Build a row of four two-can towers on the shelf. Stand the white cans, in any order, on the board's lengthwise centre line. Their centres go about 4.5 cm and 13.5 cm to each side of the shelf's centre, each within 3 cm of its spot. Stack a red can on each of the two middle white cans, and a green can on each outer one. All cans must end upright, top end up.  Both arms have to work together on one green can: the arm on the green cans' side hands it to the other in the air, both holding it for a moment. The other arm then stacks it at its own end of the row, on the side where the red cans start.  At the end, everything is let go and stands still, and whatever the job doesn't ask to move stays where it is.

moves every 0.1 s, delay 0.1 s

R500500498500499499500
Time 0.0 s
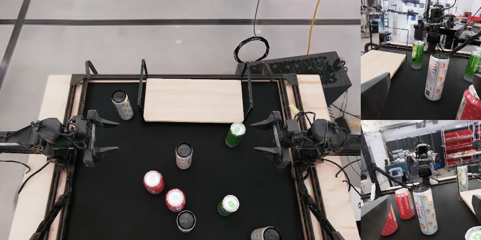C566 R556703325400496503502520598080 L453707329600506504505489401080

R498500493501497496500
R496500484502493492500
R496499476503489488500
R495500470504486485500
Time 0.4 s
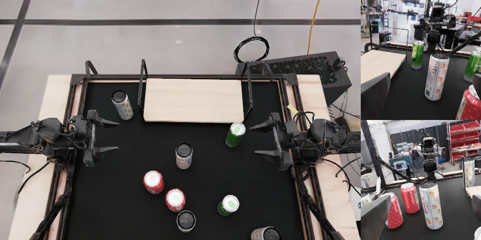C566 R555703321400504496497519598080 L453707329600506504505489401080

R495501463506484482500
R496501456508481481500
R499503451510479480500
R501504448511478479500
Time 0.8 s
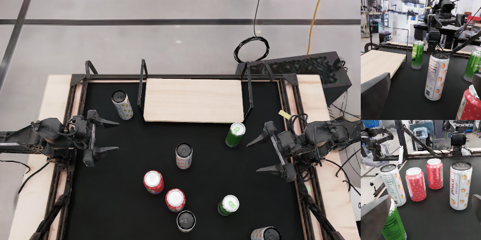C566 R554704303410533472474512596080 L453707329600506504505489401080

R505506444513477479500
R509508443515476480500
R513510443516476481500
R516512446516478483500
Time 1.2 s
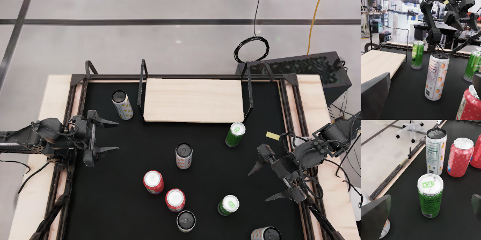C566 R557707284433560457450506586080 L453707329600506504505489401080

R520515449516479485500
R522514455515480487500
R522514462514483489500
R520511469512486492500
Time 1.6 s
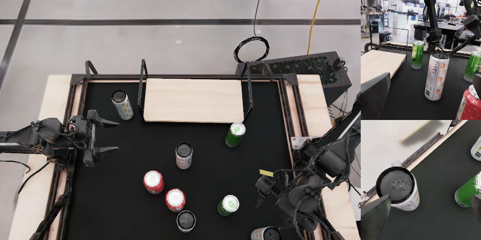C566 R567713263464583458426502568080 L453707329600506504505489401080

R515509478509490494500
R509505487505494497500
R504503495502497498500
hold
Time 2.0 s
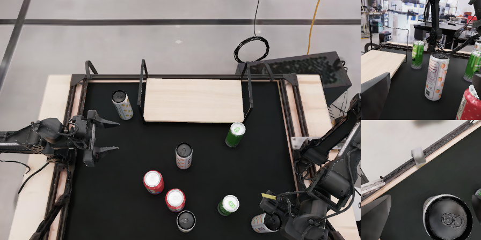C566 R571715257473588462420501560080 L453707329600506504505489401080

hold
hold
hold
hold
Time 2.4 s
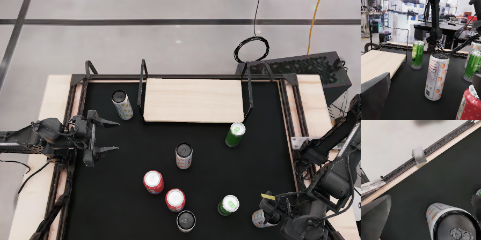C566 R571716257473588462420501560080 L453707329600506504505489401080

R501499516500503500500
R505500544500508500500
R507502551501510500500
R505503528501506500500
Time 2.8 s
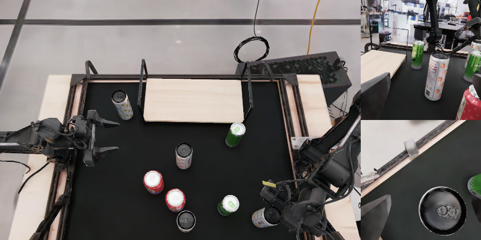C566 R573716270470589465425501566080 L453707329600506504505489401080

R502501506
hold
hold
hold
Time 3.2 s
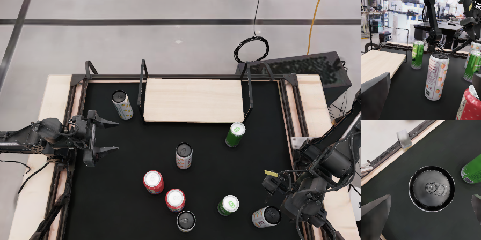C566 R574716271470589465426501567080 L453707329600506504505489401080

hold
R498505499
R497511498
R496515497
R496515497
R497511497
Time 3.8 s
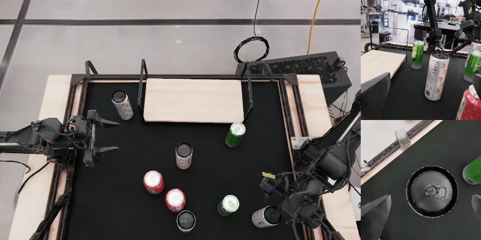C566 R572720270469589465426501567080 L453707329600506504505489401080

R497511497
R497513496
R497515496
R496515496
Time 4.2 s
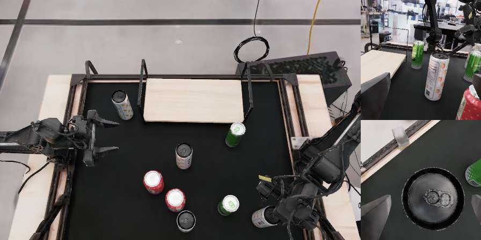C566 R571725269469589465426501567080 L453707329600506504505489401080

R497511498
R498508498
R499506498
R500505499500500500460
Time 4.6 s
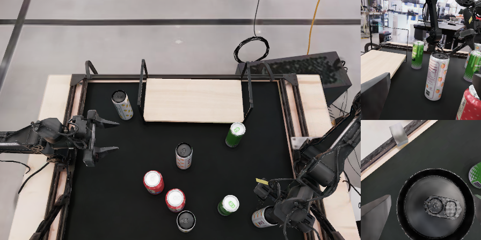C566 R570729268469589465426501567080 L453707329600506504505489401080

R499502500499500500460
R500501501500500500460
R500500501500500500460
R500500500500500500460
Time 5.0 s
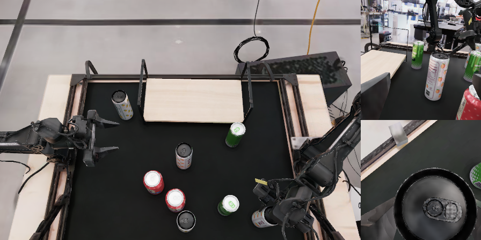C566 R570729268469588465426501567057 L453707329600506504505489401080

R500500500500500500460
R499490500500502501490
R498480501499504501490
R493464509499509501490
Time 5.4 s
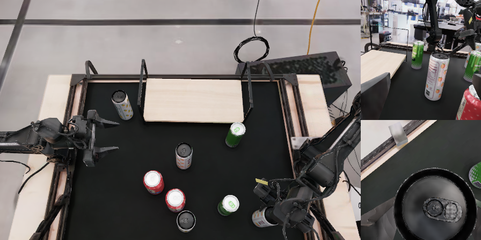C566 R570726268468588466427501569057 L453707329600506504505489401080

R490454517499513500490
R485451525499514500490
R483455528500514500490
R481458532500514501490
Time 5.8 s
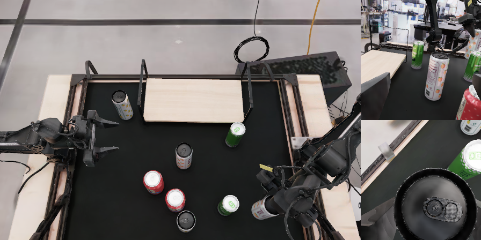C566 R564708277463588471442501581057 L453707329600506504505489401080

R480460533500514500490
R478462535500514500490
R478464535500513501490
R478465536500513501490
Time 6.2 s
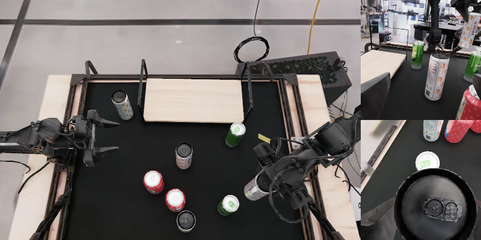C566 R555693290457588480459501591057 L453707329600506504505489401080

R477466537500514500490
R477467538500514500490
R477468539500514500490
R486480523500508501490
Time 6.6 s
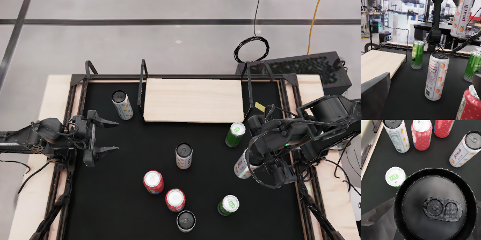C566 R547682303455588488475501597057 L453707329600506504505489401080

R495493507
hold
hold
hold
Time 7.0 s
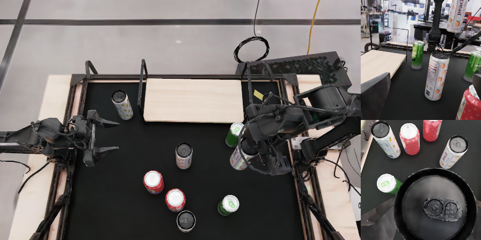C566 R545678307454588490480501598057 L453707329600506504505489401080

R498501503
R493505511500502500490
R486510522500505500490
R481517534501508499490
R479521546501509499490
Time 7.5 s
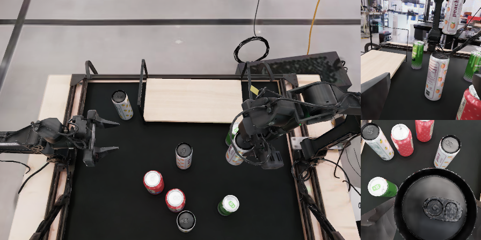C566 R540682315454588493486501599057 L453707329600506504505489401080

R480525557501510499490
R484529566501511500490
R491532573500513500490
R499533576500513500490
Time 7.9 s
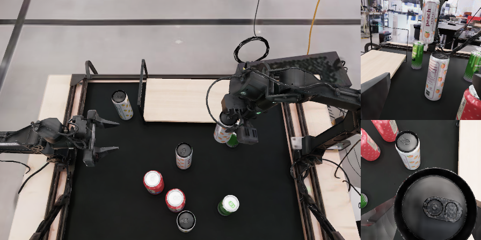C566 R534692337454589499499500600057 L453707329600506504505489401080

R507533576500513500490
R515532573501512501490
R521531567501511501490
R524527557501510501490
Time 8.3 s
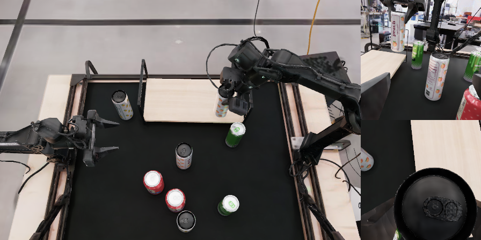C566 R539707370455589508519501598057 L453707329600506504505489401080

R524522545500508500490
R520517533500506500490
R512511519500504500490
R504503507
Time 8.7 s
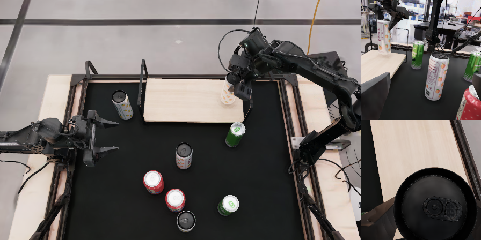C566 R547715384455589513528500596057 L453707329600506504505489401080

hold
hold
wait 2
R500502500
R500503500
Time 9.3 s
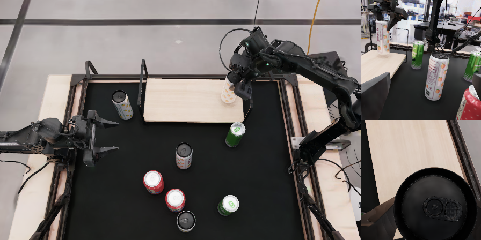C566 R547715384455589513528500596057 L453707329600506504505489401080

R500504500
R500504501
R500505500
R499504499
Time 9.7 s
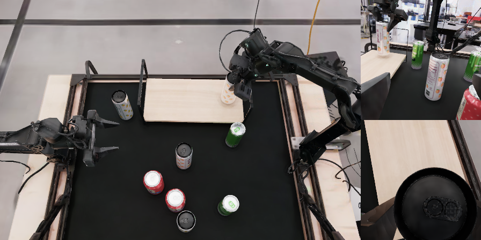C566 R547717384455589513528500596057 L453707329600506504505489401080

R500504500
R500505500
R500505500
R500505500
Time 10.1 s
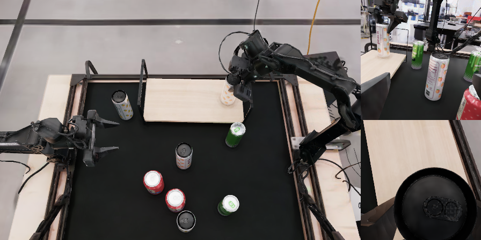C566 R547719384455589513528500596057 L453707329600506504505489401080

R500506500
R500506500
R500500500
R500500500500500500490
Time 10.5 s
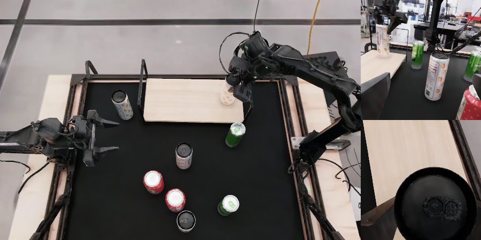C566 R547719384454588513528500596057 L453707329600506504505489401080

hold
hold
hold
hold
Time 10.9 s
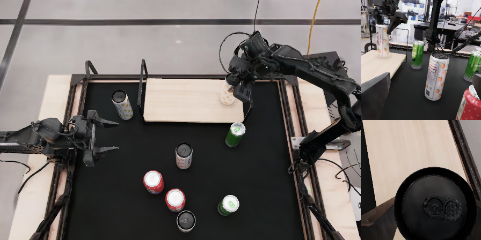C566 R547719384454588513528500596057 L453707329600506504505489401080

R500501500500500500514
R500501500500500500514
R500501500500500500512
hold
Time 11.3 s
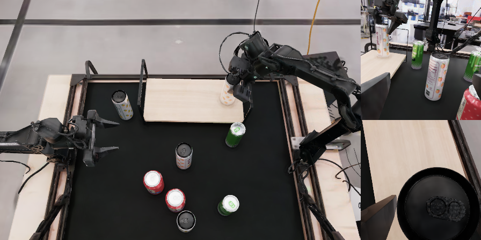C566 R547719384454588514528500596069 L453707329600506504505489401080

hold
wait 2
R509485497499500499510
R516469494499500499510
R520459494499500499506
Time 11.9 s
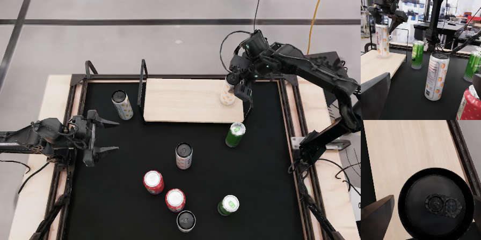C566 R550713383455588513529501596078 L453707329600506504505489401080

R519459494
R518458494
R519458494
R512475496
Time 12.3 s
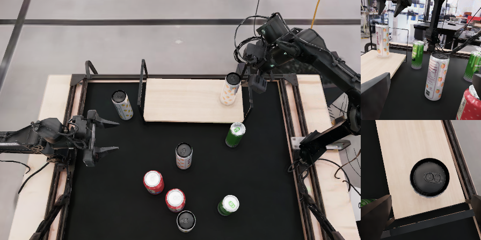C566 R557696381455589512529501596079 L453707329600506504505489401080

R503492498
hold
hold
hold
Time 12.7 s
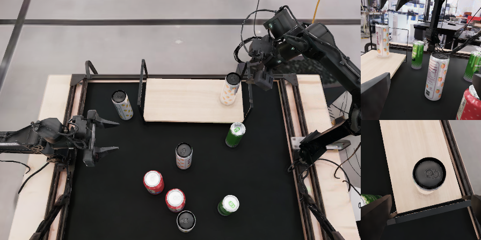C566 R558694381455588512528501596079 L453707329600506504505489401080

hold
L500500503500499501500
L501501510501495505500
L501502521502491511500
L500503530502487516500
L498503538500484519500
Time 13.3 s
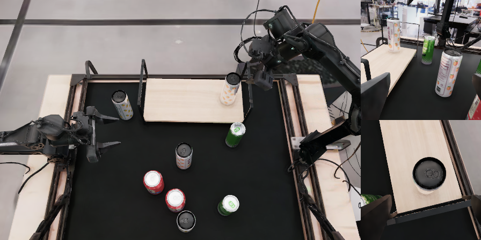C566 R558694381455588512528501596079 L453708337597518515517492402080

L497505543498483521500
L494505549496481522500
L491507548494482522500
L488508547492482521500
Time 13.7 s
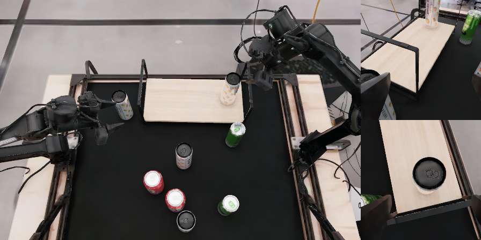C566 R558694381455588512528501596079 L451711357580547538544497410080

L486509543491484519500
L486507537491487515500
L488506528492490511500
L492504517495494506500
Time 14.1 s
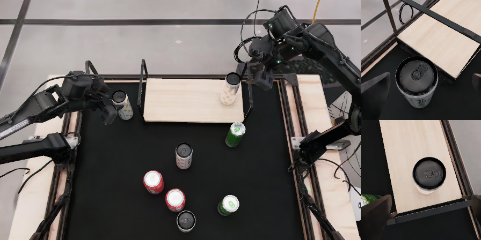C566 R558694381455588512528501596079 L446715371560567543560498420080

L497502507498498503500
hold
hold
hold
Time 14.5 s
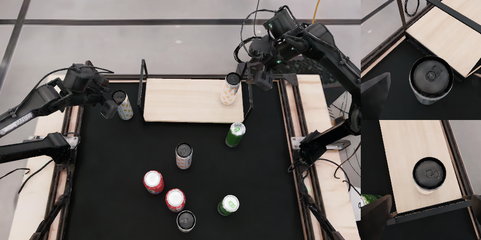C566 R558694381455588512528501596079 L444716374556571543563498422080

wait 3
L502506500
L503512502
L503515502
L503515503
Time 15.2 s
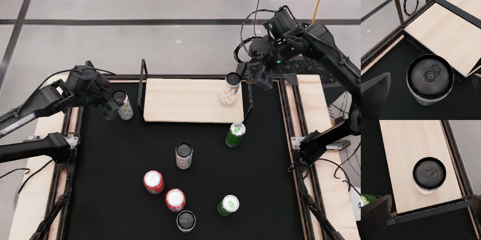C566 R558694381455588512528501596079 L445719374556571543562498422080

L504512502
L503513502
L503514502
L503515503
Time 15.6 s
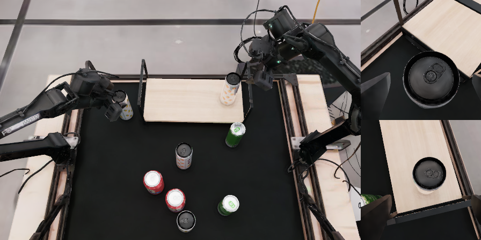C566 R558694381455588512528501596079 L447724375556571543562498422080

L503515503
L503512503
L502509501
L501507501
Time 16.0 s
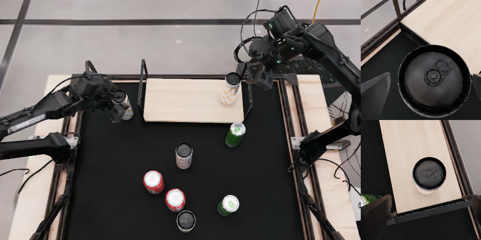C566 R558694381455589512528501596079 L448729376556571543562498422080

L501504501500499500460
L500502500500499500460
L500500500500500500460
L500500500500500500460
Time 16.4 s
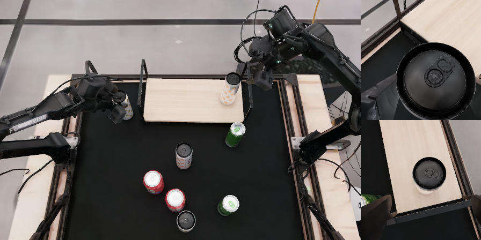C566 R558694381455589512528501596079 L448731376556571543563499422057

L500500501500500500460
L500500501500500500460
L500490500
L500481500500500499490
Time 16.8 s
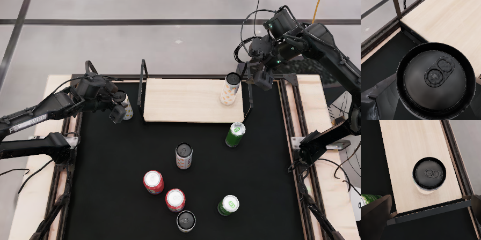C566 R558694381455589512528501596079 L448730376555572543563498422058

L501462501
L500449501
L500444500
L500445500
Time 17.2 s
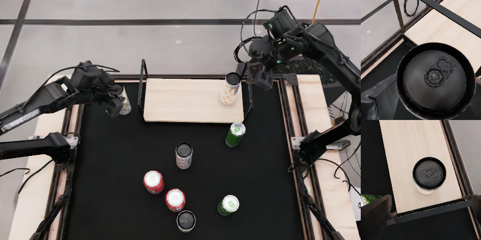C566 R558694381455589512528501596079 L448713376556571543563498422058

L500446500
L499446500
L499446499
L499446499
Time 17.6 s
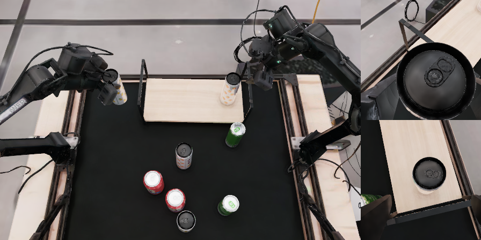C566 R558694381455589512528501596079 L448694376556571543562498422058

L499446499
L500446500
L500467500
L500489500
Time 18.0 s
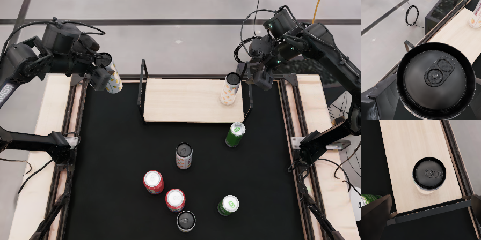C566 R558694381455589512528501596079 L448673376556571543562498422058

hold
hold
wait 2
L504499502
L514501507501501500490
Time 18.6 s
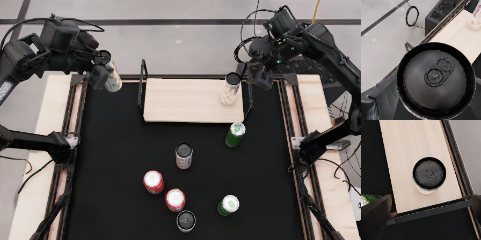C566 R558694381455589512528501596079 L448673376556571543562498422058

L531503513501503500490
L546506518500505500490
L559512521500507499490
L570518521500508499490
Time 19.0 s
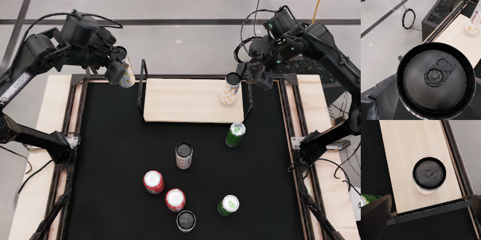C566 R558694381455589512528501596079 L465676383558571540558499418058

L578527518500508500490
L581532514501509499490
L581539509501509499490
L578543504501508499490
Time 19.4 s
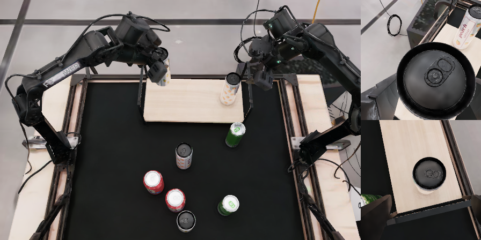C566 R558694381455589512528501596079 L497690389563570533547498412058

L571545498500508499490
L562545494500507499490
L550540492500506499490
L537531493500504499490
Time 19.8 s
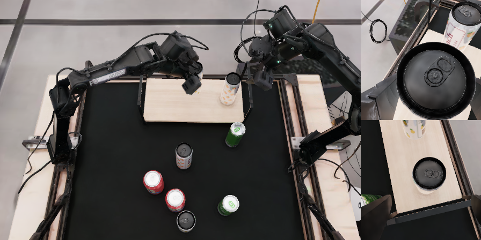C566 R558694381455589512528501596079 L522709386566570526538498408058

L521517496
L509505499
L502499500
L500498499
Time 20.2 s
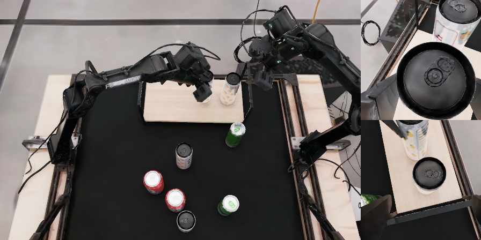C566 R558694381455589512528501596079 L528714385567570525536498407058

hold
hold
hold
hold
hold
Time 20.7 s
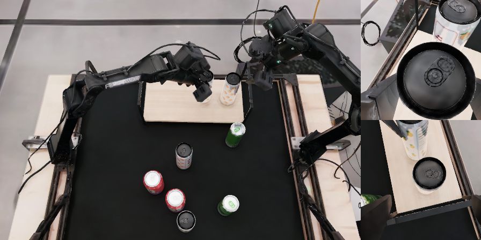C566 R558694381455589512528501596079 L527714385567570525536498407058

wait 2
L502501501
L503502502
L504503502
L502503502
L502503501
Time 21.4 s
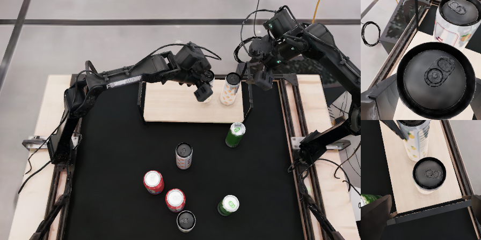C566 R558694381455589512528501596079 L528715385567570525536498407058

L502504501
L502505500
L501504501
L501504501
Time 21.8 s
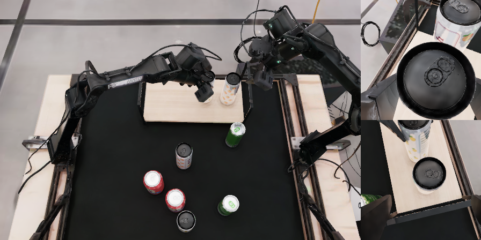C566 R558694381455589512528501596079 L529716386567570525536498407058

L501504500
L501506500
L500504500
L500505500
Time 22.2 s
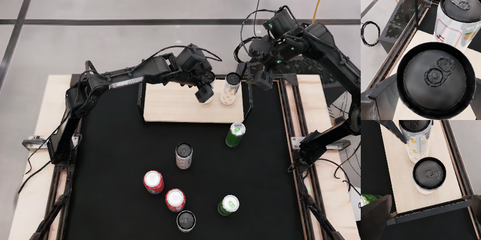C566 R558694381455589512528501596079 L529717386567570525536498407058

L500505500
L500506500
L500505500
L500505501
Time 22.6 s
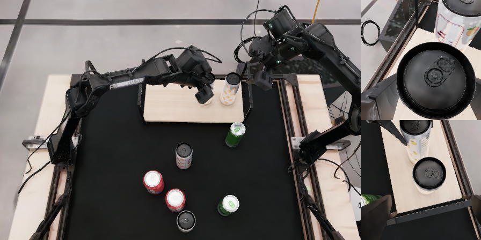C566 R558694381455589512528501596079 L529720386567570525536498407058

L500505500
L501505500
L500500500
L500500500
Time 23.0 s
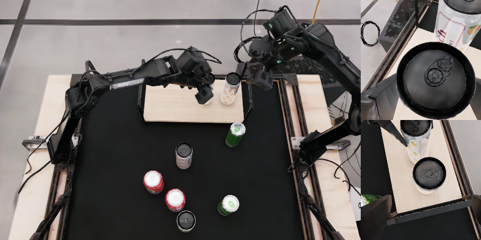C566 R558694381455589512528501596079 L530720386567570525536498407058

L500502499
hold
hold
L500501500500500500514
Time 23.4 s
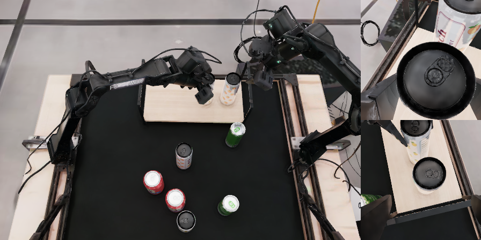C566 R558694381455589512528501596079 L529720386567570525536498407058

L500501500500500500514
L500501500500500500512
L500504500
L500503500
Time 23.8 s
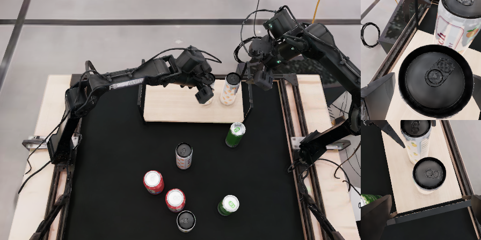C566 R558694381455589512528501596079 L530719386568569525536498407070

L500504499
L499503499
L487493494499500501510
L475483490499500502510
L470475487500501502506
L470472488
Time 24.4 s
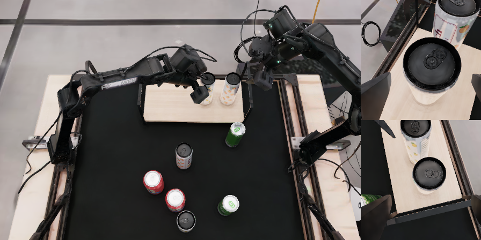C566 R558694381455589512528501596079 L522712383567569525536498407079

L482485493
L494497497
L500505500
L500504500
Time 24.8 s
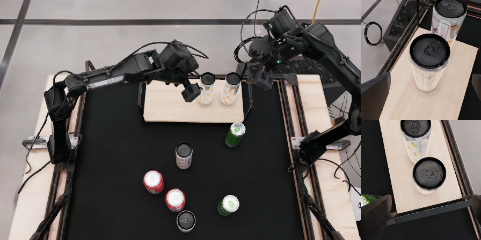C566 R558694381455589512528501596079 L518707381567569525536498407079

L500504500
L500503500
L500503500
L499504500
L500504499
L500503500
hold
L500502500
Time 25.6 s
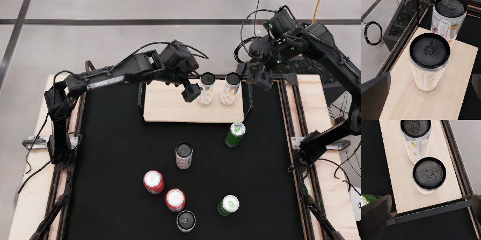C566 R558694381455589512528501596079 L518707381568569525536498407079

L500504499
L499504500
L499504500
L499503500
L500503500
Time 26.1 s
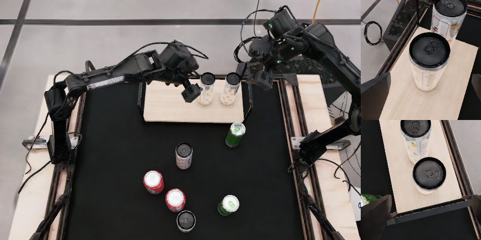C566 R558694381455589512528501596079 L518707381567570525536498407079

L500503500
L500503500
L500503500
L500503500
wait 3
L502502492499502501500
L509503470500507501500
L517505440500515502500
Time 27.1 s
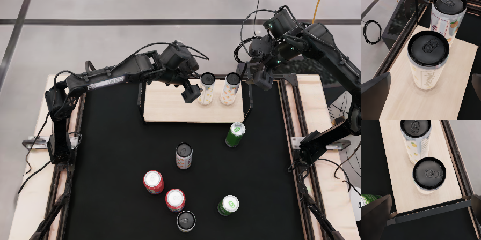C566 R558694381455589512528501596079 L518708379567570523534498406079

L520507411500523502500
L516509391500529503500
L506511375500532503500
L494510369501534503500
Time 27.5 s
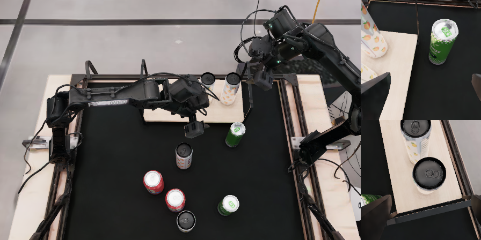C566 R558694381455589512528501596079 L524712341568573500502499400079

L481511369501534503500
L470511376501533502500
L461510391500530502500
L460509412500526502500
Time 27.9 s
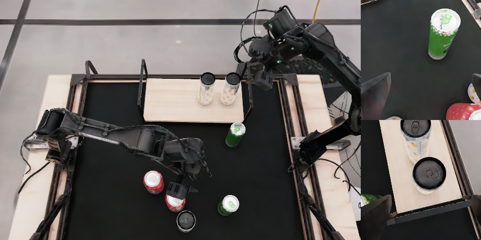C566 R558694381455589512528501596079 L512717284557576468452499412079

L466505435500520501500
L478504462501512501500
L491500485500505500500
L498499497
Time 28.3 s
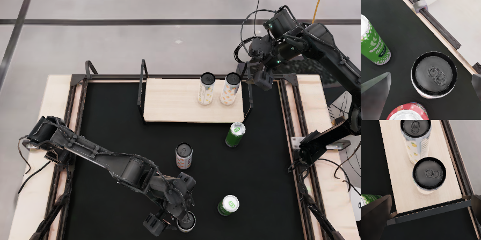C566 R558694381455589512528501596079 L502718266548577458436498423079

hold
hold
hold
L501506498
L503511497
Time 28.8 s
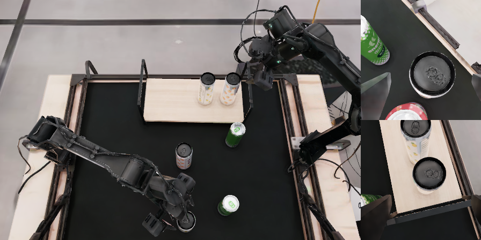C566 R558694381455589512528501596079 L502719266549576458436498423079

L503514496
L503515496
L502510497
L503510499
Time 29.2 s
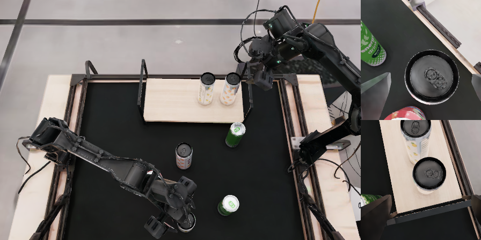C566 R558694381455589512528501596079 L503724264548576457435498424079

L503512498
L504515497
L503515496
L503509498
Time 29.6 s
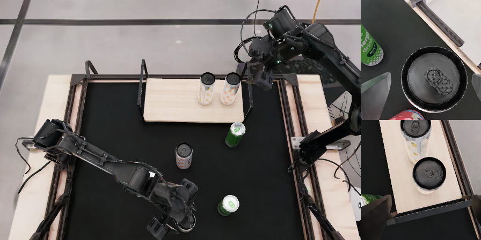C566 R558694381455589512528501596079 L504728264548576457436498424079

L502506499
L502505499
L501504500501500500460
L500502500501500500460
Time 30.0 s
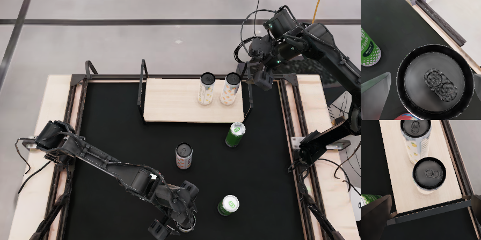C566 R558694381455589512528501596079 L505731263548576457436498424073

L500500500500500500460
L500500500500500500460
L500500500500499500460
L500500500500499500460
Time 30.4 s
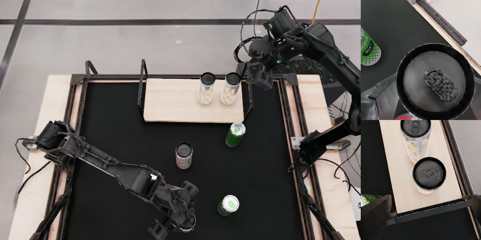C566 R558694381455589512528501596079 L505731263548577458436498423058

L502489501
L503479502499498499490
L509467508499496499490
L515460514499495499490
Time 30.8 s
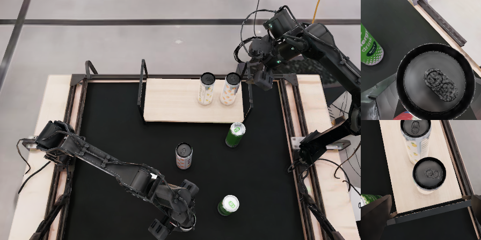C566 R558694381455589512528501596079 L506726264549577459438498422058

L520460521500495499490
L523466525500495499490
L515480515500497499490
L506492505
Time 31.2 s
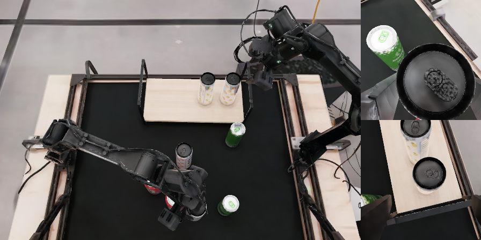C566 R558694381455589512528501596079 L514713273552577463444499417058

L500498498
L500497499
L500497500
L501497500
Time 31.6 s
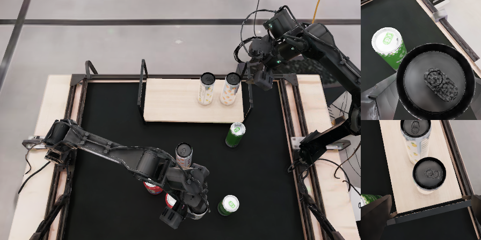C566 R558694381455589512528501596079 L514714272552577463443498418058

L501497500
L501497500
L500496500
L500496500
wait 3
L503499507500498500490
L510500528500492500490
L518501558500484500490
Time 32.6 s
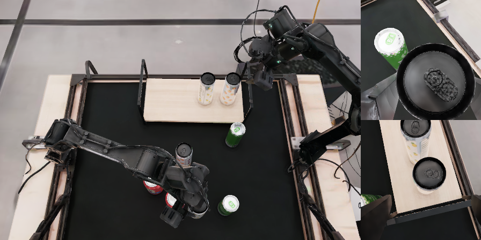C566 R558694381455589512528501596079 L514713274553577463445498417058

L521502587500477500490
L518503608500472500490
L510504622500469500490
L498504629500467500490
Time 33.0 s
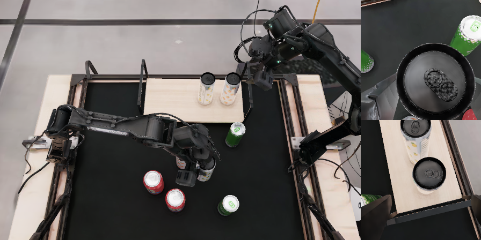C566 R558694381455589512528501596079 L523714317563577486480498402058

L486504630499466500490
L474504624499467500490
L466504610500470500490
L464504589500475500490
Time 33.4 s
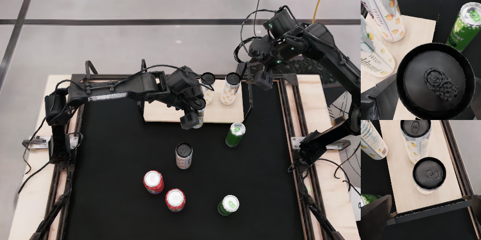C566 R558694381455589512528501596079 L515716368562577515525498403058

L468502566500481500490
L479501539500488500490
L492501515500495500490
hold
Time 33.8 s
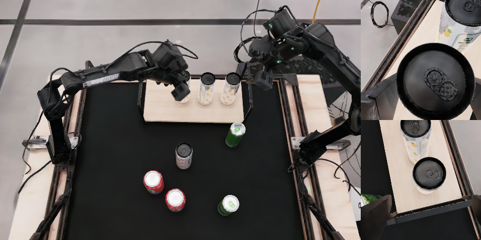C566 R558694381455589512528501596079 L506716386558577526543499410058

hold
hold
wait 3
L500502500
L500504500
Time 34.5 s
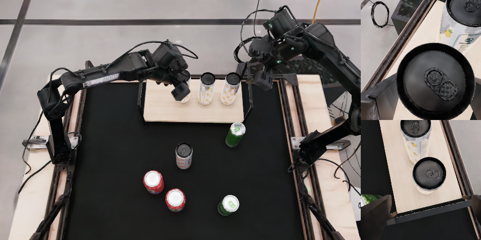C566 R558694381455589512528501596079 L507716386559577526543498410058

L500504500
L500504500
L500504500
L500504500
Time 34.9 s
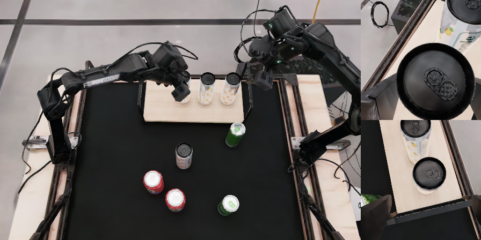C566 R558694381455589512528501596079 L507718386559577526543498410058

L500504500
L500505500
L500506500
L500506500
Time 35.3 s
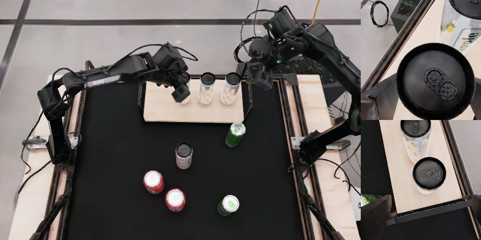C566 R558694381455589512528501596079 L507720386559576526543498410058

L500505500
L500505500
L499507500
L500500500
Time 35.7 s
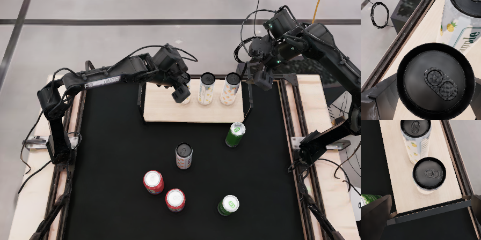C566 R558694381455589512528501596079 L507720387560575527543498410058

L500500500500500500490
hold
L500502500
L499502500
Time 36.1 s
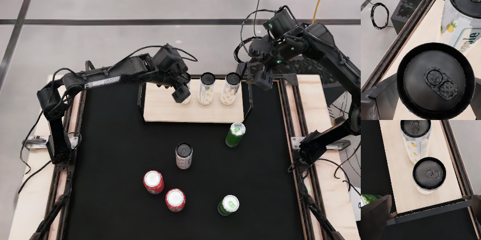C566 R558694381455589512528501596079 L507720387560575527543498410058

L499502500500500500514
L500502500500500500514
L500502499499500501512
L499502499
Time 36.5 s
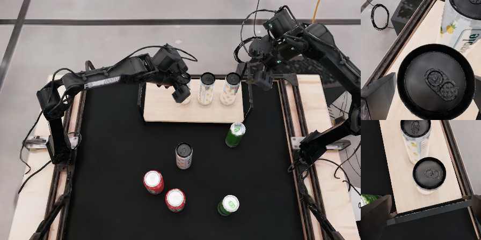C566 R558694381455589512528501596079 L507719387560575527543498410070

L499503499
L499503500
L499502500
L487493494499500501510
L476483487499500502510
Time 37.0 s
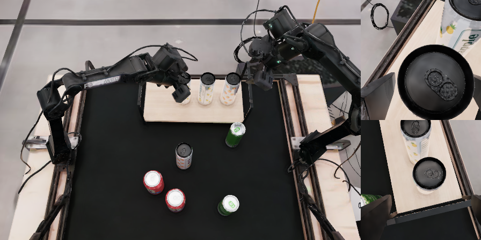C566 R558694381455589512528501596079 L506719386560575527543498410073

L470475485499500503506
L471473485
L483485491
L494496497
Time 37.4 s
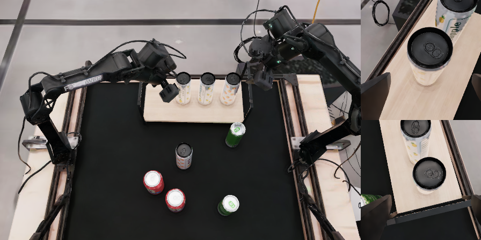C566 R558694381455589512528501596079 L496708381559576526543498410079

L499503500
L499503500
L499503500
L500503499
L500503499
L499502500
L499502500
L500503500
L500503499
L499502500
L499503500
L500503500
L500503499
L499502500
L500502500
L500502500
L499503500
L499503500
L499503500
L500502499
L499502499
L499503500
L499504500
L499503500
L500503499
L500503499
L503504492499502501500
L510508471498508503500
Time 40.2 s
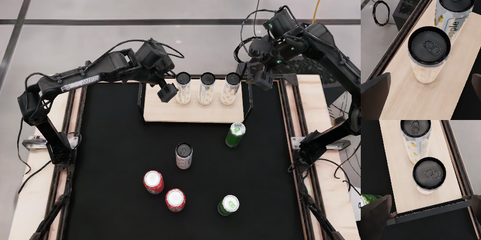C566 R558694381455589512528501596079 L496708380559577526542498409079

L517512443498515505500
L519517420498520507500
L515519407498523508500
L508520404498524509500
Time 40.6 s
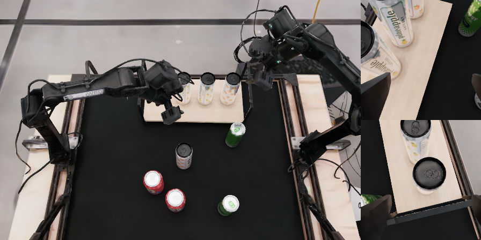C566 R558694381455589512528501596079 L502713351558581509518498402079

L500518412499522509500
L494515429500518507500
L494510456500511504500
L496506483500504503500
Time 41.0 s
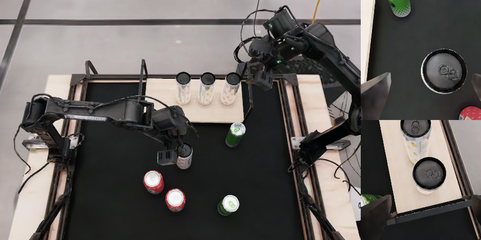C566 R558694381455589512528501596079 L501718321551586494493498400079

L499503497
L499502501
L500502500
L499503500
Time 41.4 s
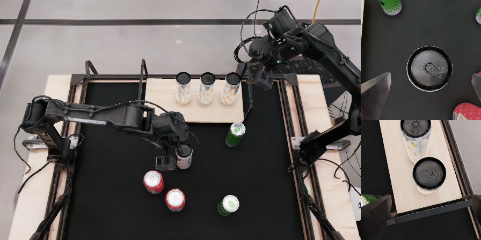C566 R558694381455589512528501596079 L501718321550586494492498400079

L499503500
L499503500
L499503500
L499502500
L499502500
L500502500
L500502500
L499502500
L499503500
L499504500
L499502500
L499502500
L499502500
L499502500
L499502500
L499503500
L499502500
L499502500
L499503500
L499502500
L499502500
L501509500
L503513500
L504518500
L504517500
L502512500
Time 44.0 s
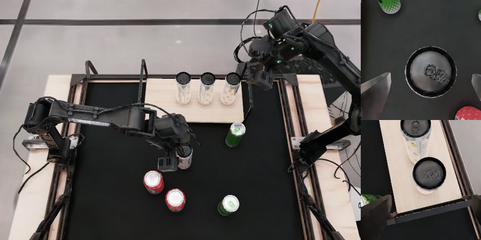C566 R558694381455589512528501596079 L502723321550586494492498400079

L502512500
L504514500
L504517500
L504517500
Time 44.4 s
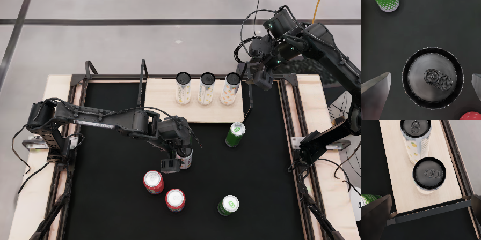C566 R558694381455589512528501596079 L504728320550586494492498400079

L502512500
L501509500
L501508500
L500507500500500501460
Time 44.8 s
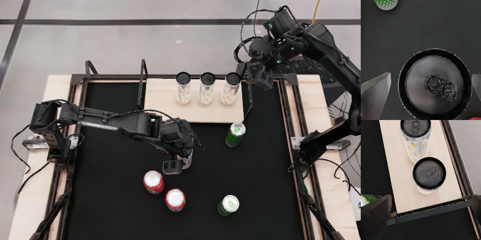C566 R558694381455589512528501596079 L505731320550586494492498400079

L499504500500500501460
L498503500500500501460
L498503500500500501460
L499502500500500500460
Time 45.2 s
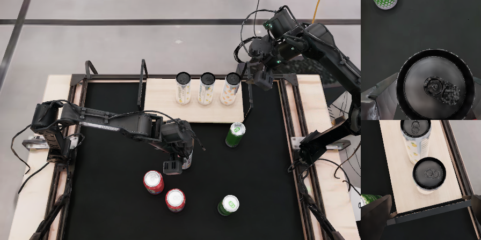C566 R558694381455589512528501596079 L505731320550586494492498400057

L499502500500500501460
L498493504500499501490
L497484508500497500490
L492473523500493499490
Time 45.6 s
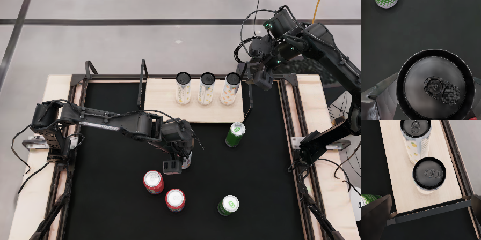C566 R558694381455589512528501596079 L504729322549587495494498400057

L488465534500491499490
L484465543500490500490
L484467543500490500490
L490481525500494500490
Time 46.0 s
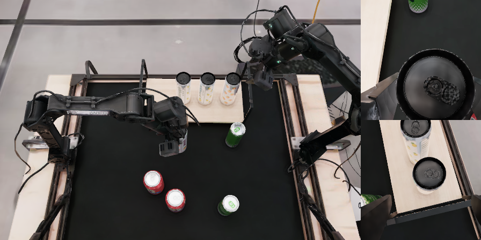C566 R558694381455589512528501596079 L500717335550586501506498400057

L496494508
hold
hold
hold
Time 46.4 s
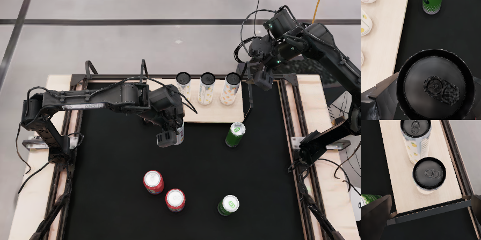C566 R558694381455589512528501596079 L499714340550586503510498400057

hold
L500500506
L497502525500500501490
L492504548500500502490
L485505565
L479505573500499501490
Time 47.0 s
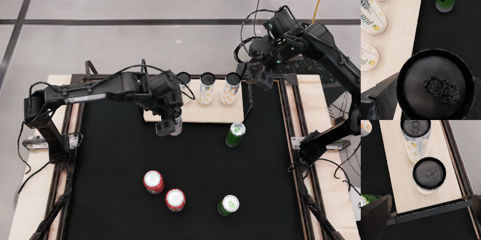C566 R558694381455589512528501596079 L495715356549587503510498401057

L474504573
L470504567501499500490
L473503553
L483501532501500499490
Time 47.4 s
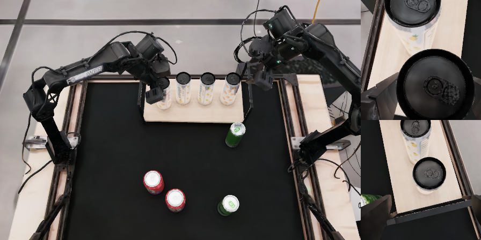C566 R558694381455589512528501596079 L484717383549587504511499401057

L493501512
hold
hold
hold
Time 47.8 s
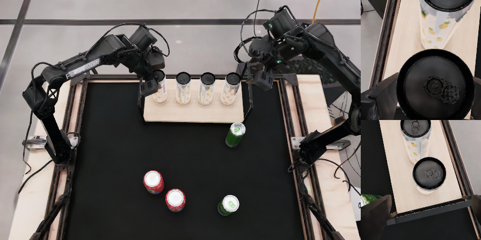C566 R558694381455589512528501596079 L483717386549587504511499401057

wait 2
L500502500
L500503500
L500504500
L500504500
L500504500
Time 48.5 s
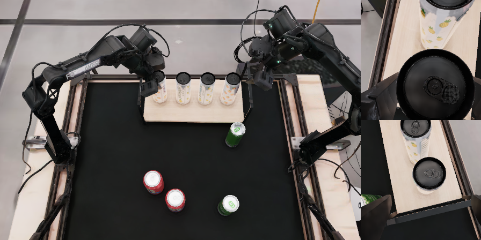C566 R558694381455589512528501596079 L483718386549587504511499401057

L500505500
L500504500
L500505500
L500505500
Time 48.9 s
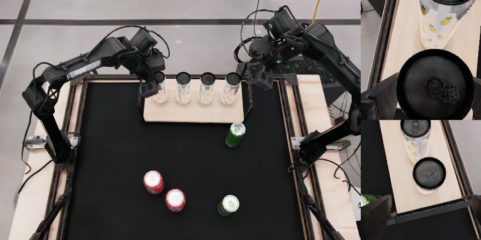C566 R558694381455589512528501596079 L483720386549587504511499401057

L500505500
L500506500
L500507500
L500500500
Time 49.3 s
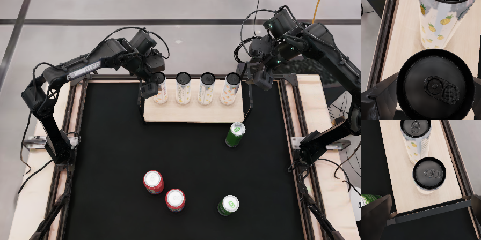C566 R558694381455589512528501596079 L483720386551586505511499401057

L500500500500500500490
hold
L499502500
L499502500
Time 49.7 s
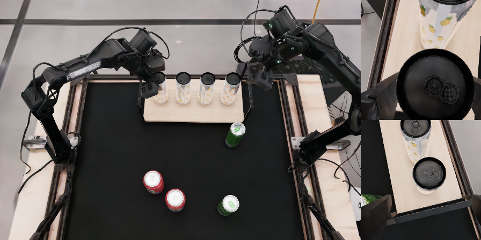C566 R558694381455589512528501596079 L483720386551586505511499401057

L500502499
L500502499500500501514
L499502500500500501514
L500502500500500500512
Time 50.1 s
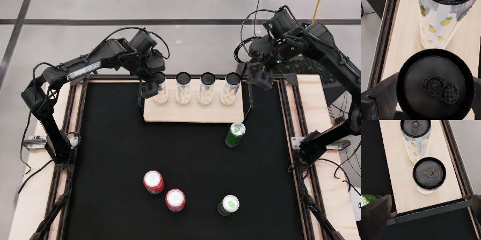C566 R558694381455589512528501596079 L483720386551586505511499401068

L499503500
L499503500
hold
hold
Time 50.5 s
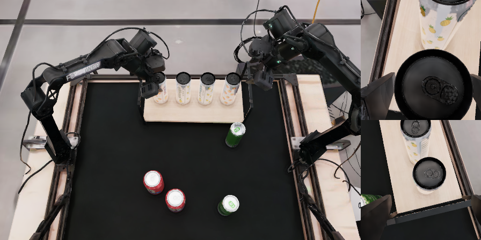C566 R558694381455589512528501596079 L483720386551586505511500401070

L489484498499500496510
L478466496500500491510
L474454496501500487506
L475454496501500487500
L485474497500500492500
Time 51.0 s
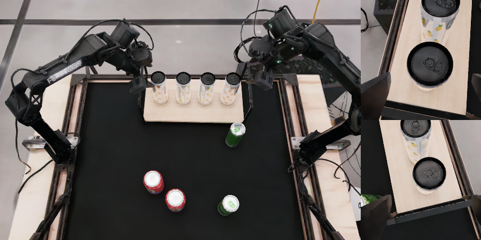C566 R558694381455589512528501596079 L476706385562578506511499401079

L495492498
L500502499
hold
hold
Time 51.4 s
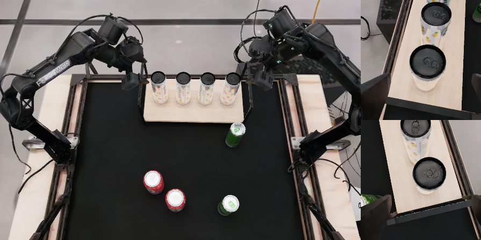C566 R558694381455589512528501596079 L474701385566575506511498401079

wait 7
L502502497
L508505489501502500500
L515508478502504499500
L521511467503505497500
L525514457503507495500
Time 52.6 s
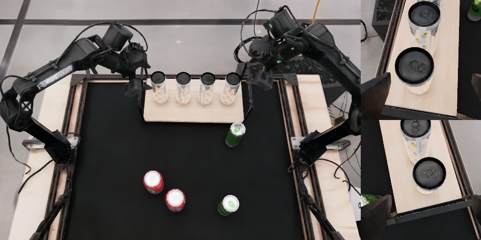C566 R558694381455589512528501596079 L479705377567574504506501400079

L526516447503508494500
L523518438503509493500
L518519431502510492500
L511520426501510491500
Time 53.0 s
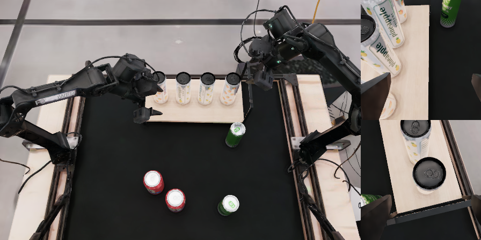C566 R558694381455589512528501596079 L488712352574568498493505400079

L504520424499510490500
L495520426498510489500
L488518429497511489500
L482517436496510490500
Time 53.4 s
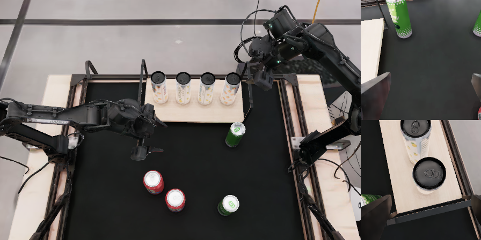C566 R558694381455589512528501596079 L487720322581556485479505402079

L479514444495509491500
L478511454494508493500
L479509464495507494500
L483506474496505495500
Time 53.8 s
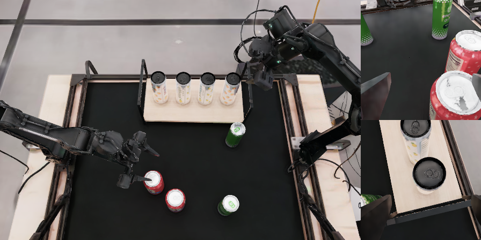C566 R558694381455589512528501596079 L478725302584546472468501405079

L489504485497503497500
L496500495
hold
hold
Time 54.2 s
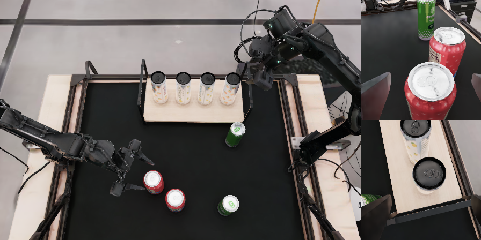C566 R558694381455589512528501596079 L476725299585543469466500406079

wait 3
L502506499
L504511498
L504515498
L504514498
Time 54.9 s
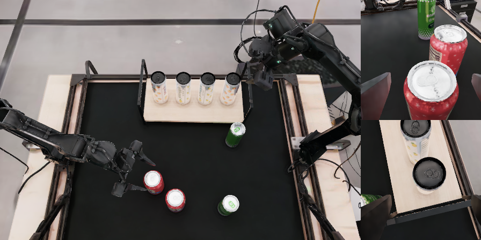C566 R558694381455589512528501596079 L477728298585543469466500406079

L503513499
L503512499
L504514499
L504515499
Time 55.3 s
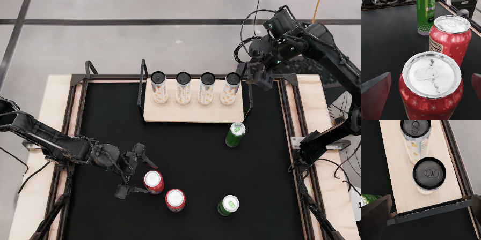C566 R558694381455589512528501596079 L478734297585543469466499406079

L504515499
L503512499
L502509499
L502508500
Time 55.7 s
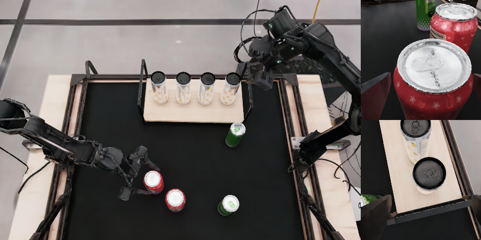C566 R558694381455589512528501596079 L480738297585543469466499406079

L501505500500500500460
L500502500500500500460
L499501500500500501460
L500500500500500501460
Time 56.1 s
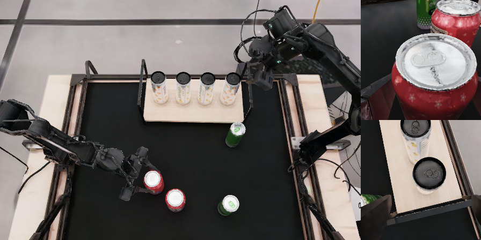C566 R558694381455589512528501596079 L480739297585543469466499406066

L500500500500500500460
L500501500500500500460
L501490501500499500490
L503480501500497499490
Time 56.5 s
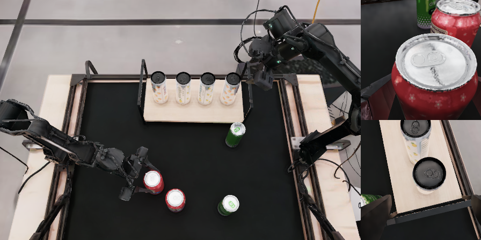C566 R558694381455589512528501596079 L480739297584544469466499406066

L510463506500495499490
L516450512499494498490
L522449518499493499490
L525453520500493499490
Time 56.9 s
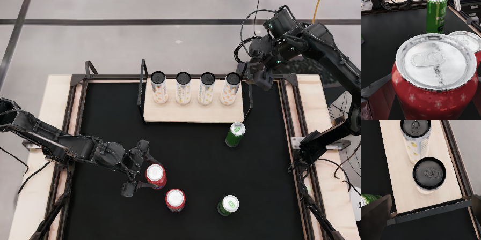C566 R558694381455589512528501596079 L486723301587543476474499403066

L529454523500493499490
L530456524500493499490
L531459526500493499490
L532461526500493499490
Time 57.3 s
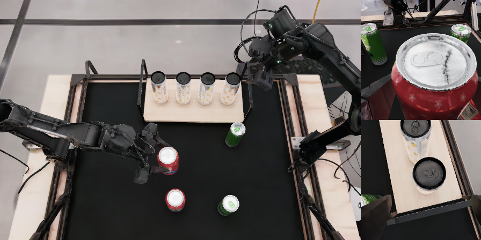C566 R558694381455589512528501596079 L496709310589543484483499402066

L533462527500493499490
L534463527500493499490
L535463528500493499490
L535464528500493499490
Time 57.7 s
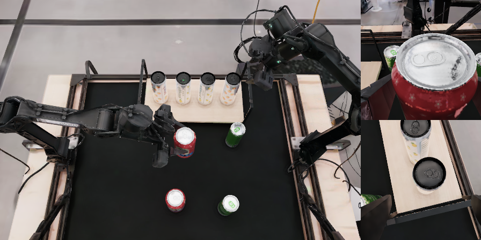C566 R558694381455589512528501596079 L512693322590543494494499400066

L520477517500496499490
L506490506
hold
hold
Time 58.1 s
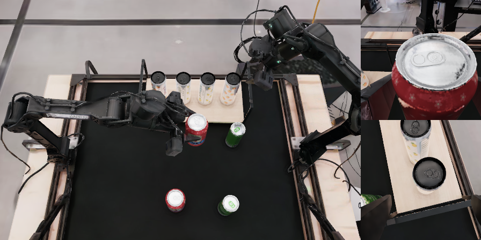C566 R558694381455589512528501596079 L517688327590543497497499400066

L500497500
L501499500
L504498507500499499490
L512495526500495499490
L522492551500489500490
L527490574500484500490
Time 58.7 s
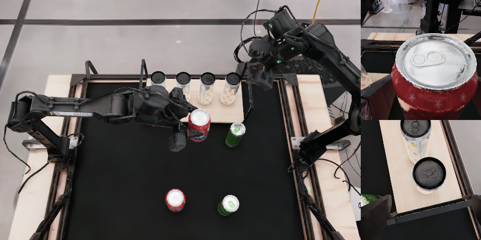C566 R558694381455589512528501596079 L522687336590543503504499400066

L525492589500482499490
L519495595500482499490
L511498590501483500490
L504499574501486500490
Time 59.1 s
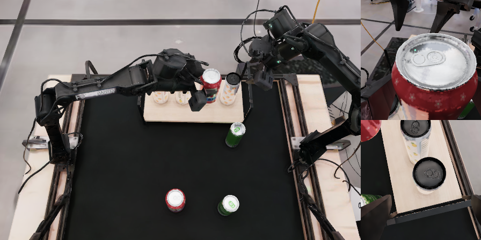C566 R558694381455589512528501596079 L530685374587543525529499404066

L501499546500492500490
L500499519500497500490
L501498502
L500498499
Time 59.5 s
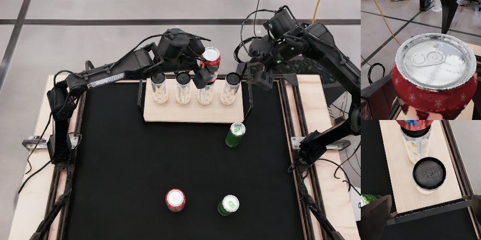C566 R558694381455589512528501596079 L530686386584543532536500407066

hold
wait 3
L500502500
L500504500
L500505500
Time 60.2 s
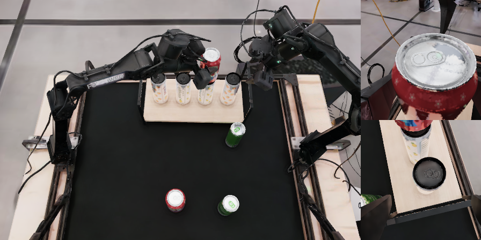C566 R558694381455589512528501596079 L530687386584543532535500407066

L500504500
L500503500
L501503500
L501504500
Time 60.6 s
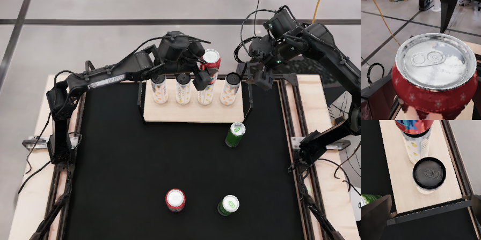C566 R558694381455589512528501596079 L530688386585543532535500407066

L500503501
L500505500
L500505500
L500505500
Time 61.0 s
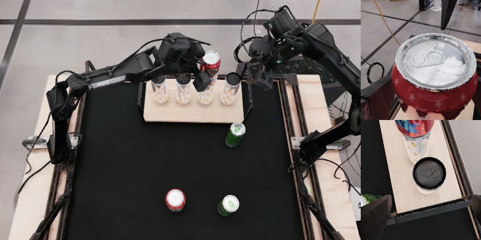C566 R558694381455589512528501596079 L531690386585543532535500407066

L500505500
L500500500
hold
hold
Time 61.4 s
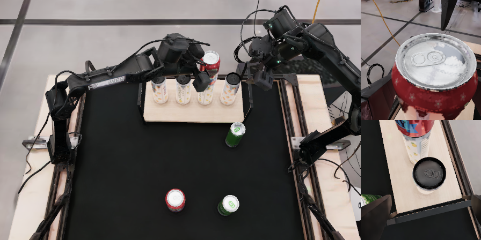C566 R558694381455589512528501596079 L530690386585542532535500407066

hold
hold
L500501500500500499514
L500501500500500500514
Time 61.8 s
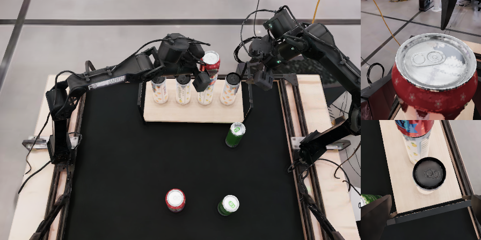C566 R558694381455589512528501596079 L530690386585542532535500407066

L500501500500500500512
hold
L500503500
hold
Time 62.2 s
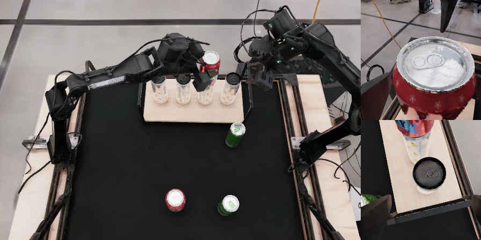C566 R558694381455589512528501596079 L531689386585541532535500406078

hold
L486491494
L472479488499500502500
L465469485
L464467485
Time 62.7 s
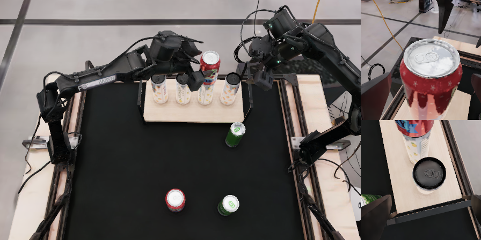C566 R558694381455589512528501596079 L524682383585542532535500406078

L479482491
L493495497
L501504501
L500503500
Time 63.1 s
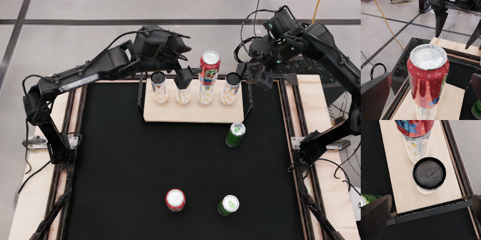C566 R558694381455589512528501596079 L516675380585542532535500406078

L500502500
L500502500
hold
L500503500
L500502500
L500502500
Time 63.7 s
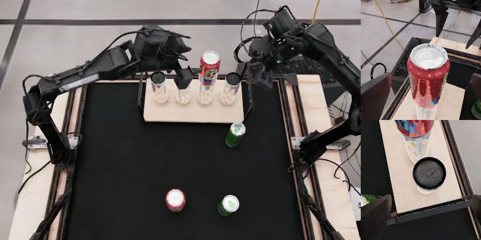C566 R558694381455589512528501596079 L516676380585542532535500406078

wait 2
L500502500
L500502500
L503506492499502501500
L509516469499507502500
L515531439498513504500
L515545411498519507500
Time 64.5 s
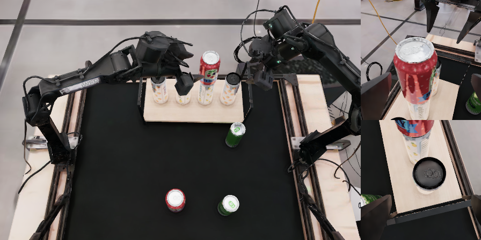C566 R558694381455589512528501596079 L519681368586545524527500404078

L507554391498524508500
L493560380499526509500
L477563378500527510500
L463562384501527510500
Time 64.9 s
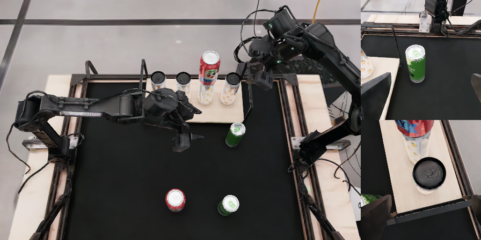C566 R558694381455589512528501596079 L518701327584554496496499400078

L454557399501525509500
L451548419501522507500
L457538443501517506500
L472523467501510503500
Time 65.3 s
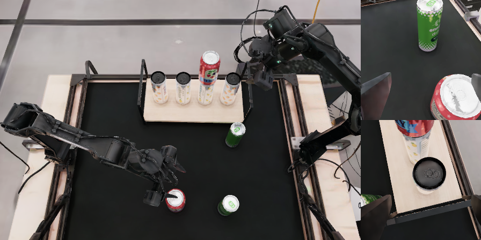C566 R558694381455589512528501596079 L497724286570564470462498408078

L488509488501504502500
L497502498
hold
hold
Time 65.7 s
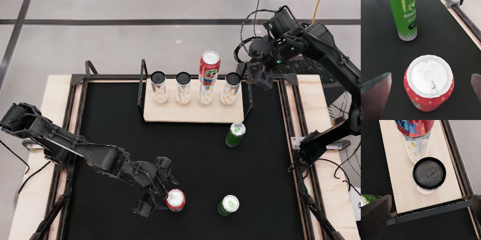C566 R558694381455589512528501596079 L494726283568565467458498409078

hold
L501507499
L503512499
L504515498
L504515498
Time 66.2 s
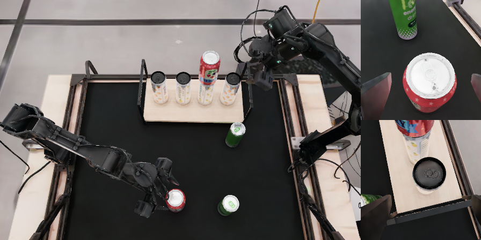C566 R558694381455589512528501596079 L494729282568565467458498409078

L503512499
L503513499
L504514498
L504515498
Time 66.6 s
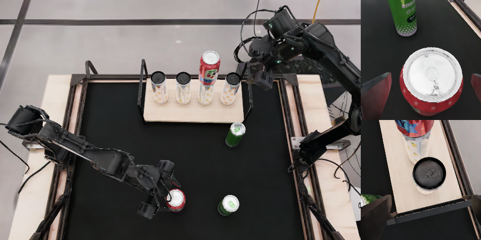C566 R558694381455589512528501596079 L496735282568565467458498409078

L504515498
L503512498
L502509499
L502507500
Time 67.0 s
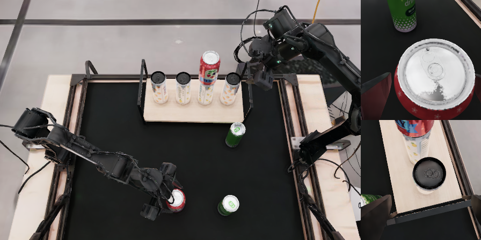C566 R558694381455589512528501596079 L497739281568565468458498409078

L501504499500500500460
L500502500500500500460
L499501500500500500460
L500501500500500500460
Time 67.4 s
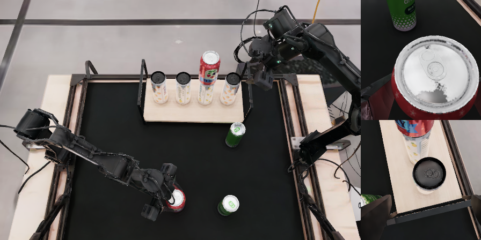C566 R558694381455589512528501596079 L498740281568565467458498409066

L500501500500500500460
L499501500500500500460
L500491502500498500490
L501481504500496499490
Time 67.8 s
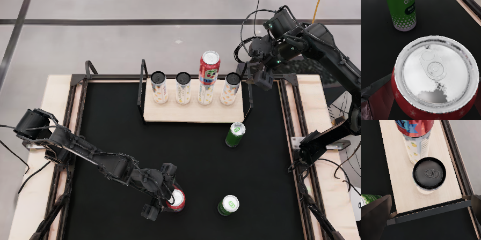C566 R558694381455589512528501596079 L498740281568565468459498409066

L502467516500493499490
L504456527499491498490
L504455536499490499490
L504458538500490499490
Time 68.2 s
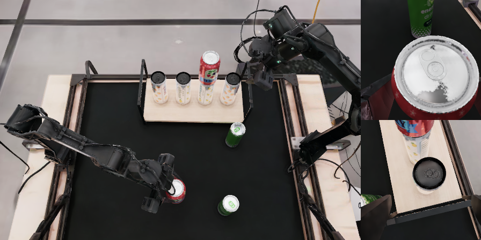C566 R558694381455589512528501596079 L499728289571565475468498405066

L504459540500490499490
L504461542500490499490
L503463543500490499490
L503463543500490499490
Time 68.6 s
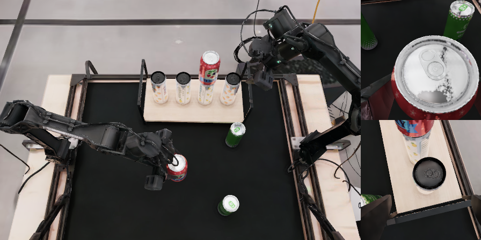C566 R558694381455589512528501596079 L501712308575565487484499401066

L503464543500490499490
L504464544500490499490
L504465544500490499490
L503465544500490499490
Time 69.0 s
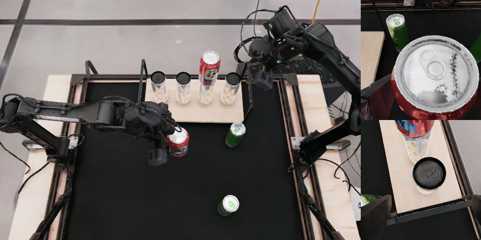C566 R558694381455589512528501596079 L502698327576565498498498400066

L503466545500490500490
L503466545500490500490
L502478526500494499490
L501492508
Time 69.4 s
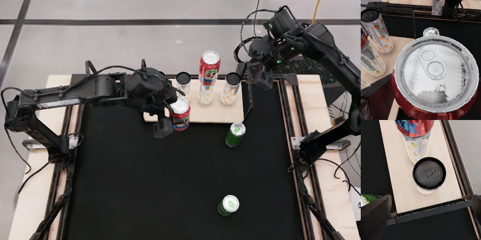C566 R558694381455589512528501596079 L503686343576565508511499401066

hold
hold
L500497500
L500498500
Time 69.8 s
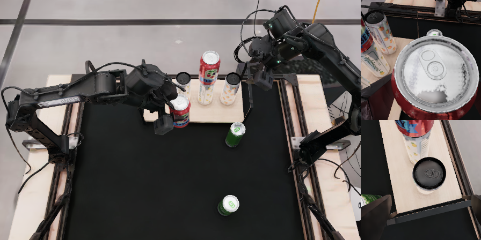C566 R558694381455589512528501596079 L504687343576565507511498401066

hold
L500498500
hold
L500498500
L500498500
L500498500
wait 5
L504500512500497500490
L510498543500490500490
L513497578500482500490
L509499600500478500490
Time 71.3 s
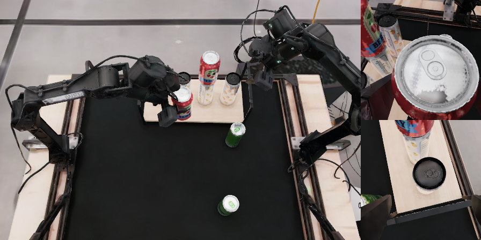C566 R558694381455589512528501596079 L507686358575565516522498403066

L501502597500479500490
L497504568500486500490
L498503529500494500490
L501500504
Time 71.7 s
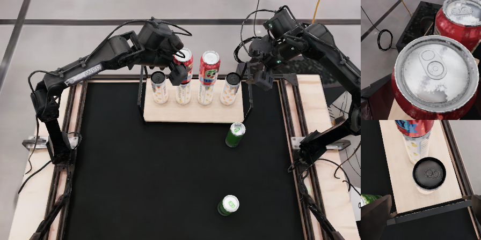C566 R558694381455589512528501596079 L507687387569565532543498410066

L501500498
hold
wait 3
L500503501
L500504501
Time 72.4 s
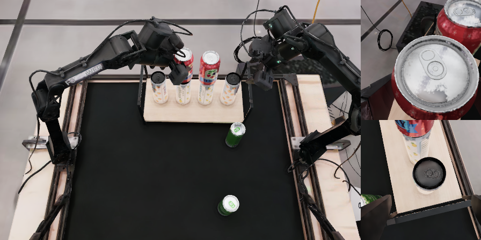C566 R558694381455589512528501596079 L508687387569565531542498409066

L501504500
L501504499
L500505500
L500504500
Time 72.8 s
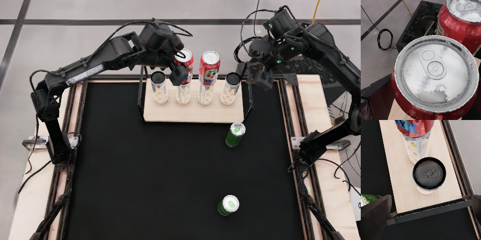C566 R558694381455589512528501596079 L508689387569565531543498410066

L500503500
L500504500
L501505500
L500505500
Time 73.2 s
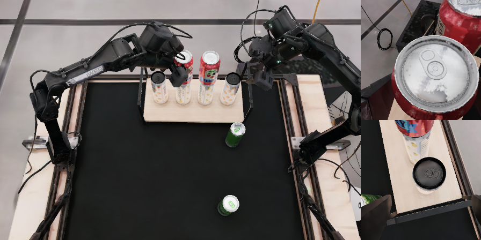C566 R558694381455589512528501596079 L508690387569565532543498410066

L500506500
L501507500
L500500500
L500500500500500500490
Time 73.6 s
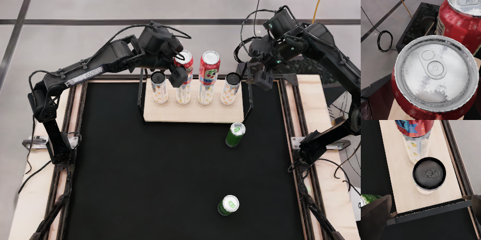C566 R558694381455589512528501596079 L508690387570564532543498410066

hold
hold
hold
L500503500500500501514
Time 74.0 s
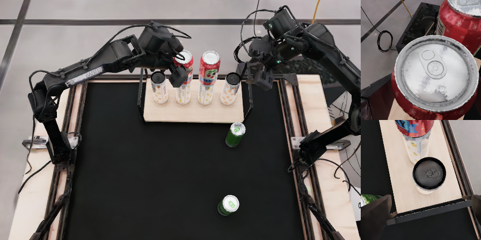C566 R558694381455589512528501596079 L508690387570563532543498410066

L500501500500500500514
L500501500500500500512
L500502500
L500502500
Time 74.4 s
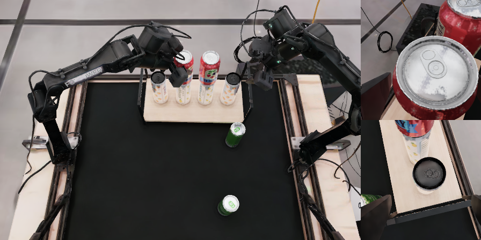C566 R558694381455589512528501596079 L508690387571563532543498410078

L500502500
L500502500
L496499497500500499500
L491496495501500498500
L489492494502500497500
L488492494502500497500
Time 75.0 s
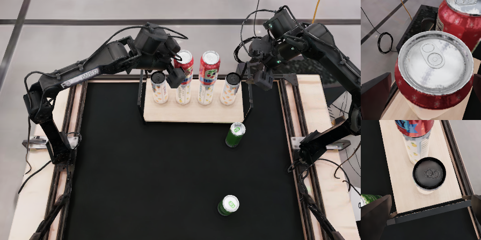C566 R558694381455589512528501596079 L505688386572561533543498410078

L488492495501500497500
L489494495501500497500
L490494495501500497500
L493496496
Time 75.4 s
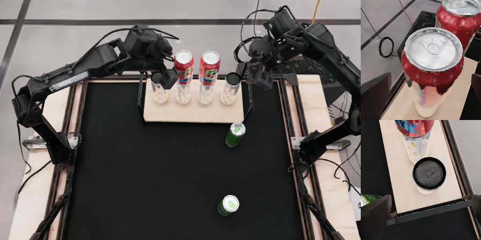C566 R558694381455589512528501596079 L501685384575557534543498410078

L482486490503500495500
L469475483506500490500
L477481488504500492500
L492494496
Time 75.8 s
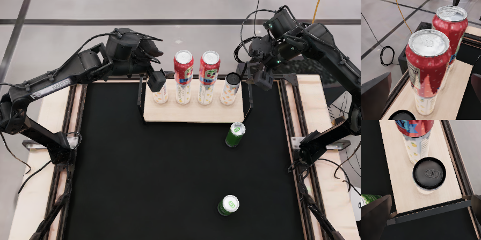C566 R558694381455589512528501596079 L492677379580547537542499409078

hold
hold
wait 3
R499502498
R497504492500502499500
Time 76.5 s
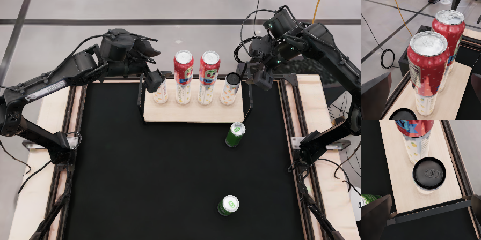C566 R558695380455589512528501596079 L492678379580548537542499409078

R493509484501503498500
R490514476502505498500
R489519471502507498500
R490521466503508500500
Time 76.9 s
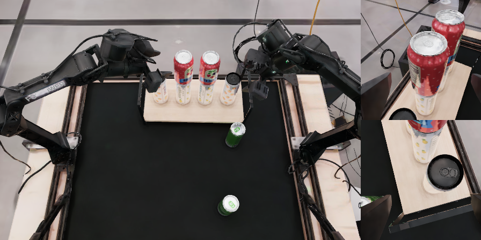C566 R555699373458589516532498595079 L492678379580548537542499409078

R492523463504509502500
R494524462505510504500
R496525462504510506500
R499524463504509509500
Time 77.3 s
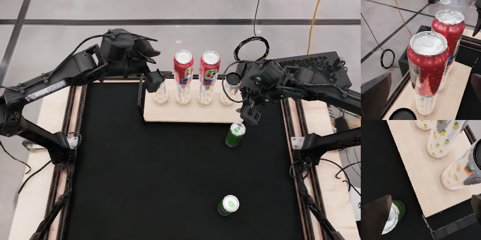C566 R551709356458586528545493589079 L492678379580548537542499409078

R501523467503509511500
R503521470502508512500
R504518475500507512500
R504515480500505511500
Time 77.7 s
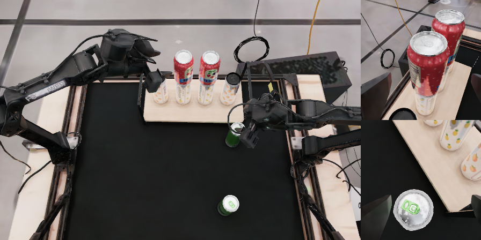C566 R551717345450578536554496584079 L492678379580548537542499409078

R504512486499504509500
R503507492499503505500
R501503497
hold
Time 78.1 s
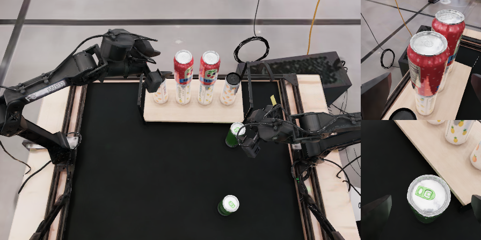C566 R552721340444573539559502581079 L492678379580548537542499409078

hold
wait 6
R498506501
R497511502
R496515503
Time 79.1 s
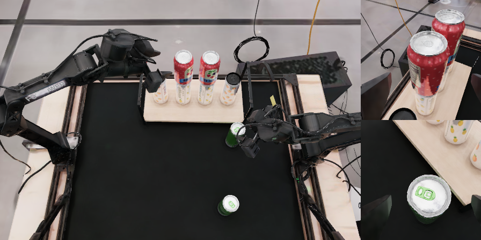C566 R552723341444573539559503580079 L492678379580548537542499409078

R495514503
R497509502
R497509501
R496512502
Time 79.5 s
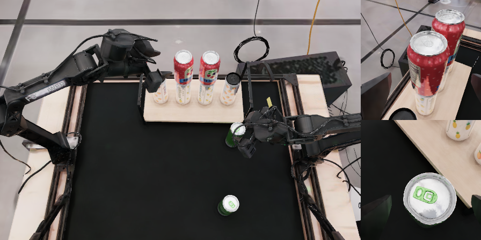C566 R551727342444573539559502580079 L492678379580548537542499409078

R495515502
R495514503
R497510502
R498506501
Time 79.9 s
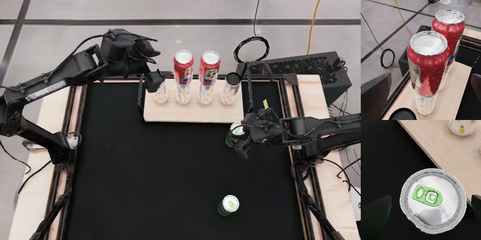C566 R549732343444573539559503580079 L492678379580548537542499409078

R499506501
R499504500501499500460
R499502500501499500460
R500500500500500500460
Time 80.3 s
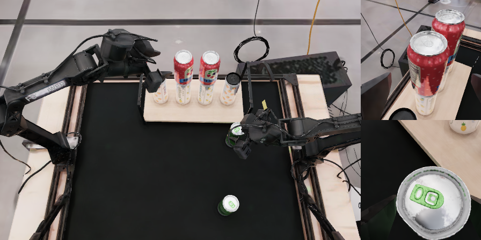C566 R548734343444573539559502581053 L492678379580548537542499409078

R500500500500500500460
R500500500500500501460
R500500500500500500460
R498491500500500500490
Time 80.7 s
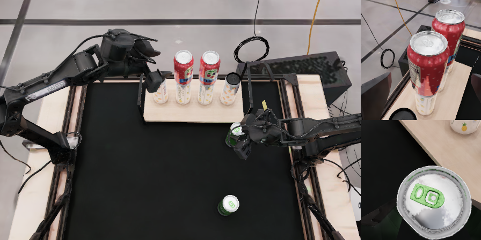C566 R549734343443573539559502581053 L492678379580548537542499409078

R495480499500499501490
R486464496500497501490
R478453493500495501490
R471449491500494501490
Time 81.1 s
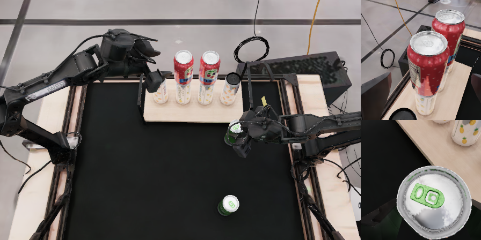C566 R544722342442573537556502583053 L492678379580548537542499409078

R469452491500495501490
R467454491500495501490
R465454490500495501490
R464455489500495500490
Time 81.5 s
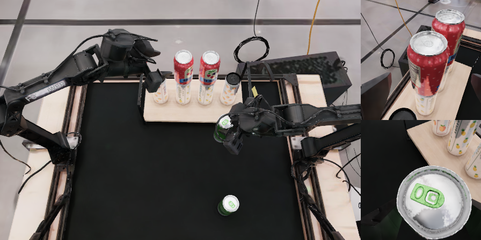C566 R530703338439572533550503587053 L492678379580548537542499409078

R464455489500495500490
R479473493500497501490
R493491498
hold
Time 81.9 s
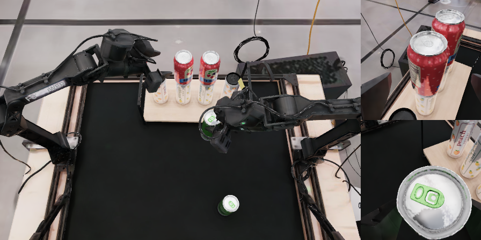C566 R521693335438573530546503589053 L492678379580548537542499409078

hold
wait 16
R496496499500497499490
R487488495500488498490
R477478492501479499490
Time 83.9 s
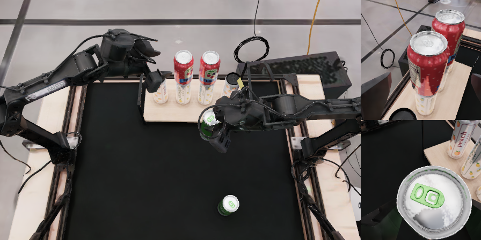C566 R519691335437573526541503591053 L492678379580548537542499409078

R473472490502474500490
R476473491502475501490
R485481494502483501490
R493492497501492501490
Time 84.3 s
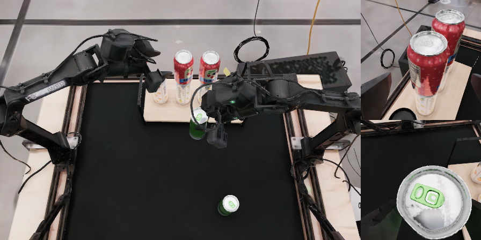C566 R510681331431572505509502600053 L492678379580548537542499409078

R498499499
hold
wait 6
L504501490500503500500
L514507464501510499500
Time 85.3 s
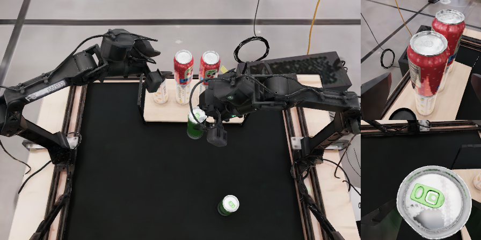C566 R510681331431572505508501600053 L493678378580548536541499409078

L522512431502519497500
L521516409502524496500
L513517404501525496500
L505516417500522496500
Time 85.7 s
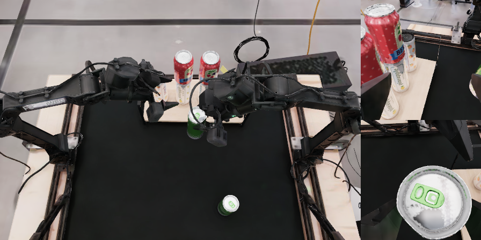C566 R510681331431572505508501600053 L500684344589544511512499401078

L500511445500514497500
L499503477500506499500
L499499496
hold
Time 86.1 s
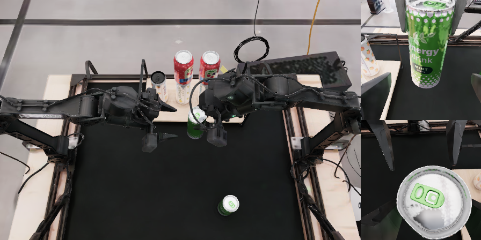C566 R510681331431572505508501600053 L500687331591542500500499400078

hold
hold
L505502499
L511504499
L514505500
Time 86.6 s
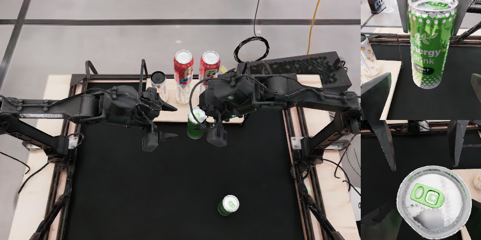C566 R510681331431572505508501600053 L502688330591542499500499400078

L509502500
L508502501
L510503501
L511504501
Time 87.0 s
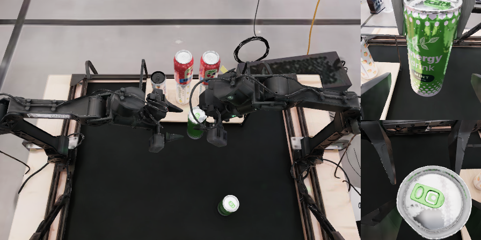C566 R510681331431572505508501600053 L506689330591542499499499400078

L510503500
L509503500
L508502500
L508502500
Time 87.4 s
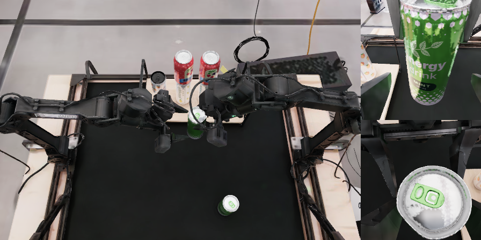C566 R510681331431572505508501600053 L509691330591542499499499400078

L507502501
L506502501
L506501501
L504501500
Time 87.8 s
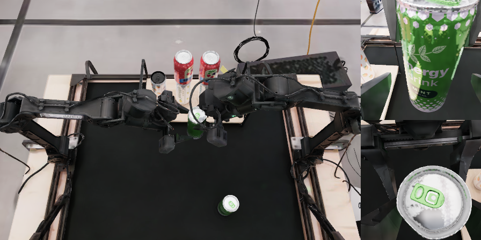C566 R510681331431572505508501600053 L512692330591542499499499400078

L504501500
L505501500
L505501501
L505502501
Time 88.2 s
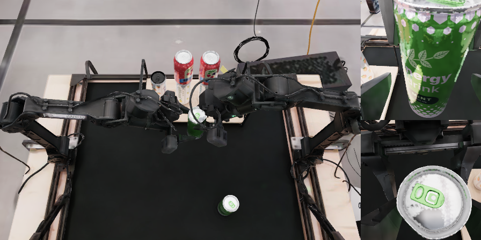C566 R510681331431572505508501600053 L514692330591542499499499400078

L504501501
L505502500
L505501500
L505501500
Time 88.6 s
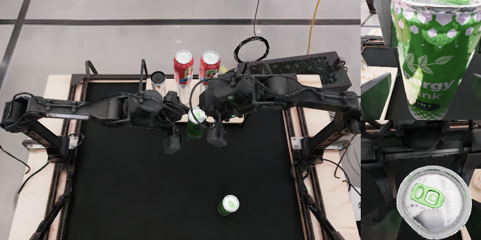C566 R510681331431572505508501600053 L516693331591542499499499400078

L505501500
L503500500
L501500500500500499460
L500500501500500499460
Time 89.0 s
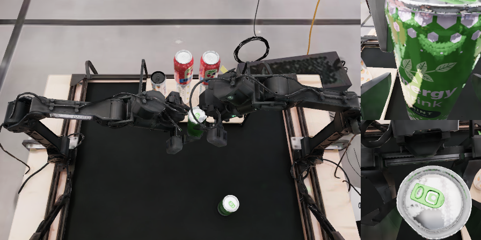C566 R510681331431572505508501600053 L517693330591542499499499400066

L500500500500500500460
L500500500500500500460
L500499500500500500460
L500500500500500500460
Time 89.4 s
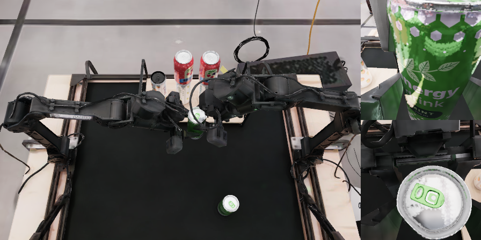C566 R510681331431572505508501600053 L517694331591542499500499400053

hold
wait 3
R500499500500500500514
R500500500500500500514
R500500500500500500512
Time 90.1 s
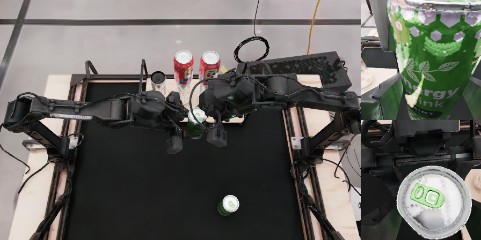C566 R510680331431572505508501600064 L517694331591542499500499400053

hold
hold
hold
hold
R514491499500500499515
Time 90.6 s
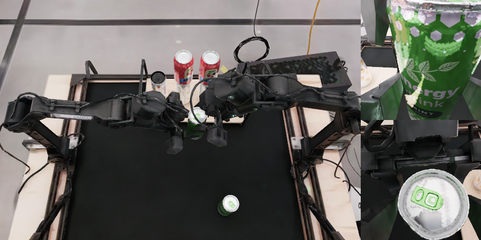C566 R510680331431572505508501600065 L517694331591542499500499400053

R528479498500500499515
R536472497500500500509
R536471498
R521483499
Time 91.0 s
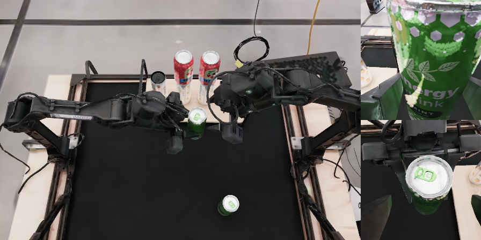C566 R522670330431572505508501600079 L517694331591542499500499400053

R507494499
hold
hold
hold
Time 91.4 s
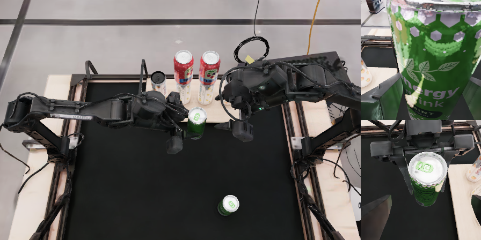C566 R524669330431572505508501600079 L517694331591542499500499400053

L497499509500498500490
L489498533500492500490
L476498563500485500490
L462498584500479500490
L450498591500476500490
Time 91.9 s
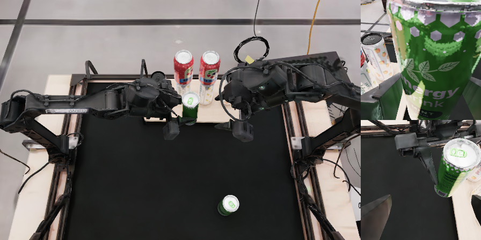C566 R524669330431572505508501600079 L509693353590542516518499402053

L442499586500475500490
L441500573500477500490
L449502554500481500490
L466502532500488500490
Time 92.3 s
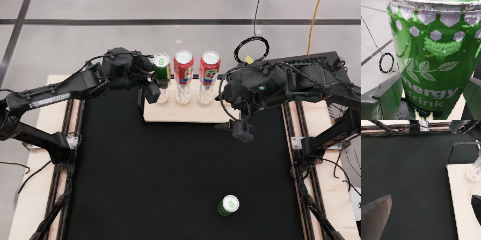C566 R524669330431572505508501600079 L489692381582541541545499411053

L486502512500496501490
L497501502
hold
hold
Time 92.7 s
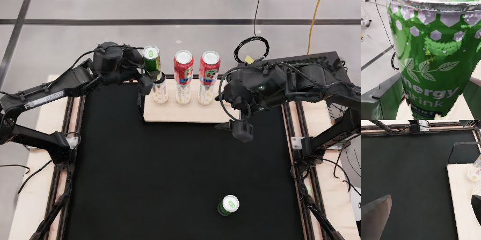C566 R524669330431572505508501600079 L483692387578541546551499414053

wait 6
L502501501
L503501502
L505500503
L503500502
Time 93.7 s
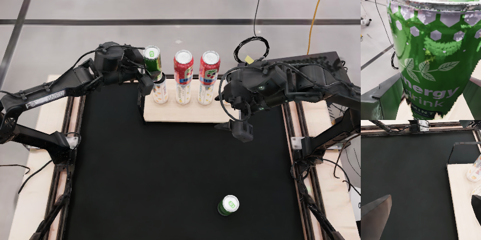C566 R524669330431572505508501600079 L484693388578542546551499414053

L503501502
L503501502
L504502503
L503501502
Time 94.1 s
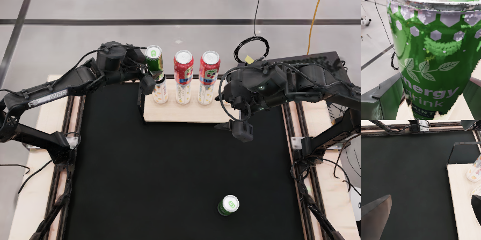C566 R524669330431572505508501600079 L485693388578542546551499414053

L502502502
L501503501
L501505502
L501503500
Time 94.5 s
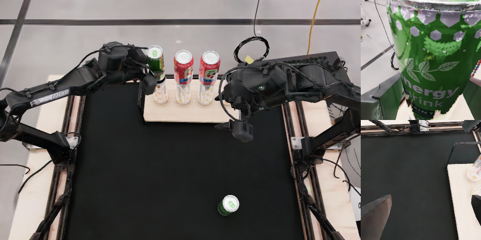C566 R524669330431572505508501600079 L486694389578542546551499414053

L501502500
L501503500
L500505500
L500505500
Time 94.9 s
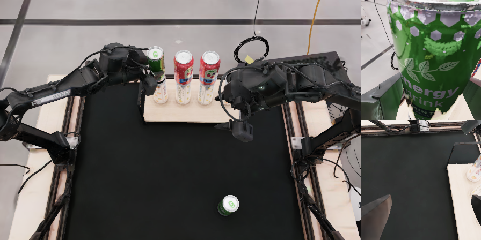C566 R524669330431572505508501600079 L486696389578542546551499414053

L500505500
L500505501
L500507500
L500500500
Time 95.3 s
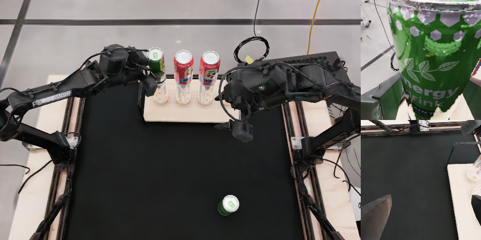C566 R524669330431572505508501600079 L486696389579540546551499414053

L500500500500500500490
hold
L500502500
hold
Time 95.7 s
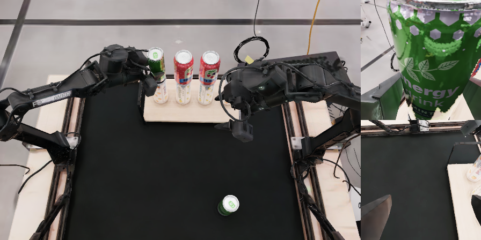C566 R524669330431572505508501600079 L486696389579540546551499414053

L500501500500500500514
L500501500500500500514
L500501500500500500512
hold
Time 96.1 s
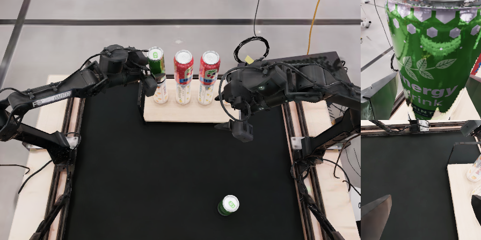C566 R524669330431572505508501600079 L486696389579540546551499414065

hold
hold
hold
L487491492499500501514
L475482483499500501514
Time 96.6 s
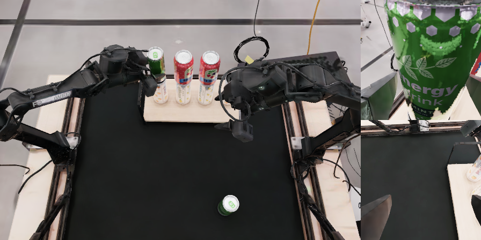C566 R524669330431572505508501600079 L485695388579540546551499414071

L468476480499500501509
L468476480
L468474480
L469474480
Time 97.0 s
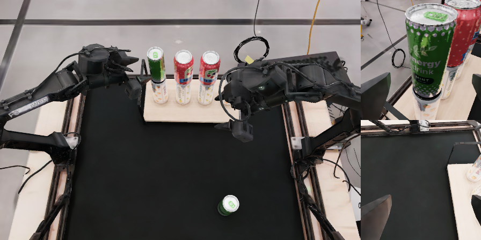C566 R524669330431572505508501600079 L473687381579542546551499414079

L482484488
L494495496
hold
hold
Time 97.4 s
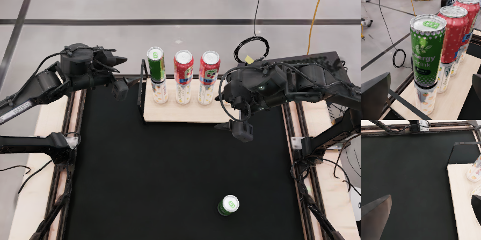C566 R524669330431572505508501600079 L467681377579541546551499414079

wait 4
R499502498
R497507490500497500500
R496515480500494499500
R495523471500491499500
R496529463500489500500
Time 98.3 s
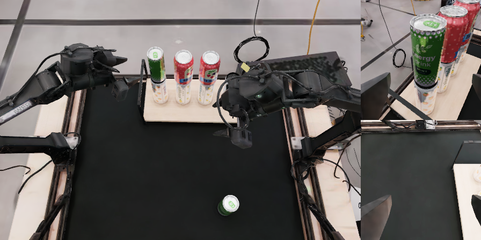C566 R522675323432573500501501600079 L467681377579541546551499414079

R499536456499487500500
R504541451499486500500
R509546449500485500500
R515548450500484501500
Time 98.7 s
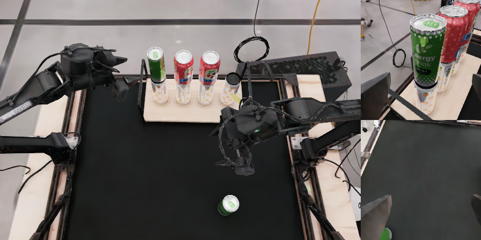C566 R524688307433573488484502599079 L467681377579541546551499414079

R520549452500484501500
R525548457500485500500
R528545462500486500500
R527540469500488500500
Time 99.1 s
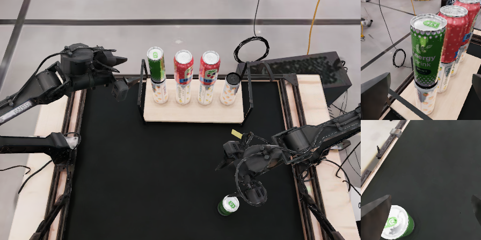C566 R534710287437573472461502592079 L467681377579541546551499414079

R524534476500490500500
R520525484500493500500
R512514491500496500500
R505505497
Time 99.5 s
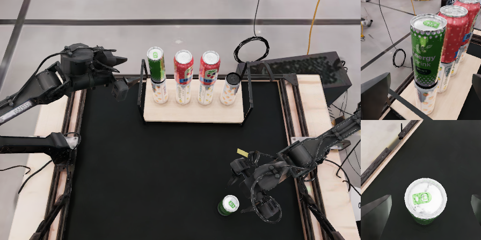C566 R543721280441573465451502587079 L467681377579541546551499414079

hold
hold
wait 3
R498506499
R496511498
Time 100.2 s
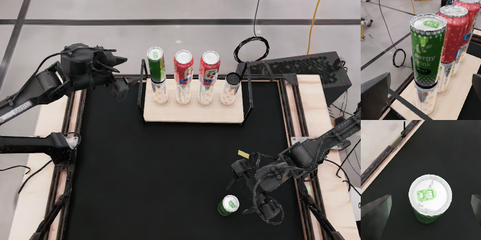C566 R543721280441573465451502587079 L467681377579542546551499414079

R495514497
R495515498
R496510498
R496510498
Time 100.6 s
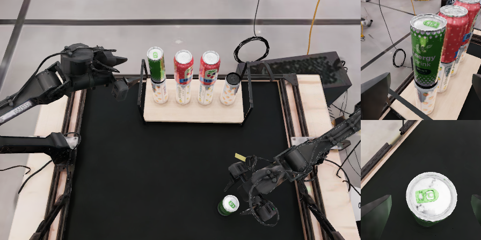C566 R541726279441573465451502587079 L467681377579542546551499414079

R496511498
R496514498
R495514497
R497510498
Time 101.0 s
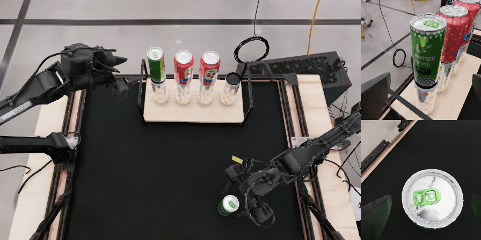C566 R539731278441573465451502587079 L467681377579542546551499414079

R498507499
R498506499
R498504499500500500460
R500501500500500500460
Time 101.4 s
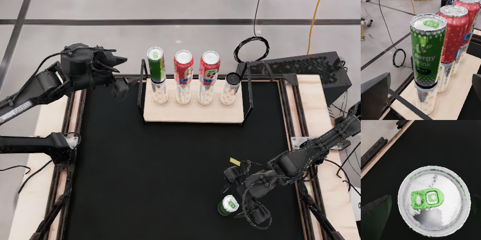C566 R539733278441573465451502587067 L467681377579542546551499414079

R500501500500500500460
R500501500500500500460
R501501500500500500460
R500501500500500500460
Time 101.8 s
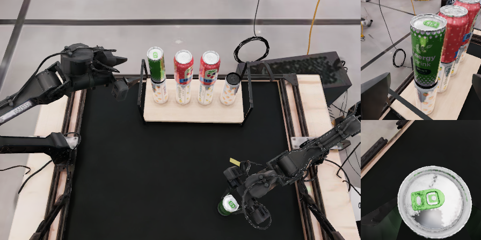C566 R539733278440572465451502587053 L467681377579542546551499414079

R500491502500502500490
R500481505500504500490
R501467517499509500490
R502458528499512501490
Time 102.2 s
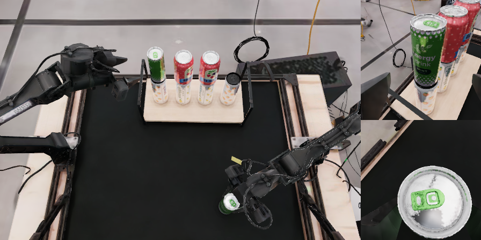C566 R539729279440573468454502589053 L467681377579542546551499414079

R503457537500514501490
R503459539500514500490
R503462542500514500490
R503463542500513500490
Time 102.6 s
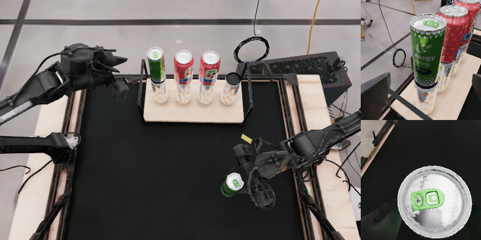C566 R540711295434573481475502597053 L467681377579542546551499414079

R504465544500513501490
R504466544500514500490
R504466544500514500490
R504465544500513501490
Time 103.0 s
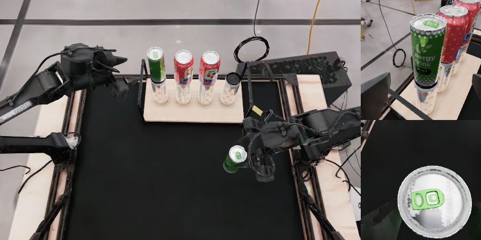C566 R541697313432573495494502600053 L467681377579542546551499414079

R505467545500513501490
R505467545500513501490
R504468545500514500490
R504468545500513500490
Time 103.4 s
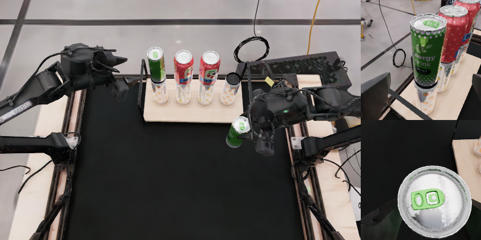C566 R542684331432573507513502599053 L467681377579542546551499414079

R503480527500508500490
R501493509
hold
hold
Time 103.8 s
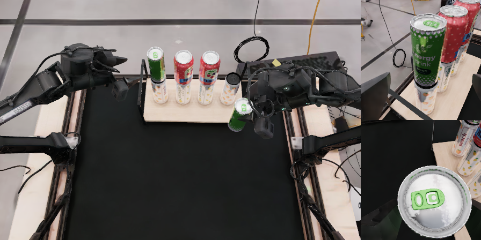C566 R543680338433573512519502598053 L467681377579542546551499414079

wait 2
R498499506500502501490
R495498522500507501490
R494498543500514500490
R496497562501520500490
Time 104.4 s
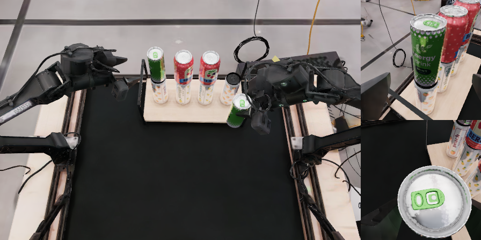C566 R541679346434573518529502596053 L467681377579542546551499414079

R501497573501524500490
R508499577500524500490
R514500572500522500490
R516500559501518501490
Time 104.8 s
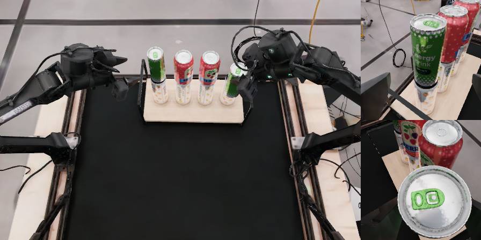C566 R543679376444573539558502581053 L467681377579542546551499414079

R511500536500511501490
R504500515500505500490
R501499503
hold
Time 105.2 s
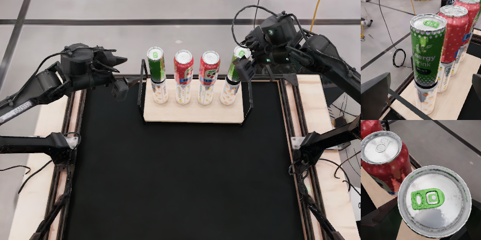C566 R545680385447572544566502575053 L467681377579542546551499414079

hold
hold
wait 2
R500502500
R500503500
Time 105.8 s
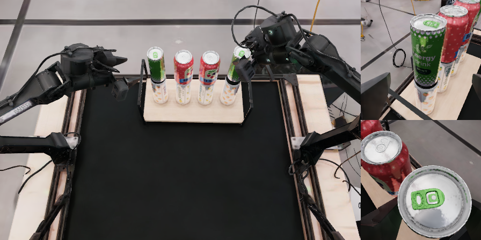C566 R546680385448572545566502575053 L467681377579542546551499414079

R500504500
R500504500
R499505500
R500504500
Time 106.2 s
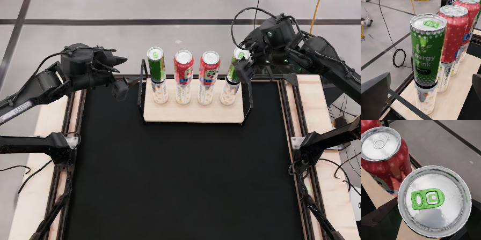C566 R546682385448573545566502575053 L467681377579542546551499414079

R500504500
R500504500
R500505500
R500505500
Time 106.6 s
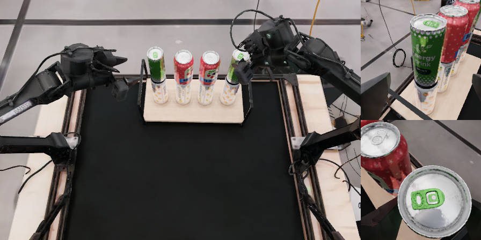C566 R546683385448573545566502575053 L467681377579542546551499414079

R499505500
R500506500
R500500500
R500500500
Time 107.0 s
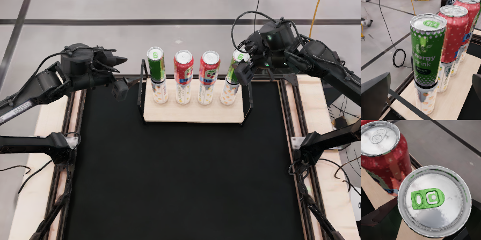C566 R546684385447571545566502575053 L467681377579542546551499414079

hold
hold
hold
R500501500500500500514
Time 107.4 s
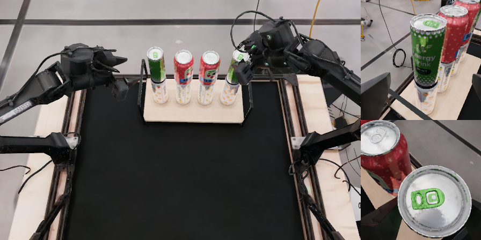C566 R546684385447572545566502575053 L467681377579542546551499414079

R500501500500500500514
R500501500500500500512
hold
hold
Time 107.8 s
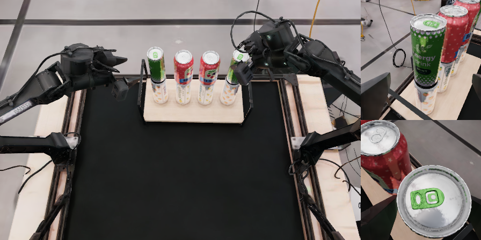C566 R546684385447572545566502575065 L467681377579542546551499414079

hold
hold
R506489495500500500515
R512477490499500499515
R514469488500500500509
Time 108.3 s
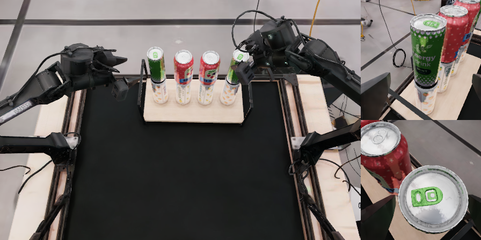C566 R548679384447572545566502575078 L467681377579542546551499414079

R514469488
R514469488
R514469488499499499500
R508482493
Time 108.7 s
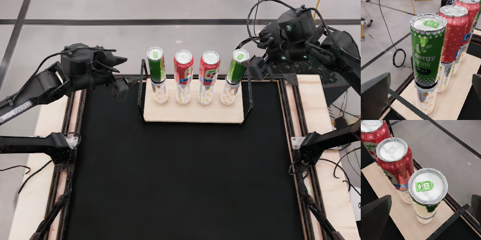C566 R553666379447572545566501575079 L467681377579542546551499414079

R502495498
hold
hold
hold
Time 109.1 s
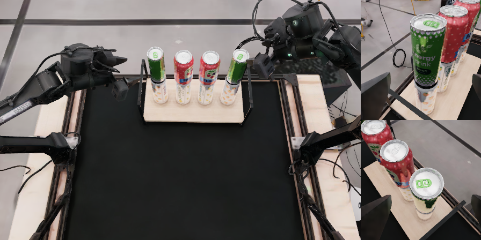C566 R554665378448573544566502575079 L467681377579542546551499414079

hold
hold
hold
hold
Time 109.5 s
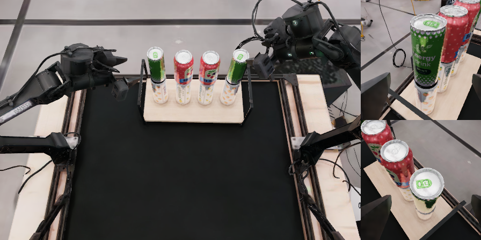C566 R554665378448573544566502575079 L467681377579542546551499414079

hold
hold
hold
hold
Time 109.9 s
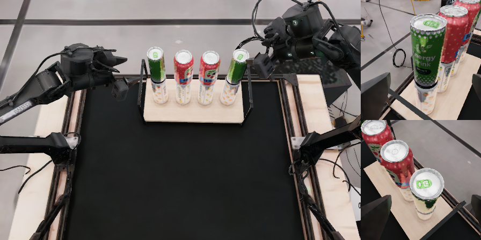C566 R554665378448573544566502575079 L467681377579542546551499414079

hold
hold
hold
hold
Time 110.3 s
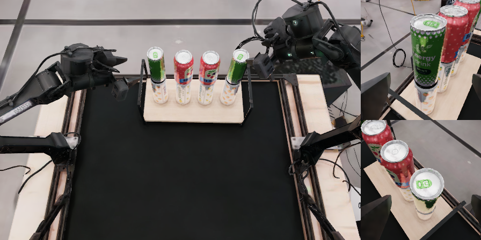C566 R554665378448573544566502575079 L467681377579542546551499414079

done
